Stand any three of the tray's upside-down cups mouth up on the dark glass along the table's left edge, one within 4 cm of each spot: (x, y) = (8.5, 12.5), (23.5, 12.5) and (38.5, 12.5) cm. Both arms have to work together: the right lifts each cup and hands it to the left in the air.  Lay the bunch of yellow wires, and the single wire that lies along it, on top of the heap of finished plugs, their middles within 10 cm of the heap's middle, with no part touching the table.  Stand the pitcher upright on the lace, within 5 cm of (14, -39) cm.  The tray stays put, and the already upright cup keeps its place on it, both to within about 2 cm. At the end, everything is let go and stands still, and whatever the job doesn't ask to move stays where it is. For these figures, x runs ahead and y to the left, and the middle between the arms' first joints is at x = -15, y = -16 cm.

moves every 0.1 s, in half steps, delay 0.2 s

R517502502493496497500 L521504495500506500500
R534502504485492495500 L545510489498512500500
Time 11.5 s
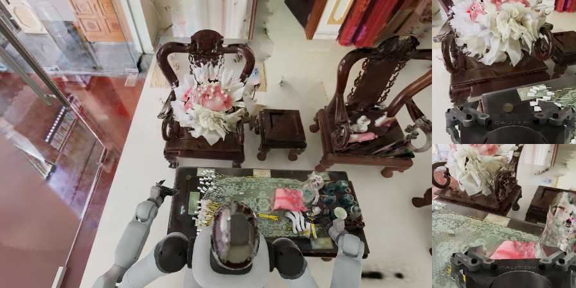C558 R627818342473560576594501533101e608765206 L434822382525561575595498470101e390768239

R568502509471486489494 L584518480496522501487e458454539
R589506510462482486494 L609520476499530502487e444444560
R608504513457478484493 L626530468497536503480
R618510511453478482500e619390628 L632532467494536501487
R628516521452484481500e601392647 L632528469494536501481e475498592
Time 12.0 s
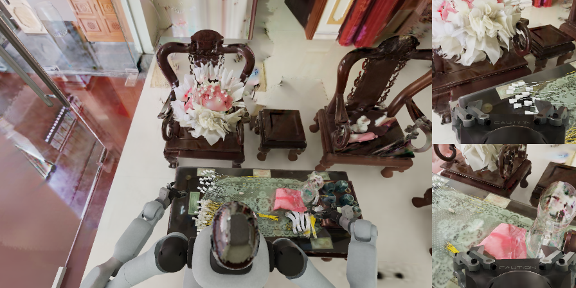C558 R640819344469577556589503545096e627754220 L453825378537562569589499454088e384762247

R633528524454488480500 L634530466497536503487e490518589
R623548534465504484500 L629532465497536503481
R615564543475516483500 L635532462494536501488
R591576538488526484500 L632530469496534501491
R575574540499530486500 L634530468496534501500e542568582
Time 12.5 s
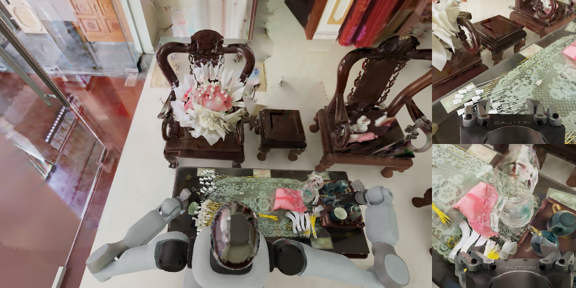C558 R669825353478595522585508551093e648732256 L487833369555566551569499428061e382768268

R550560519498522490500 L632534467495534503500e545558594
R534540513498514492500 L630536467495536505500
R516518506500508498500 L630538467495536505500
R507508496 L626542468497536507500
R503502497 L621548465498536509500
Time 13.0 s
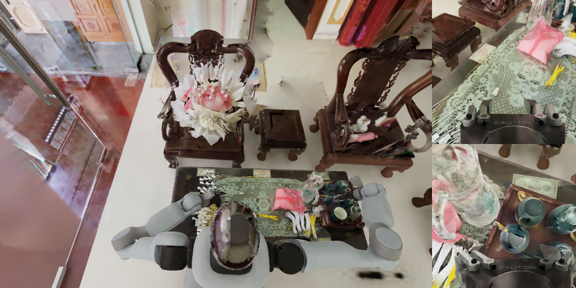C558 R683839362491597523594501534093e649726273 L521840361566569530543497410055e395785291

L621552463496534511500
L617556466497534515500e601478647
L615562466500536516500
L611568467503534520500
L607574466503534522500e653464606
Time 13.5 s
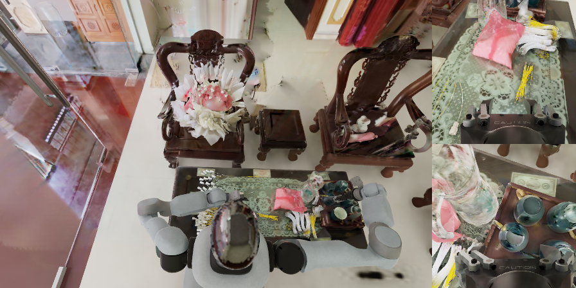C558 R684839361491597523594501534093e649726274 L554852352566575507512498401055e417784326

L599570474505532521500
L587568477505528521500
L562550485504518516500
L540532497503512512500e582468524
L512520505502506508500e542470519
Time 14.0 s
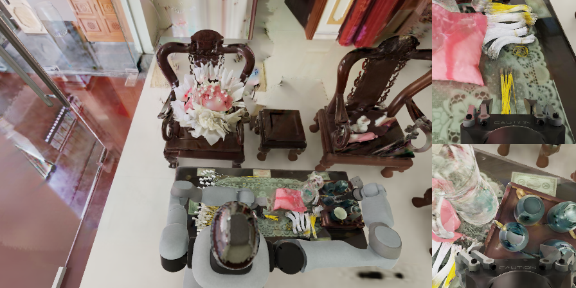C558 R684839361491597523594501534093e649726274 L580867342552585491483500401055e452778346

L504506507
L495506503
hold
hold
L498508499
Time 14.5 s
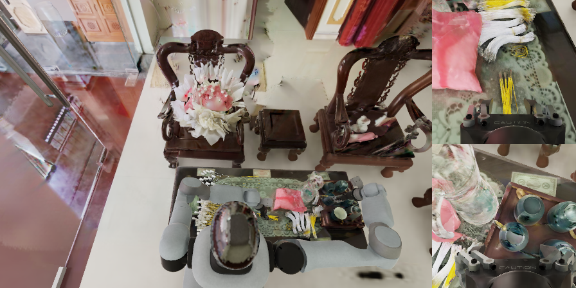C558 R684839361491597523594501534093e649726274 L583870342549587490479501402055e461775349

L496514499
L498514499500502500500
L498514499500502500495e511484510
L500514498500502500495e513480511
L499512502
L499512502
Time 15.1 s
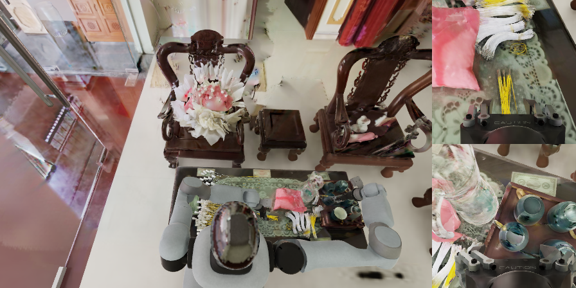C558 R684839361491597523594501534093e649726274 L583873342549587489478500402052e462774350

L500514500
L501512498
L500514498e511494504
L502514500e511492504
L499512502
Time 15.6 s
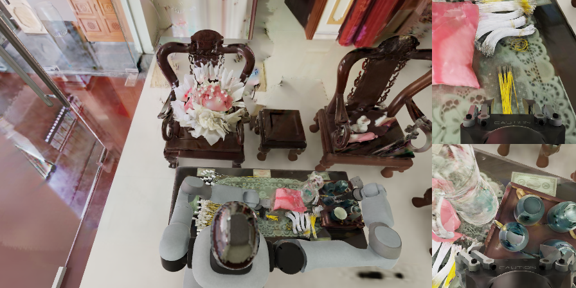C558 R684839361491597523594501534093e649726274 L583876342549587489478500402051e463774350

L500512502
L502514500
L501514498
L500514498
L500514498
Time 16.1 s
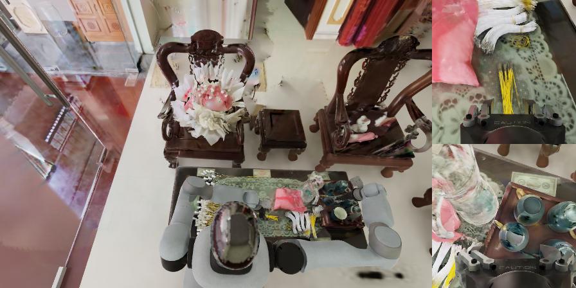C558 R684839361491597523594501534093e649726274 L583879342549587490478501402051e465773350

L499514496
L501512496
L499516496
L500500500
L500500500500500500500
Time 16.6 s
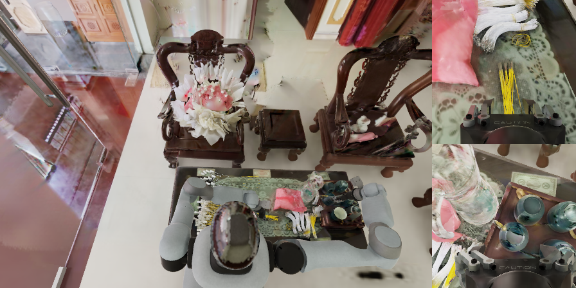C558 R684839361491597523594501534093e649726274 L584881343549586490478501402051e466774349

hold
hold
hold
hold
R501516504 L498504500500500500460
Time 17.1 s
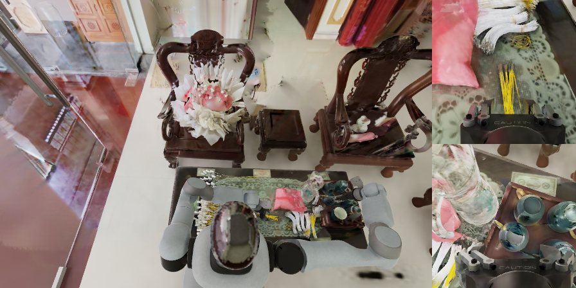C558 R684839361491597523594501534093e649726275 L584881342549586490478501403050e466775349

R503534505 L498504500500500500460
R505556505 L498504500500500500461
R510572506 L497504503500500502480
R505570505 L497502505500500502485
R506562501 L497502505500498502485
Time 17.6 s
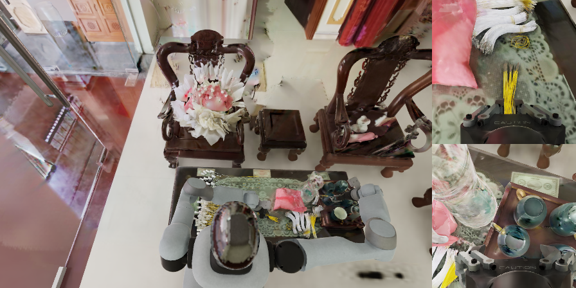C558 R683847364490596524594501534093e648726281 L584881342550586489477501403016e466775349

R503556503 L497502505502498500485
R501554506 L499502504
R502544508 L499482504
R503536505 L499462504
R505520503500500498460 L501422504
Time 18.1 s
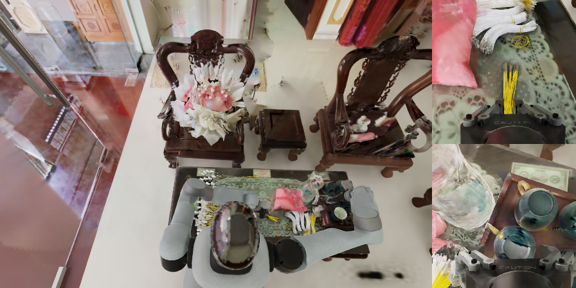C558 R683862366490597523594501534093e646731294 L584881342550586489478501403016e465775349

R502506500500500498460e494494518 L502396501
R502498501500500500460e495488515 L463408501500504498490e450436532
R500498500500498498469 L422430500500508498490e423430531
R500498502500500500469 L384470505500508502490
R499498502500500500469 L380488496500510500490
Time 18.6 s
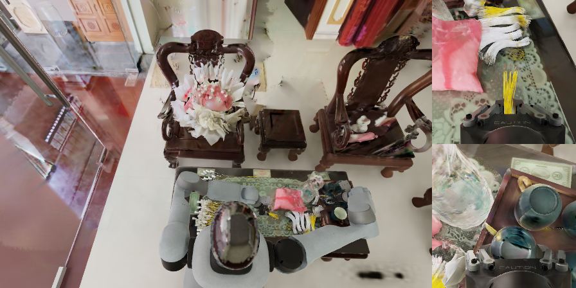C558 R683866367491597523594501534072e644733299 L578862343550586489477501403016e456765354

L373500495500510500490
L374498499500508502490
L376498499499508502490e412440486
Re496492511 L376496499498510500490e415442479
Re495492514 L371498504500510502490
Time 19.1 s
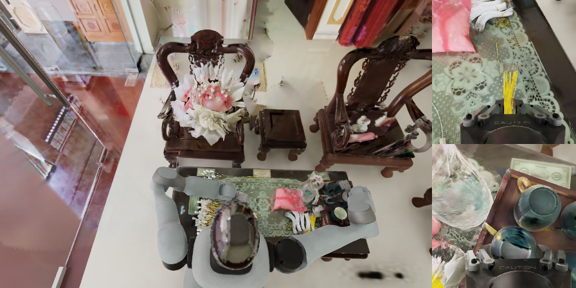C558 R683865367491597523594501534072e644732300 L546860344548587486470501405016e430753353

L373500501500508502490
L377498502500508500490
L375498503500508500490
L378500506500506500490e419480437
L382500505499506502490e425488434
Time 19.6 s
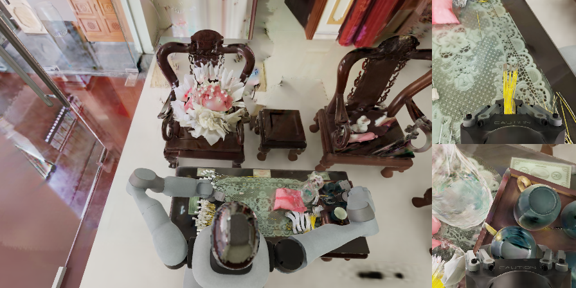C558 R683865367492597522594500534072e644731301 L513860345546587481461501408016e408741345

L419520505
L452538507502502500490
L477544499
Re496496511 L490540502
Re496496511 L503522503
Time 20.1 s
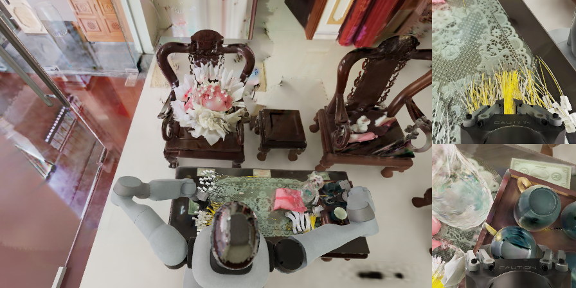C558 R683865367491597523594500534072e643731301 L491865346545587479457500410016e396739335

L502508501
hold
hold
hold
hold
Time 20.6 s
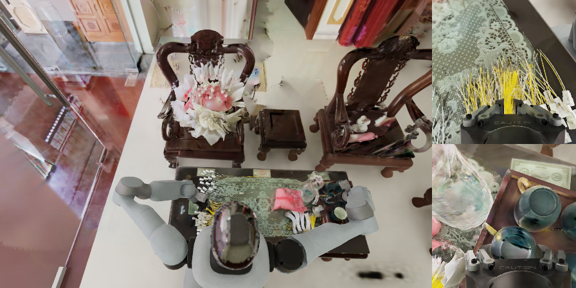C558 R683865367491597523594500534072e643731303 L490869346545587479457500410016e397741335

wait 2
L500500500500500500529
L500500500500500500529
L500500500500500500523
L500500500500500500507
hold
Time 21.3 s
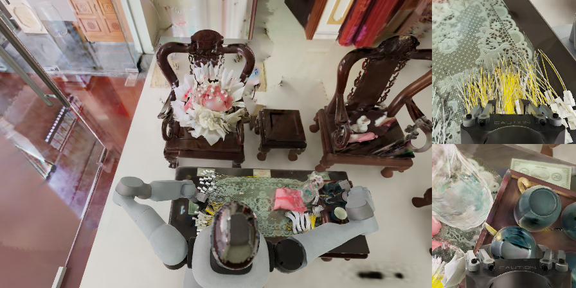C558 R683865367491597523594500534072e643731303 L491869346545587479457501410040e397741335

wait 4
L500480500
L500460500
L513430501
L528412497
L575442496500494498500
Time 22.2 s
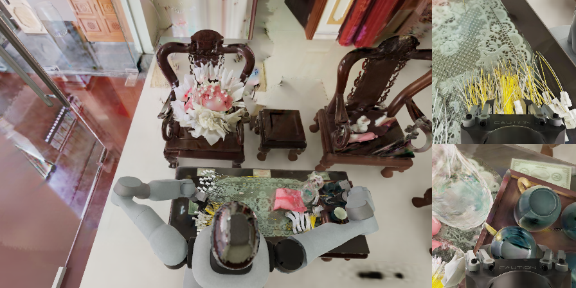C558 R683865367491597523594500534072e643731303 L490864346544587479457500410044e397740335

L613484492500490500500e542542537
L630504484500492500494e563562547
L631504487500492498494
L626506493500492500492
L624508493500490500495
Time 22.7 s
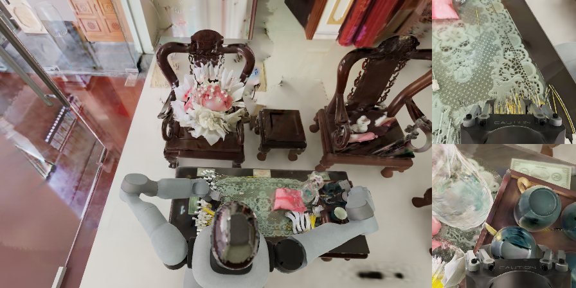C558 R683865367491597523594500534072e643731303 L513857345545588483464500407041e405744341

L624508493502490500494
L624510493500490500500
L626508493500490500494
L625508497500490500500
L624516495500490500500e618528519
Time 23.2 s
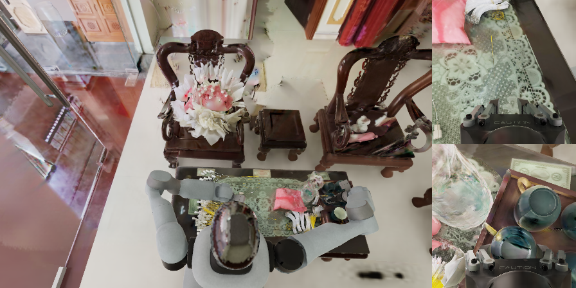C558 R683865367491597523594500534072e643731303 L545860342545588487472500404032e428757351

L621526500500490502500e623518516
L591548501502494501500
L565566505
L532562505e554514495
L520540508e541498500
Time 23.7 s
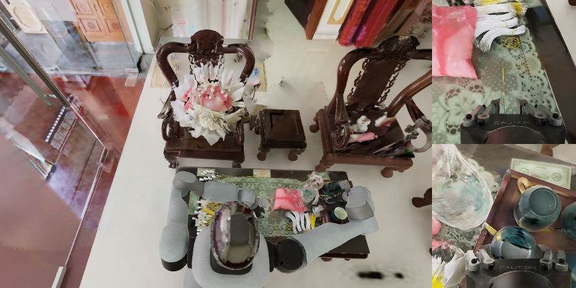C558 R683865367491597523594500534072e643731303 L575867340546588491479501402029e455766354

L505520511
L500506508
hold
hold
hold
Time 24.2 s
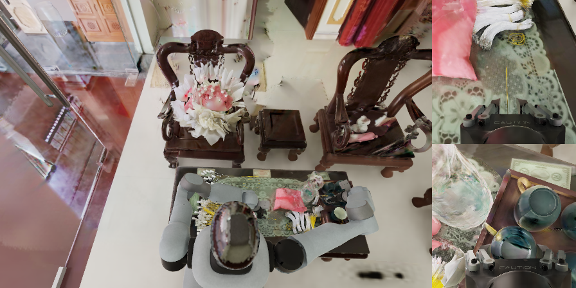C558 R683865367491597523594500534072e643731303 L578875341546589491480501402029e462769353

L500512500498500500486
L500528502498500500486
L500530500500498500490
L498524499
L500518500
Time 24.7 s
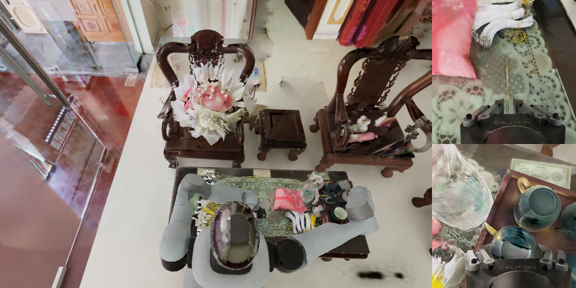C558 R683865367491597523594500534072e643731303 L578878341546588491480500402016e463769352

L500516502e513498501
L500510500e511496502
L496506501
L500500500
L500500500
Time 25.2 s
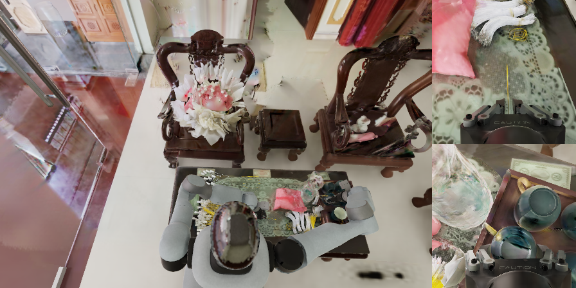C558 R683865367491597523594500534072e643731303 L579881341547588491480501402014e464771351

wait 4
L500502500
hold
L500504500500500498495
L500504500500500500495
L496506499500500500495
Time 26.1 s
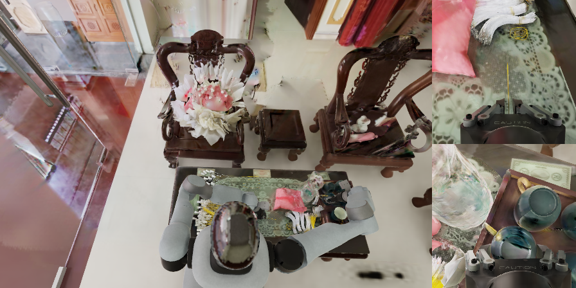C558 R683865367491597523594500534072e643731303 L579881341546588491480501402013e465771351

L496504501
L496504501
L496504501
L496502501
L496502501
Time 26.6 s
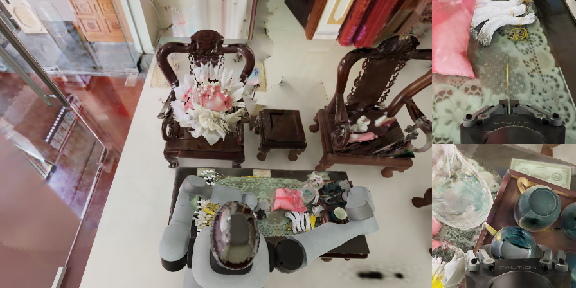C558 R683865367491597523594500534072e643731303 L579881341547588491480501402005e465771351

L496502501
L496502501
L496502501
hold
hold
L498502500500500502496
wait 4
L500502502500500500505
hold
L497484503
L493466504
L493442504
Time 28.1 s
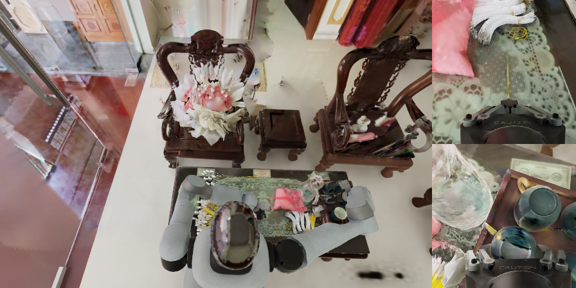C558 R683865367491597523594500534072e643731303 L579881341546588491480500402000e464771352

L498428500
L500436498
L501448498e494456520
L505470497e503466514
L506486499
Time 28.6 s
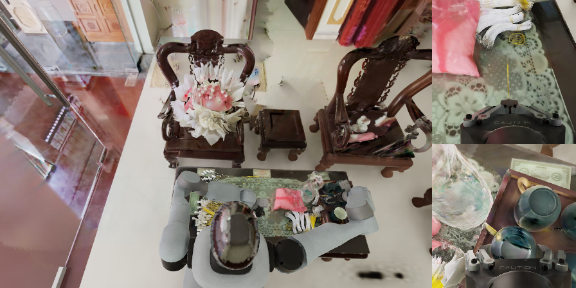C558 R683865367491597523594500534072e643731303 L575870342546588491481500402001e459765354

L506494492
L507494496
L507494496
L507494496
L507494496
L507494496
L507494496
L508494498
L504496499
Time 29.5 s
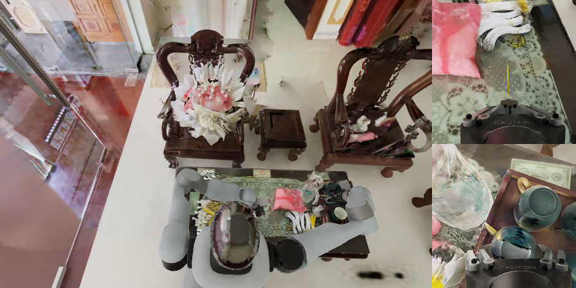C558 R683865367491597523594500534072e643731303 L575867342546588491481500402001e458762356

hold
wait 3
L482492504
L463486507500502502500
L427476511501504504500
L403468509501506504500e431432514
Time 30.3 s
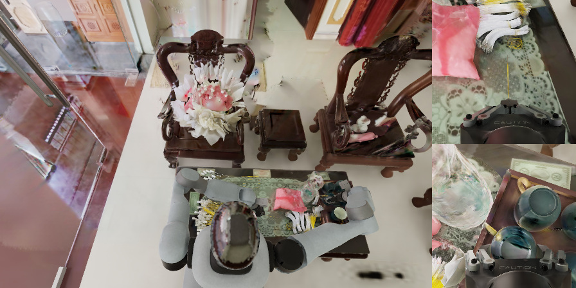C558 R683865367491597523594500534072e643731303 L573866342546588491480501402001e456759356

L383470511501508506500e420420511
L376474507502510508500
L370486506502510508500
L370494508502512508500
L370502508502512508500e435432485
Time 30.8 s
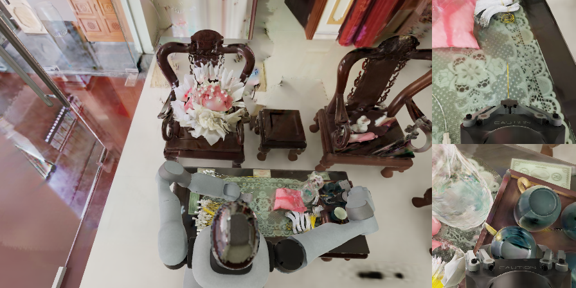C558 R683865367491597523594500534072e643731303 L546859346542590490474501403001e438744358

L369504513502512508500e438436480
L367506511502514510500
L367508513502512510500
L371506512502512510500
L373508512502510510500
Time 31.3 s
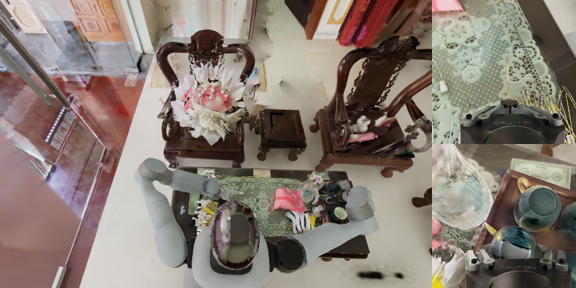C558 R683865367491597523594500534072e643731303 L513859350534593488462502407001e420729353

L412524509501508506500e454502472
L443542503501504504500e474526484
L475544500
L490538502
L498524500
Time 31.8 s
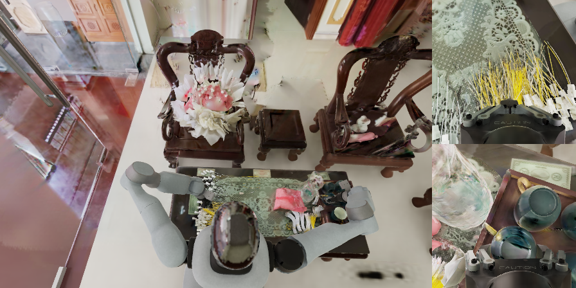C558 R683865367491597523594500534072e643731303 L490865352528595487456501410001e410726347

L498510500
hold
hold
hold
hold
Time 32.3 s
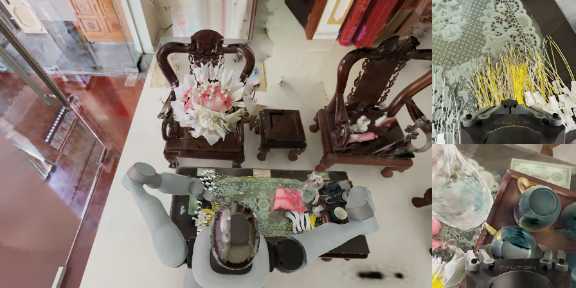C558 R683865367491597523594500534072e643730302 L490868352528595487456501410001e411728347

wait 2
R493480496 L500500500498500500514
R487458491 L500500500498500500514
R480428492 L500500500500500500510
R474406494503500505490
R479382497507502511490 L500478498
R485368495506504515490 L500458498
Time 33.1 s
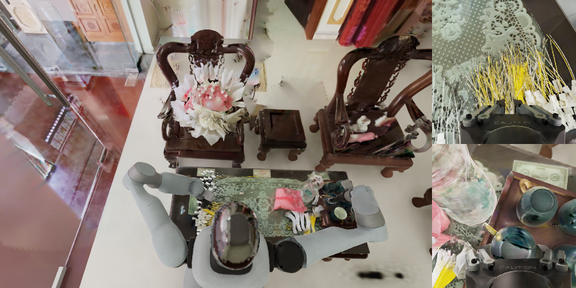C558 R682855364492597521594500534072e646725292 L489869352528595487456501410014e410728347

R489378478513514530490 L504422507499500496500
R487392462521522544490 L509398512498500490500
R492424442522530550490 L527388545495500468540e440474448
R496436450524530550490 L538394565488502451540e438508449
R491444447522528548490e484534442 L531402589489498447540
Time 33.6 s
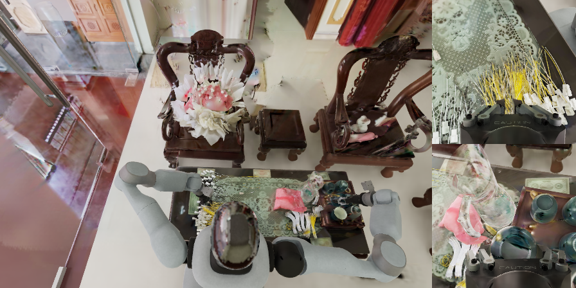C558 R677828353470590530594523524072e648732262 L492852354534593484454502411019e405720343

R487454444518528549490e486516448 L532402593489498447540
R453460451514522550490 L539408585489498447540
R426464466514520552490 L546414582490498449532
R390462495514510550490 L564422561489500447516e521568518
R372468514513504546490e479512454 L576426552489500447506e527584520
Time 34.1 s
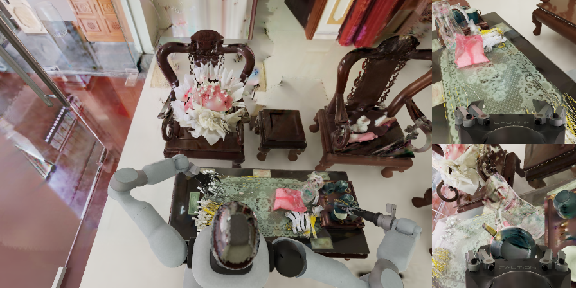C558 R669816340444562554578562510072e644744245 L504826371574562474457514411090e399727338

R362472533511498538490e488494466 L595442529488500447500
R360490527504496532490 L613448516490500449500
R358488536505494530490 L611462498491500455500e552604512
R359488540506492525490 L600468497493500461500e551610500
R360488544506490523490e505502511 L570474500493500471500
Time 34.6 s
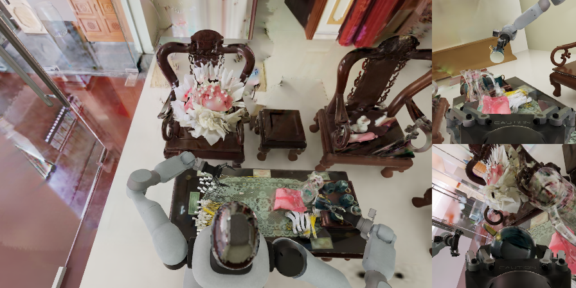C558 R638809346429533562552585514072e639749235 L529809378593518468465523409101e409746344

R360486544506490525490e509500522 L548478503495500481500
R362488543504490524490 L518490506500498490500e514542489
R362488543504490524490 L504498501e500538482
R363484545508492525490e513518546 L497496505
R365484545508492525490e512522553 L497494507
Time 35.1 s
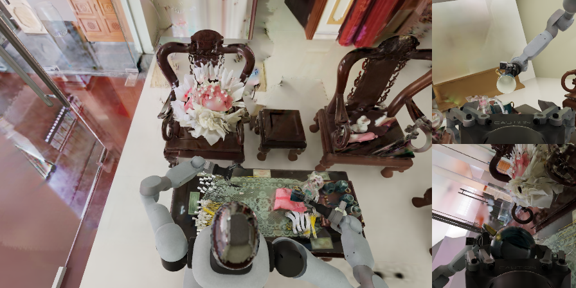C558 R604808357420515558531593519072e639753238 L543805376595499468469526409101e417764343

R364490541504490524490 L497498503
R365484545506492525490 L497498503e498526484
R374482542506492523490e478576544 L497498503e499532480
R386482539507492521490e479564550 L497496505
R419484530506496515490 L497494505
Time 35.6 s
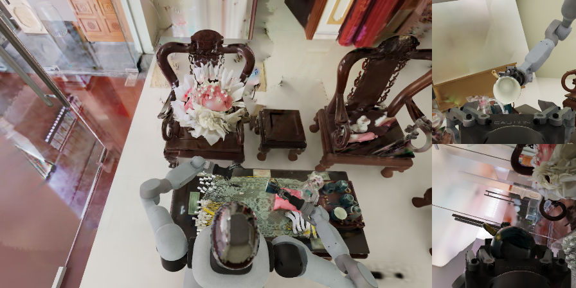C558 R570806369416495554510596525072e637766248 L543805377595499468469526409101e417768341

R445490519503498512490
R476492510501498506490e500506518 Le500514492
R492496502e510490514 Le500514492
hold
hold
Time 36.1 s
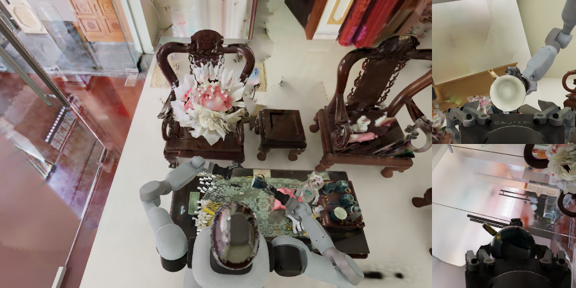C558 R554804374416485551499596527072e633776256 L543805377595499468470526408101e417771339

R502496501
R502496501
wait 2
L521500493
L544500485
L568496474
L577498467e534534496
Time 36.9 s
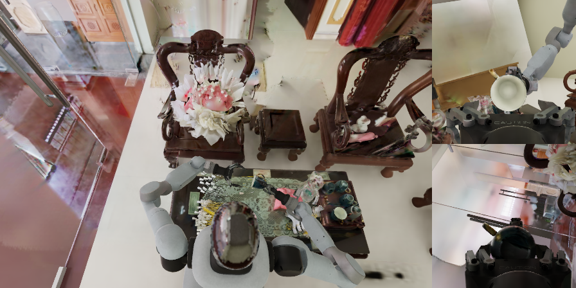C558 R555804374415485551499596528072e634775256 L545804377595499469470526408101e418772339

L563498471e531538493
L551494480
L526494496500500500460
L509498496498502500460
L502500500500500500460
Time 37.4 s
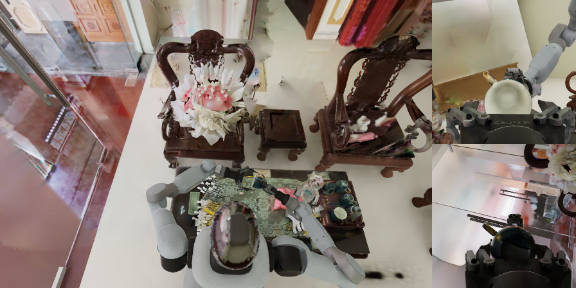C558 R555804374415485551499596528072e634775256 L560804371595499468470526408096e424777339

L502500500500500500466
L502500500500500500466
L502500500500500500466
hold
hold
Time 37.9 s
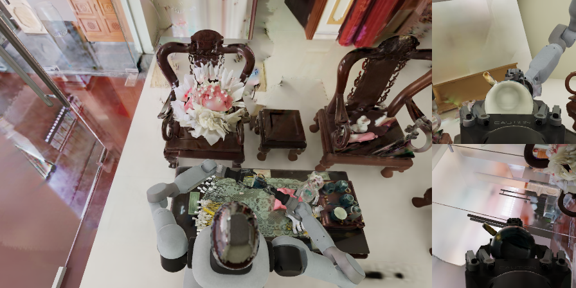C558 R555804374415485551499596528072e634775256 L560804371595499468469526408075e425777339

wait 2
R500500500500500500521
R500500500500500500521
R498500500500500500519
R498502499500500500506
hold
R497502497
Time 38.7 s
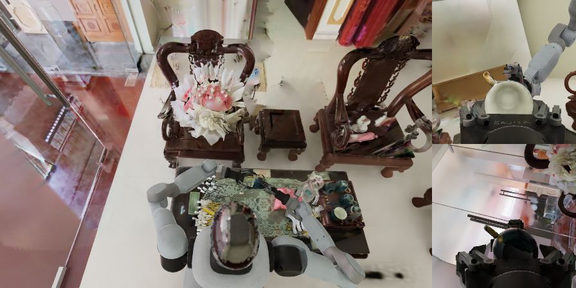C558 R555803375416484551499596528092e635774256 L560805371595499468469525408075e424777339

R497502497
R497502497
R498502499
R498502499
R517506486 L479498507
R535510475 L458496512
R573522460499502494500 L418502528501498506490
R597524448498504492500e543414490 L396504537503498512490e449488475
R617530449494512483500e549382490 L381522543509498529490e437472476
R625532454492516475500 L378540539510496541490
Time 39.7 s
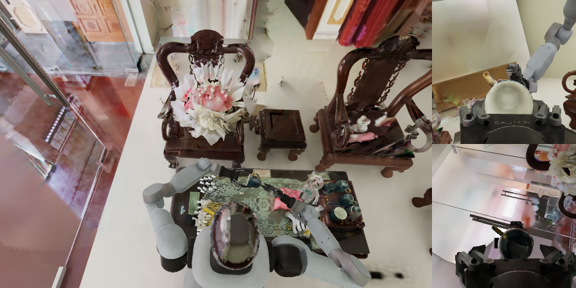C558 R565804369416484552500596529093e638766254 L549804374595501467468525409075e419774338

R629530453494518473500 L375542538513496546490
R629530455494518473500 L376544534514498550490
R626532451492516473500 L377546529512498551490
R624536450489516472500e482486416 L376546532512496549490
R647530451492524473500 L374548532512496549490
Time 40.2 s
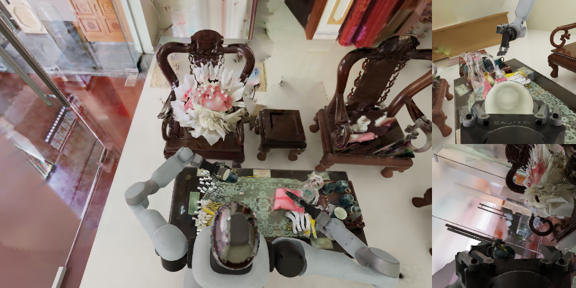C558 R597808359424502565523594525093e647735255 L517814385587540473462521410075e404762334

R646522457495524472500 L374546532512496551490
R637522461494520473500 L374544534512496551490
R637522461491520471500 L376546532512498549490
R639526463489522470500e481500455 L374548532510496549490
R637528463487522470500e483502463 L370546533510496551490
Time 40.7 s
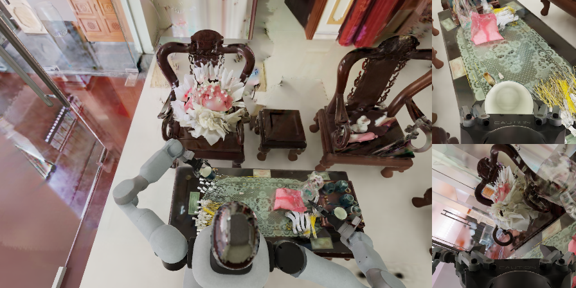C558 R631815348439523576549586513093e642733237 L485826394561577482457513411075e396749332

R638530467482522467500 L372550532512496549490
R637534471480520466500 L376554532511496547490
R634538474473520465500 L387576527508496541490
R634546476466522463500 L401590526508496535490
R617544489462520462500 L434612509503496522490
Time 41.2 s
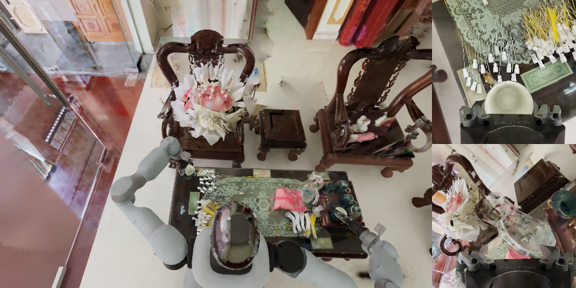C558 R667823340465550579572568489093e640732231 L453839404522597493456504410075e396744333

R605546493458520463500 L456626498500498510490
R587544504459518467500 L472608494
R581546505457516467500 L474584496
R573544505460514470500 L484554502
R567540507463514474500 L487538497
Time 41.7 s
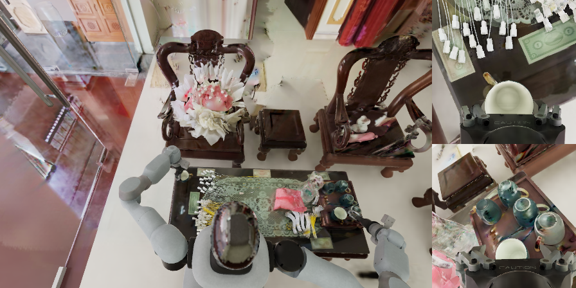C558 R697835337502582558584530455093e642728236 L441865406510599497456501410075e400751335

R551532500473512480500e519490563 L489518498
R535522500480506486500e514490548 L491510496
R520514491488504493500 L493506497
R507504494 L493504497
R503504493 L493504496
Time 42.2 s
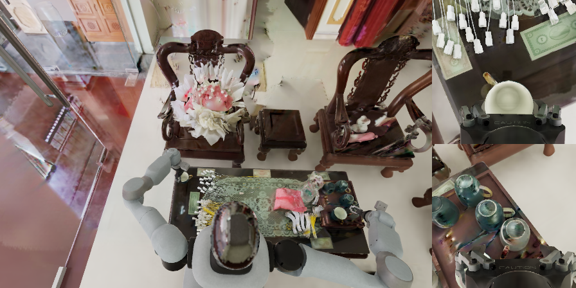C558 R710843338523591535582501443093e647727250 L440871406510599497457501410075e402754336

R501502496 L491504496
R499502496 L491504496
L491504496
L491504496
L491504496
L493504497
L493502497
L496502499
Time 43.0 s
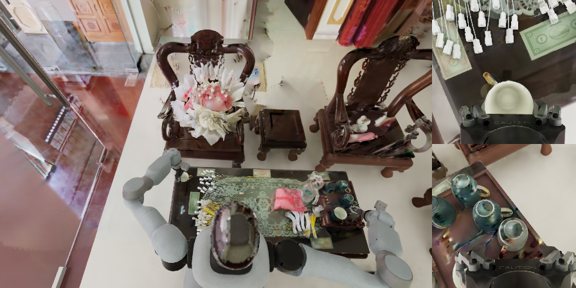C558 R711843338524591534581500442093e647727251 L440871406509599497457501410075e402754336

L496502499
L496502499
L496502499
L496502499
L496502499
hold
R508520508 L498502499498500500527
R516540517 L498502499498500500527
R524558523 L500500498500500500523
R530568522 L505500497500500500507
R528568516 L506500499
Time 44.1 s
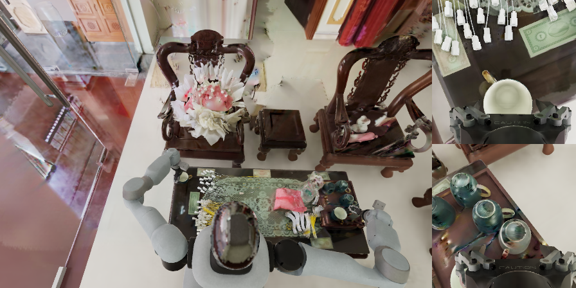C558 R712848341523591535582501442093e648727258 L439872406509600496457500410097e402754336

R528562512
R526552506
R522544507e489522585
R516522500500500498460e492510553
R514502499497498497460
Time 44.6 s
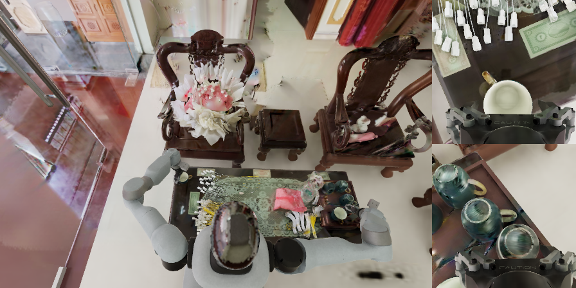C558 R716864346522591534581502442093e649731280 L439871406509600496457500410101e402754336

R510496500500500498460
R503498503500500500467
R501498504502500500467
R501498504502500500467
hold
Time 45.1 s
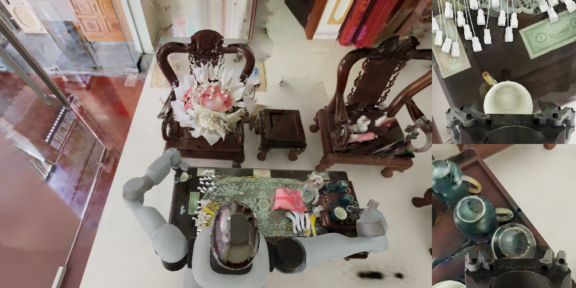C558 R718866346523591533582500442074e648732286 L439872406509600496457500410101e402754336

R503498503
R503498503
R503498503
R503498503
R503498503
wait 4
R493478497 L496478501
R486458495 L494456501
R480432492 L496416507501500496500
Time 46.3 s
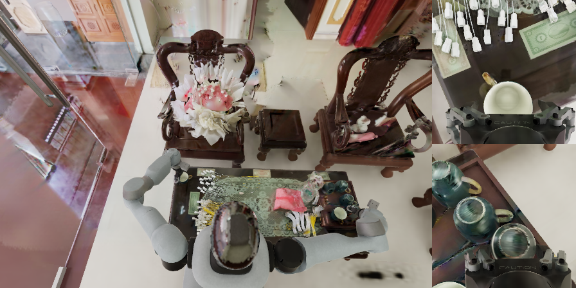C558 R718865346523591533582500442074e648732284 L440871406509600496457500410101e402753336

R472414494503500505490 L503388505501500494500
R475386506510500508490 L547388499498502476500
R480368511513498509490 L591404485492504459500
R452374514524500513490 L603418475489504453500
R418390511534502514490 L604420479491504453500
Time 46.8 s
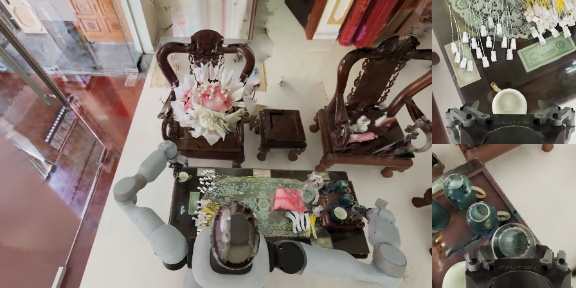C558 R715845341521592533582502443074e647729256 L446849404521597492456503410101e396746333

R385426492535502518490 L605426475491504453500
R371446492540502519490 L607428473491504453500
R360456498540502521490e443484398 L608430472491504453500
R358454501540502521490e443474415 L612434471490504451500
R357462503534496521490 L618440470490504451500
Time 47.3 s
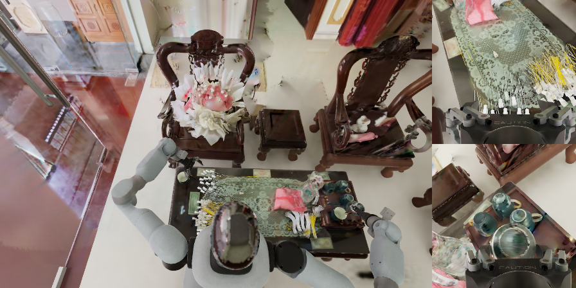C558 R692823340510580560577532445074e636733225 L476829397561578482456514411101e396749332

R358470507531494526490 L618444470489504453500
R357470522529490528490 L622448467489504453500
R360472525527488528490e481494480 L622454467491504453500
R359476531525486529490e494492493 L621464465491504455500
R359486529521482528490 L625468464489502455500
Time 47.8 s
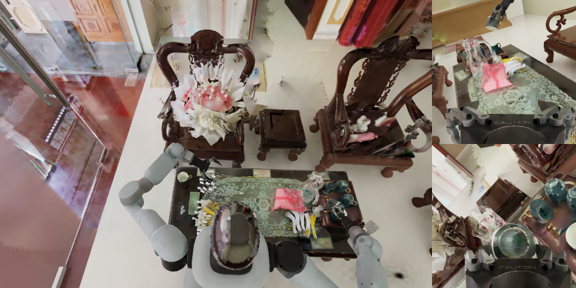C558 R658814343492558581568563461074e625732210 L508813388587542473461523411101e402759333

R362484533519482528490 L615472466490502459500
R363482539520480530490 L606476469491502463500
R360484544518478531490 L574482482494500473500
R365486545516476531490 L549490488496500482500e541548492
R365486545518476531490 L519494504500498492500e522532491
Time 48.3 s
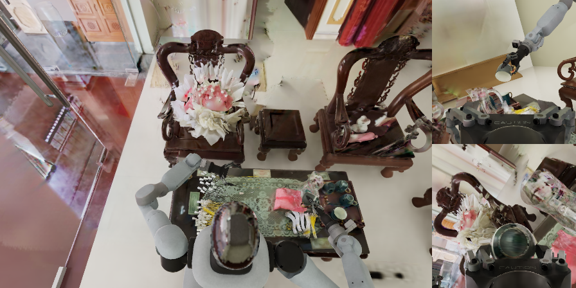C558 R623810351467537587552584484074e627735213 L538805378594505467467529410101e414773335

R369488546517476529490 L505498503
R369490544515476529490 L496500507
R369488546515476529490 L497502505
R369490544515474529490 L497500505
R370488543515474529490e510592584 L497500505
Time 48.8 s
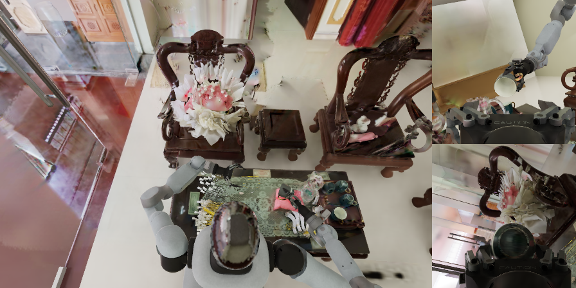C558 R589806363442512581528596507073e637745229 L543804377594499467469530410101e419779334

R383488542515478527490e475624549
R393484542516482525490 Le504510493
R423484533512486518490 Le504512493
R448486523507490513490
R476492512504496507490
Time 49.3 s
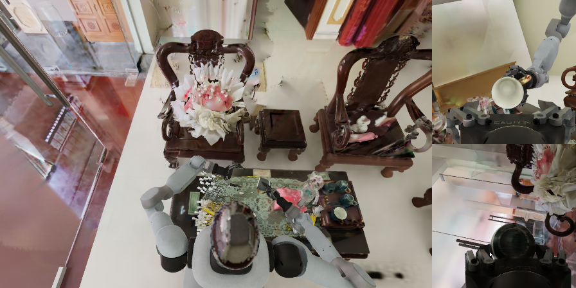C558 R560805373428488568503598521073e636767246 L543804377595500467469530410101e419780334

R490496502
R496498499
R496496499
R496496499
R496496499
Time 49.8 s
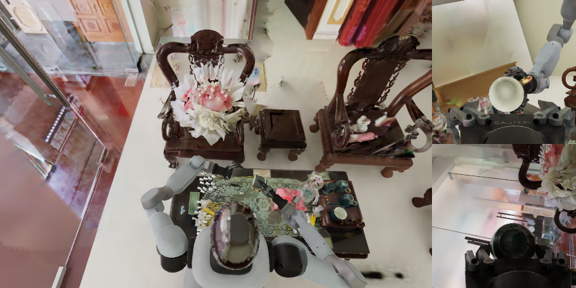C558 R555804375426483565498597524073e633774249 L543804377595499468469530410101e420780333

R496496499
R498496500
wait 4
L523500492
L546500487
L568496476
L576496472
L563496473e534526496
L548498478e529526493
L525496492500500498460
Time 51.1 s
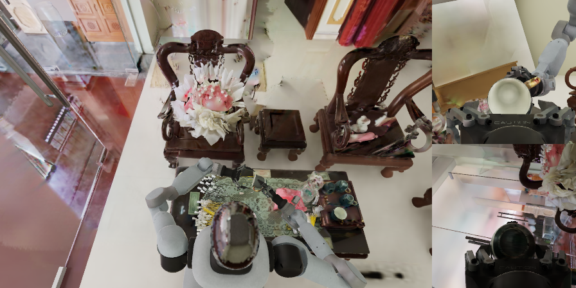C558 R555804375426483565498597524073e633774249 L556804373595500468469530410101e425782334

L508494500500500498460
L499498502500500500460
L500500500500500500466
L500500500500500500466
L500498500500500500466
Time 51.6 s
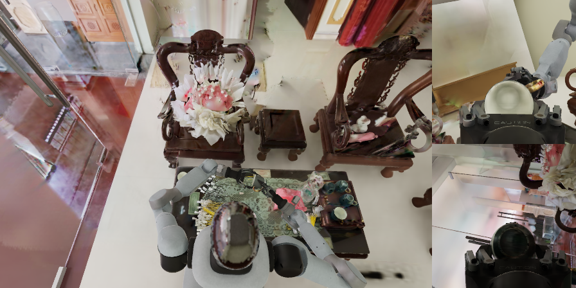C558 R555804375426483565498597524073e633774249 L561804371595499467469530410075e428785334

hold
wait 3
R500500500500500500520
R500500500500500500520
R500500500500500500518
R500504498500500498506
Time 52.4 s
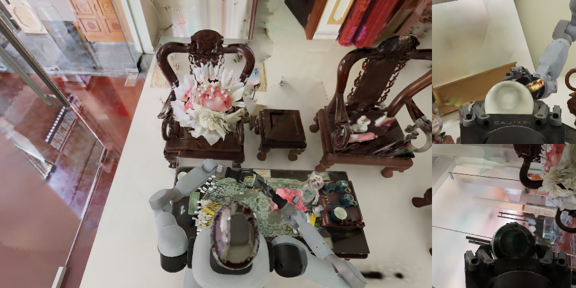C558 R555803375426482565498597524081e633774249 L561804371595499467469530410075e428785334

R500504498
R500504498
R500506498
R500506498
R500504500
R500504500
R515508484 L479498507
R532512470 L460496514
R565522452497504495500 L423500522501498504490
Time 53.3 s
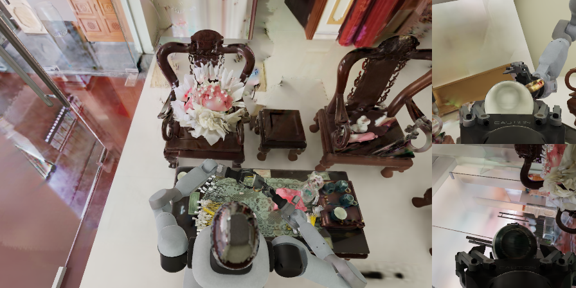C558 R555803374426482565498597525093e634772248 L560804371594499467469530410075e427785333

R589526442494510491500 L399500526502498508490
R612530453487526480500 L380520516506496527490
R623528465482538469500 L379534500510496543490
R619520465480540468500e503386434 L378538488514498548490e406444461
R617522466480542468500e471428404 L381540483512498549490e420446459
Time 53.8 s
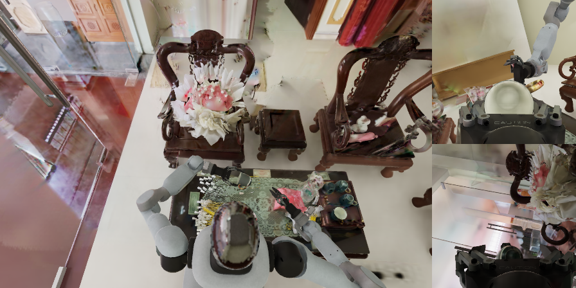C558 R578807365436492576511597519093e639754240 L537807376594514470467528410075e413778330

R626518468482546467500 L381538483512496549490
R626514470484544467500 L377540486512496549490
R625512474484542467500 L381540483512498549490
R626514476482544467500 L379544484512498551490
R626514478480544468500e462490452 L379542484512498549490
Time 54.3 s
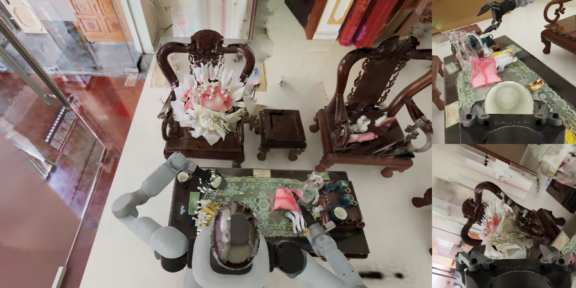C558 R611812358473522594543590492093e633736221 L503819374579557477460520411075e392762320

R624518479479542470500e472498468 L377542484510496549490
R628520486475540471500 L377542486510496551490
R627524490471540472500 L377542486510496549490
R625530497469536474500 L381548485509496547490
R620538502464534480500 L381556485509496547490
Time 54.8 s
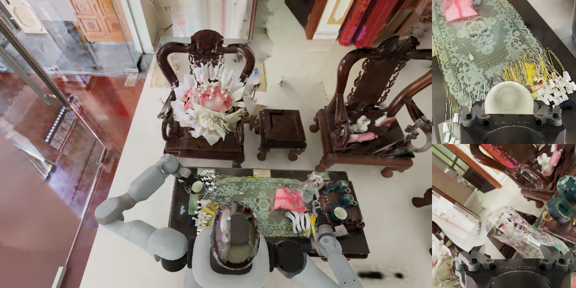C558 R647818352521543588556568453093e628733214 L470831371545589488456510411075e383751311

R624546512459534485500e558512587 L398574485507498539490
R621552523455532490500e564510614 L408590487506498534490
R612558531452526497500 L440610488503498520490
R607562536449524502500 L465620492500498508490
R604558531451522501500 L480604494
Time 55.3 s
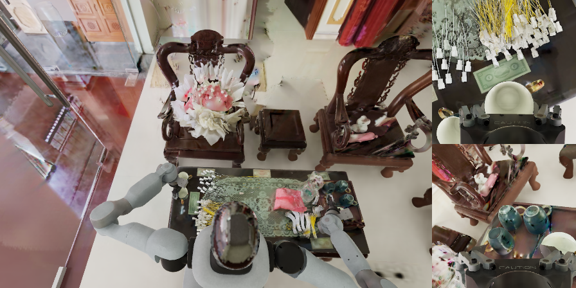C558 R677831354550567555543536417093e641733236 L443849369511599497457502410075e380748306

R600548530455520500500 L483580496
R578536516467516500500 L488552501
R562520510479510497500 L493538497
R535516492487506499500 L498520500
R517504494 L498510499
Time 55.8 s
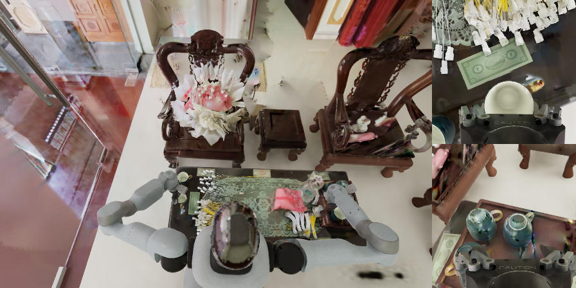C558 R696844362553583519528504404093e649725277 L439869369509599497457501410075e383754308

R506502492 L498504499
R503502495 L498504499
R503502495 L498504499
R503502495 L498504499
R503502495 L498504499
R503502495 L498504499
R503500497
hold
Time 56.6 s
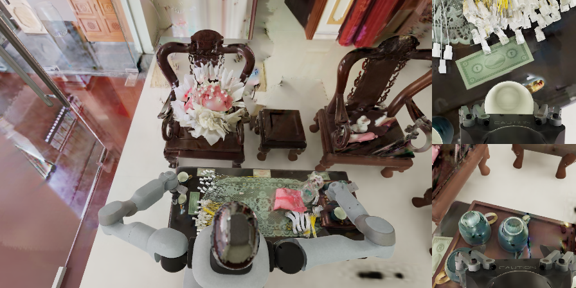C558 R699845362554583515526501403093e648724282 L439871369509600496457501410075e383755309

hold
hold
R515518501500496500500 L500500498500500500527
R528538504500492500500 L500500500500500500526
R543554500500492498500 L500500500500500500523
R550560503500492498500 L500500500500500500507
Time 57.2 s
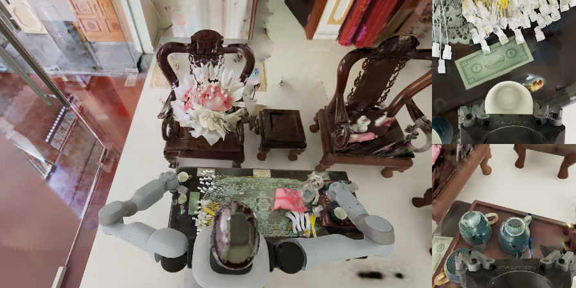C558 R700847362553583517528501404093e648725285 L439871368509600496457501410086e383755309

R548560501
R546554501e487544542
R538544505e489544531
R534538504
R519520504500500498460
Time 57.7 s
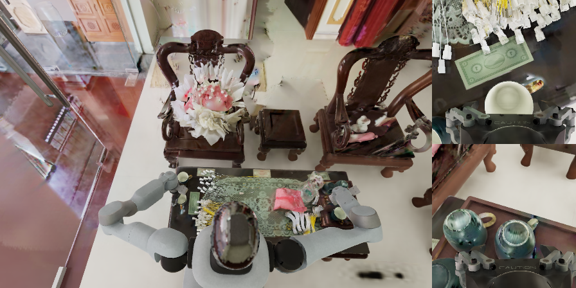C558 R710862364553583519533501405093e645731296 L439871368509600496457501410101e383755309

R509504502500500498460
R502498501500500500460
R500500502500500500470
R500500502500500500470
R500500502500500500470
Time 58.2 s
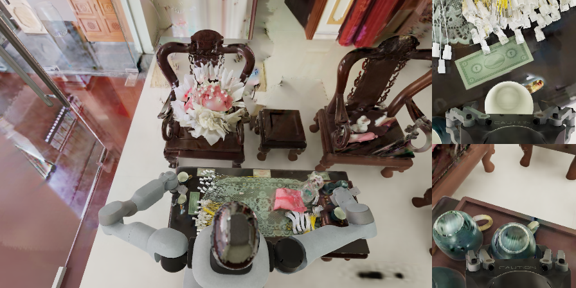C558 R713865365553583518532500405071e644735300 L439871368509600496457501410101e383755308

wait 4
R492478502 L496478501
R486458503 L494456501
R481430507 L498414509499500496500
R475414506505498503490 L504390509499500494500
R478390503508496506490e523472388 L545392524497502478500
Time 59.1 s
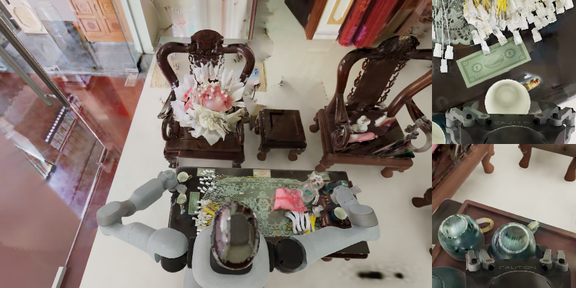C558 R712860364554583517532499405071e645732294 L438865368509599495457500410101e382753308

R483376498510496506490 L587408527493504461500
R461374493518494508490 L601418536491502455500
R432384490523490511490 L601424538489502455500
R405404480528488512490 L605428537489502453500
R390416479530486513490 L605428537489502453500
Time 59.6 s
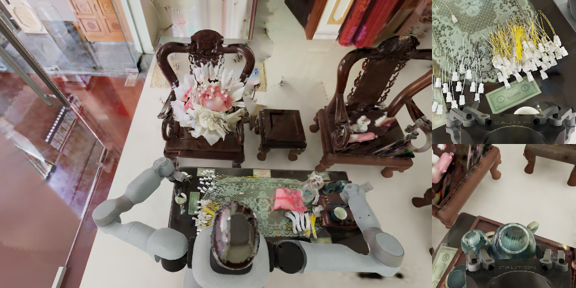C558 R707832360549583525536507407071e648728264 L457841373537592488456506411101e382750310

R377428476530486515490 L606430532489502453500
R378428480532486513490 L612432529489502453500
R370438490532480515490 L614440520489502453500
R366448497533478519490 L617446515486502452500
R366460505534478521490 L619452509486502452500
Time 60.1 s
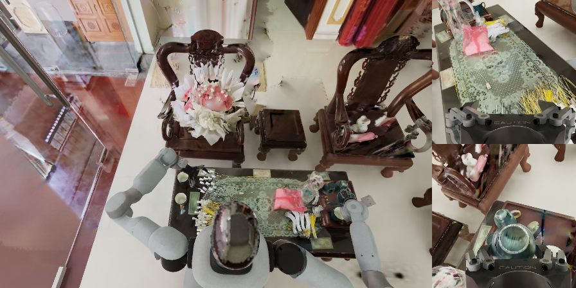C558 R680813353535579551543535417071e637739228 L488822380572565478458516411101e391758320

R363466510534478523490e435536433 L622456502487502454500
R362476514532476523490e442534446 L626462493489502453500
R363482520533476525490 L626468486489502453500
R364488524533476525490 L617476482488502460500
R364492526533476525490 L607476485489502463500e572550518
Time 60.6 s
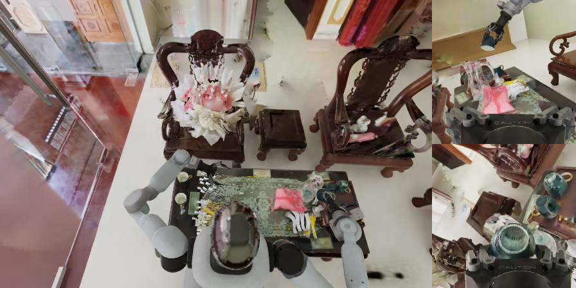C558 R645805355507564577547566441071e622747210 L521809380592525470464524410101e405772328

R363494529533474527490e491516498 L576480492494502473500
R363496530531474528490e505518511 L550494494494500483500
R369504529529476526490 L519498502496498493500
R370502533531476528490 L504500501
R370500533531474528490 L499498504
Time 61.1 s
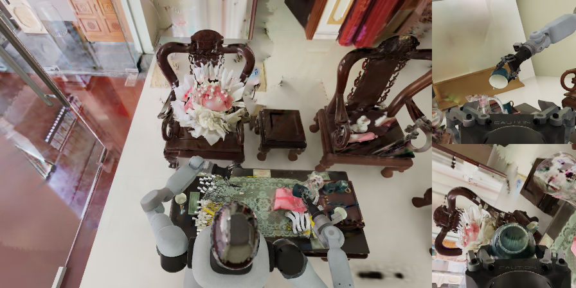C558 R610804362475537590539589475071e617754208 L542805376595500468469526409101e419782331

R370500533531474528490 L499498502
R372500532533474527490 L499498502
R372500532531474528490 L499498502
R384500532529478526490 L497498503
R392498530526480523490 L497498503
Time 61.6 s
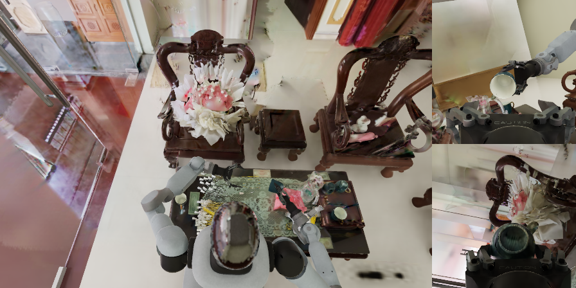C558 R576804370449501586518598509071e619770220 L543805376595499468469525408101e420783331

R423498522518486516490
R448496516513490511490
R476496510508496506490
R493496504 Le497492507
R498494500 Le499492506
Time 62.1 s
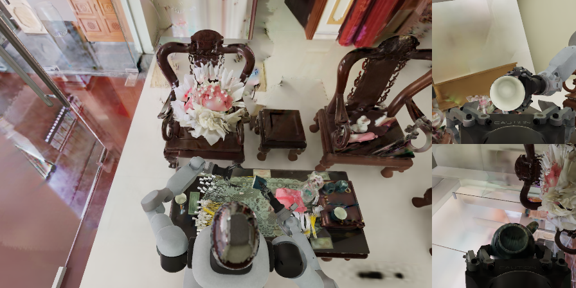C558 R556804375439479576501596527071e614787233 L542805377595499468469525408101e420783331

R498494500
R498494500
R498494500
R498494500
R498494500
R500494500
R500496500
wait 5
L523500492
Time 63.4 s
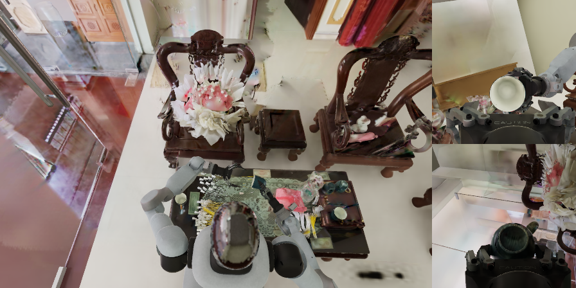C558 R555804375439478576500596527071e614788234 L542804377595499468469525408101e420782332

L546500485
L567498472
L575500468
L565502470
L551502473
L525502486500502500460e518516496
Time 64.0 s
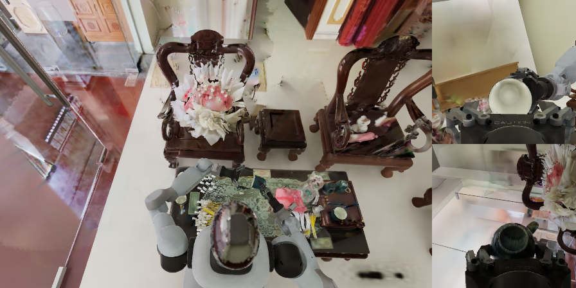C558 R555804375439478576500596528071e614788234 L555804373595499469470526408101e424784333

L508502492500502500460e511512493
L502500500500500498460
L501502498498500500468
L501502498498500500468
L501502498500500500468
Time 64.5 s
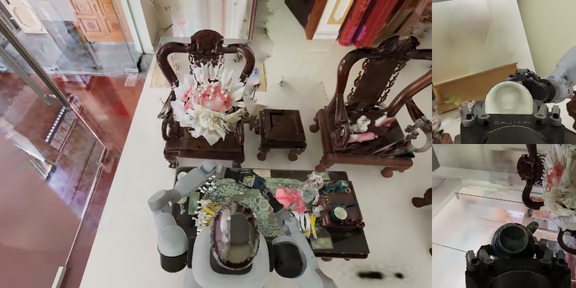C558 R555804375439478576500596528071e614788234 L560804371595499468469526408073e427786332

hold
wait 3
R500500500500500500523
R500500500500500500523
R500500500500500500520
R500504500500500500506 L500496502
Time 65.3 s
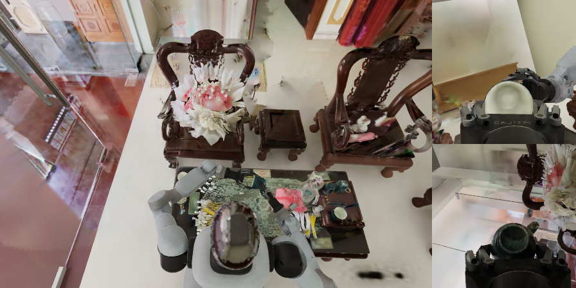C558 R555803375439478576500596528080e614788234 L560805371595499468470526408073e427786332

L500496502
R500504500 L500496502
R500506500 L500496502
R500506500 L500496502
R500506500 L500496502
R500506500
R512512483 L481496507
R525516465 L462496513
R555522446496500491500 L425498522501498504490
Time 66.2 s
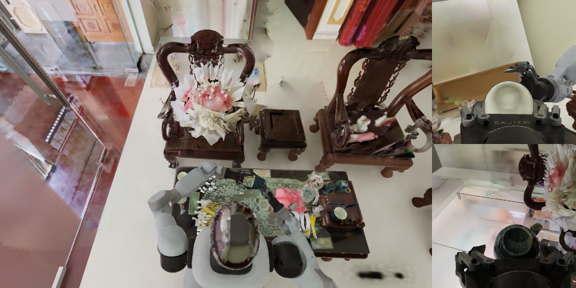C558 R556803375439476576499596529093e614787233 L560804370595499468469526408073e426786332

R578522432496500482500 L402500521502498508490
R599512448495498462500 L388516496506498523490
R608506472491498447500 L387530467511498537490
R610490486492498442508 L387534449512498542490
R605492483492498442508 L392534443513498544490
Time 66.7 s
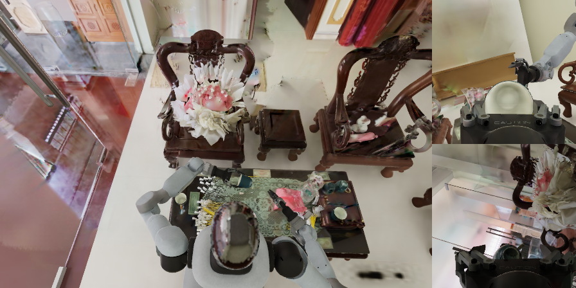C558 R574807363436491576518595526093e622771225 L538807372594512469467524409073e412779327

R607494483492498442506 L393536441513500544490e415444436
R609494484492500442500 L393534441513500544490e427446433
R612496488494500442500e511428487 L392534442512498542490
R611496490494498442500e513434493 L390534444512498542490
R613504492492498440500 L392538443511498545490
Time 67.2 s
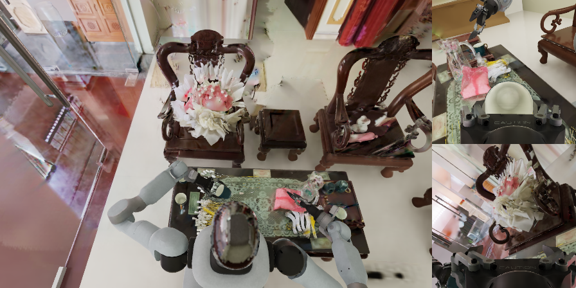C558 R603806359441530575564574520100e631749221 L508818360582552475461519410073e389763312

R618506495492500442500 L392538443511498545490
R621508500492500442500 L392536443512500542490
R622512504492500442500e515458513 L392536443510500543490
R612514504494500448500e516458517 L392536443511498545490
R601518503493500452500 L390538444511498545490
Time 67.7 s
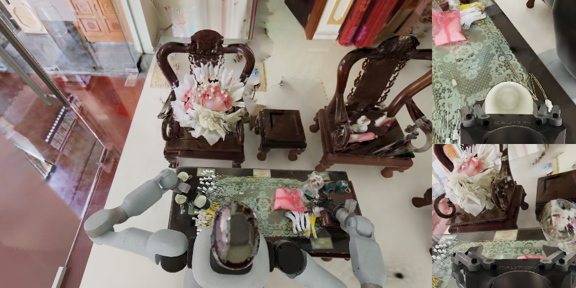C558 R634807358465561571593532518100e633738221 L478828347554582484457511410073e377747296

R574514501496500466500 L394546443510498543490
R548506503499500478500 L396554444510498541490
R525504500497502488500 L412572451506500534490
R506500501 L425590460504500526490
Re503482505 L450606473501498514490
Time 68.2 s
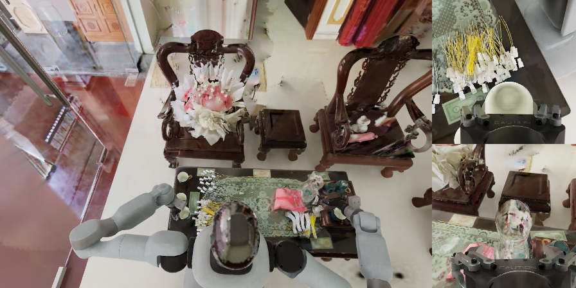C558 R654810358487571569599501517100e635732224 L449841335518598495457503410073e373736284

Re505480505 L470614485
L480598494
L481576496e507546504
L489550498e506536499
L494532501
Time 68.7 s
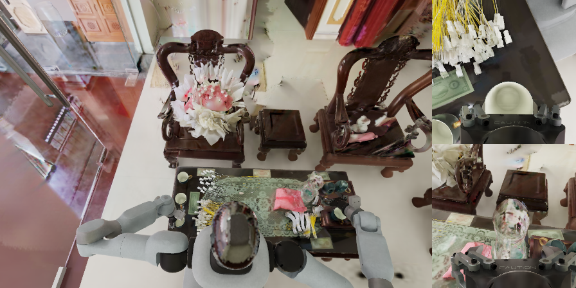C558 R654810358488572568599500517100e636730224 L440865331510599496457501410073e374741286

L495516505
L495508497
L497502497
L497502497
L497502497
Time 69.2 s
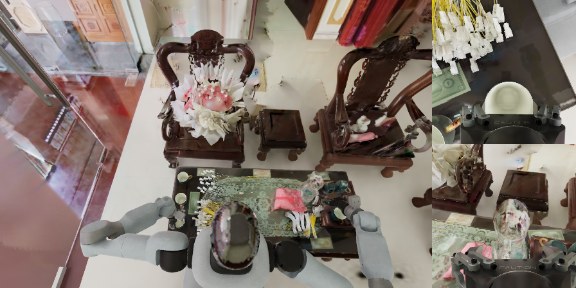C558 R654810358488572568599500517100e636730224 L439871331510599496457500410073e374746286

L497502497
L497502497
L499502496
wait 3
R497516515 L500500498500500502529
R493530530 L500500498500500502529
R491552547 L501500498500500500525
R492566560 L500502498500500500508
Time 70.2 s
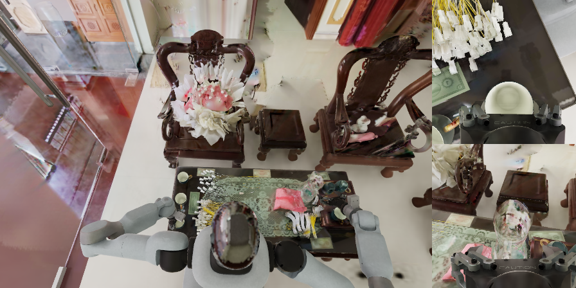C558 R653812361488572569599500517100e637730227 L439871331509600496457501410085e374746286

R492570562
R495566557
R499558548
R500554541
R502544533
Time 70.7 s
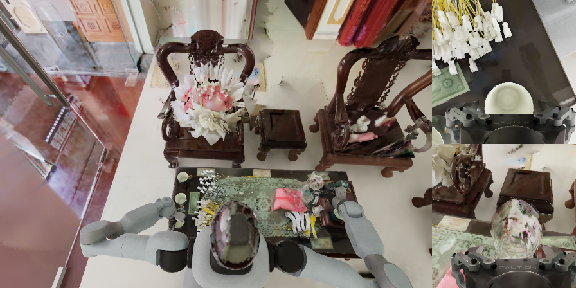C558 R650827376488571569599500517100e645730245 L439871331509600496457501410101e374746286

R502536524
R506522509498500500460
R506510499498500500460
R503504495500500500460
R501504496500500500466
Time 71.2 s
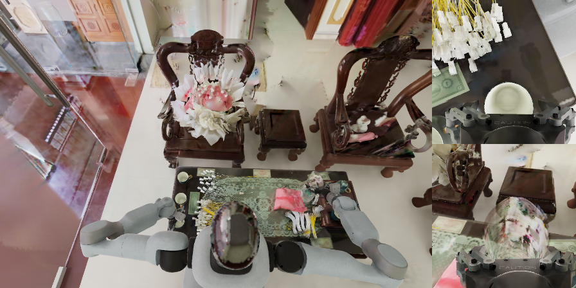C558 R649834384488571569599500517088e648728259 L439871331509600496457501410101e374746286

R501504496498500500466
R501504496498500500466
R501504496
R501504496
R501504496
R501504496
R501504496
R501504496
R501504496
R501504496
R501504496
R501504496
R500484502 L498480500
R500464508 L496458501
R499436521 L496428507
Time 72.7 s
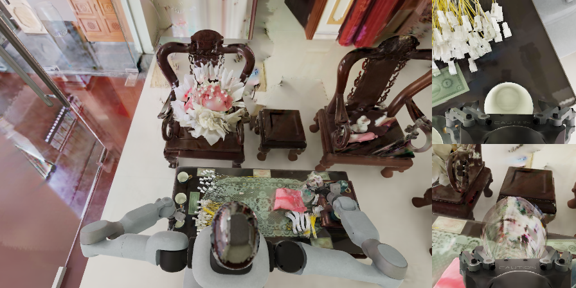C558 R650834383487572568598501517085e648728258 L438871331509600496457500410101e374745286

R497410540508500498490 L496412509
R502386553512500499490 L498426509
R508382552510498500490 L499446506
R513374544510496500490 L503472503
R512366540510496500490 L501488504
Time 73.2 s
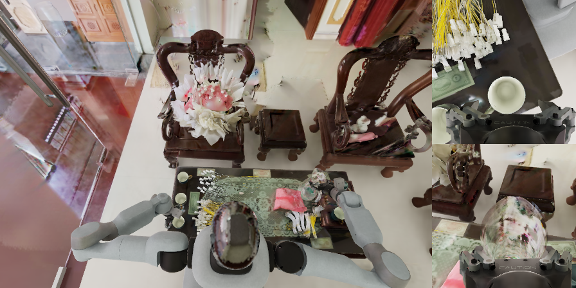C558 R650822384488575565599502517085e647730253 L437855331509600496457500410101e373736282

R498360527510492500490 L502496501
R483358516510484498490 L502496501
R439398496510476500490 L502496501
R407438479510470500490 L502496501
R384476460506466501490
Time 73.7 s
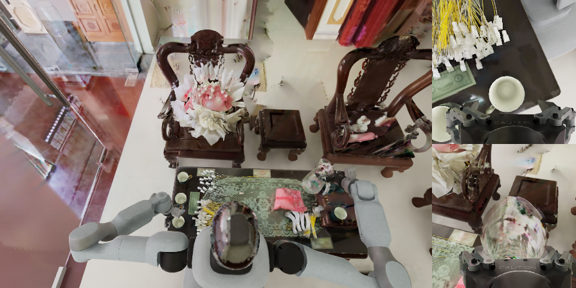C558 R649797386482574564597502526085e646732248 L437853332509600496457500410101e372734281

R384486462508468500490
R384490462508468500490
R382494460506468501490e492484477
R383496458506468501490e493480481
R383496456506468499490
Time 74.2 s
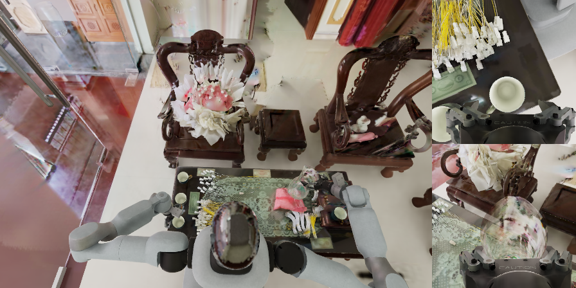C558 R622796374464573558586502551085e644733240 L437852332509600496457500410101e372734281

R385496456506468499490
R381496458506466501490
R383502456504468501490
R385508456504468501490
R394528461507472503490
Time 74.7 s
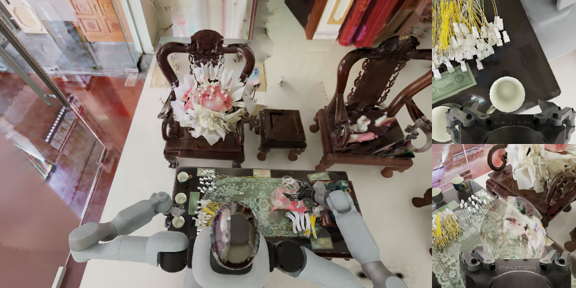C558 R594800361450573546569502573085e643730238 L437852332509600496457501410101e372734281

R406546467505476503490
R430568475502484501490
R443576485504488501490
R459582491504492501490
R463584492502494501490
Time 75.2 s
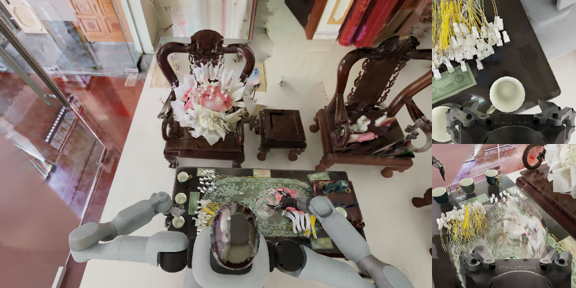C558 R572814351442573536554501584085e645728244 L437852332509600496457501410101e372734281

R477568497
R484548502
R490528511
R495518512
R496504511
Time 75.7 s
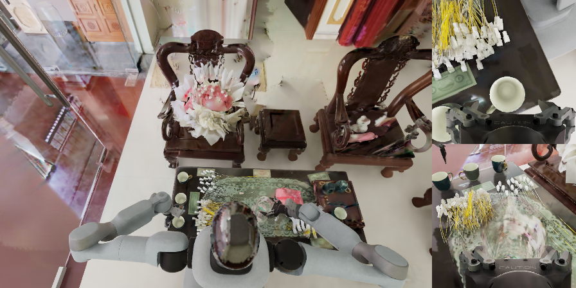C558 R566834348441573534551501586085e648727258 L437852332509600496457501410101e372734281

R503502505
R505502505
R505502505
R505502505
R505502505
R505502505
R505502505
R505502505502500500517
R505502505502500500517
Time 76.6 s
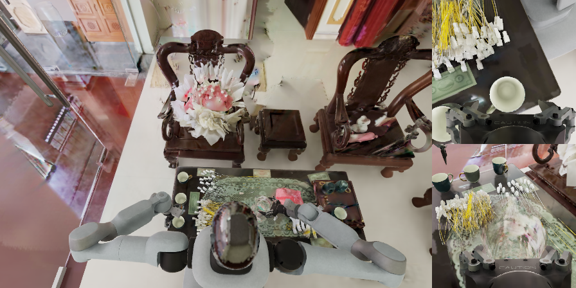C558 R565834349439572535550501586085e649727261 L437852332509600496457501410101e372734281

R503502505502500500515
R497496507502500500505
R499494506
R498494509
R498492509
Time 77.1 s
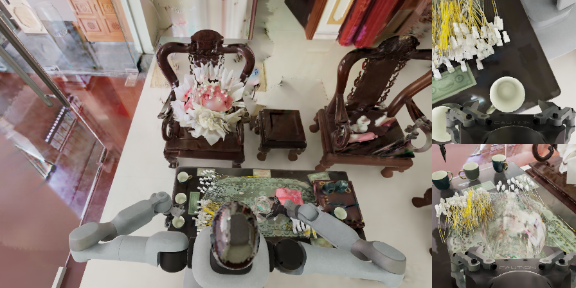C558 R566836348440572534550501586101e649727260 L437852332509600496457501410101e372734281

R498492509
R498492509
R513476501
R527460492
R549438480
R561418471
R568412474
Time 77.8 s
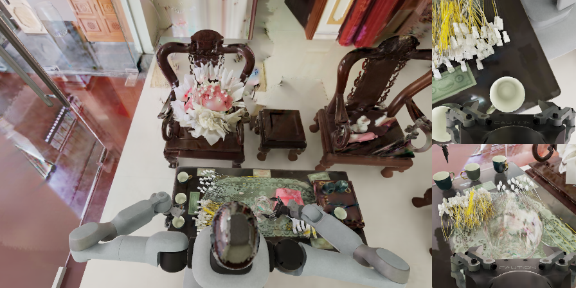C558 R570831346440572533550502587101e647726252 L437852332509600496457501410101e372734281

R566416474
R551436482e464512428
R537454489e474512453
R516474500
R508490506
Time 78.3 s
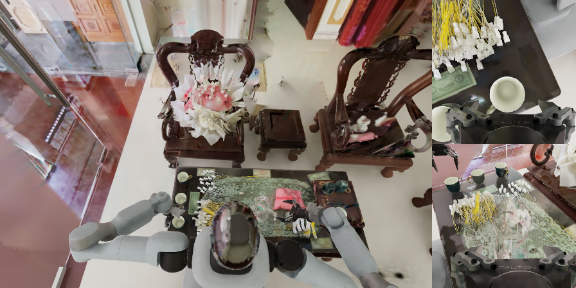C558 R585813337440572534550502586101e638726228 L437852332509600496457501410101e372734281

R501496506
R501496506
R501496506
R501496506
hold
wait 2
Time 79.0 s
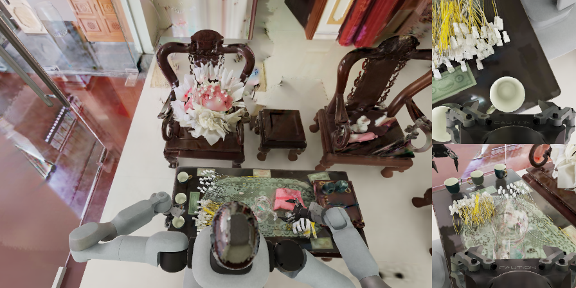C558 R586811337440572535550501586101e637727226 L437852332509600496457501410101e372734281

hold
hold
hold
hold
hold
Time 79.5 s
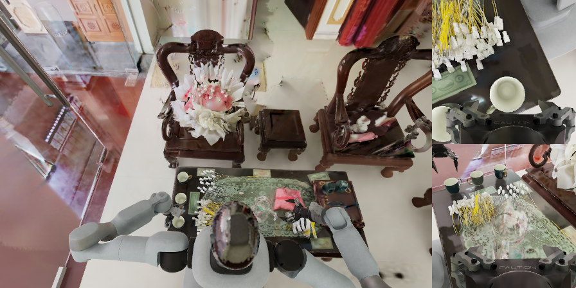C558 R586811337440572535550500586101e637727226 L437852332509600496457501410101e372734281

hold
hold
hold
hold
hold
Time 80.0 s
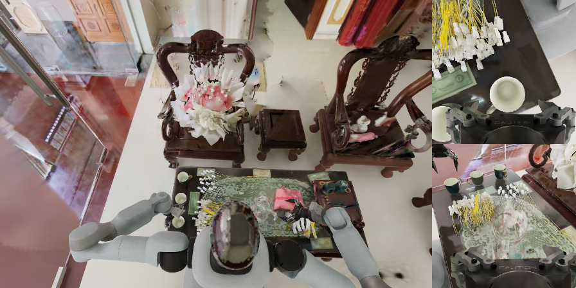C558 R586811337440572535550500586101e637727226 L437852332509600496457501410101e372734281

done
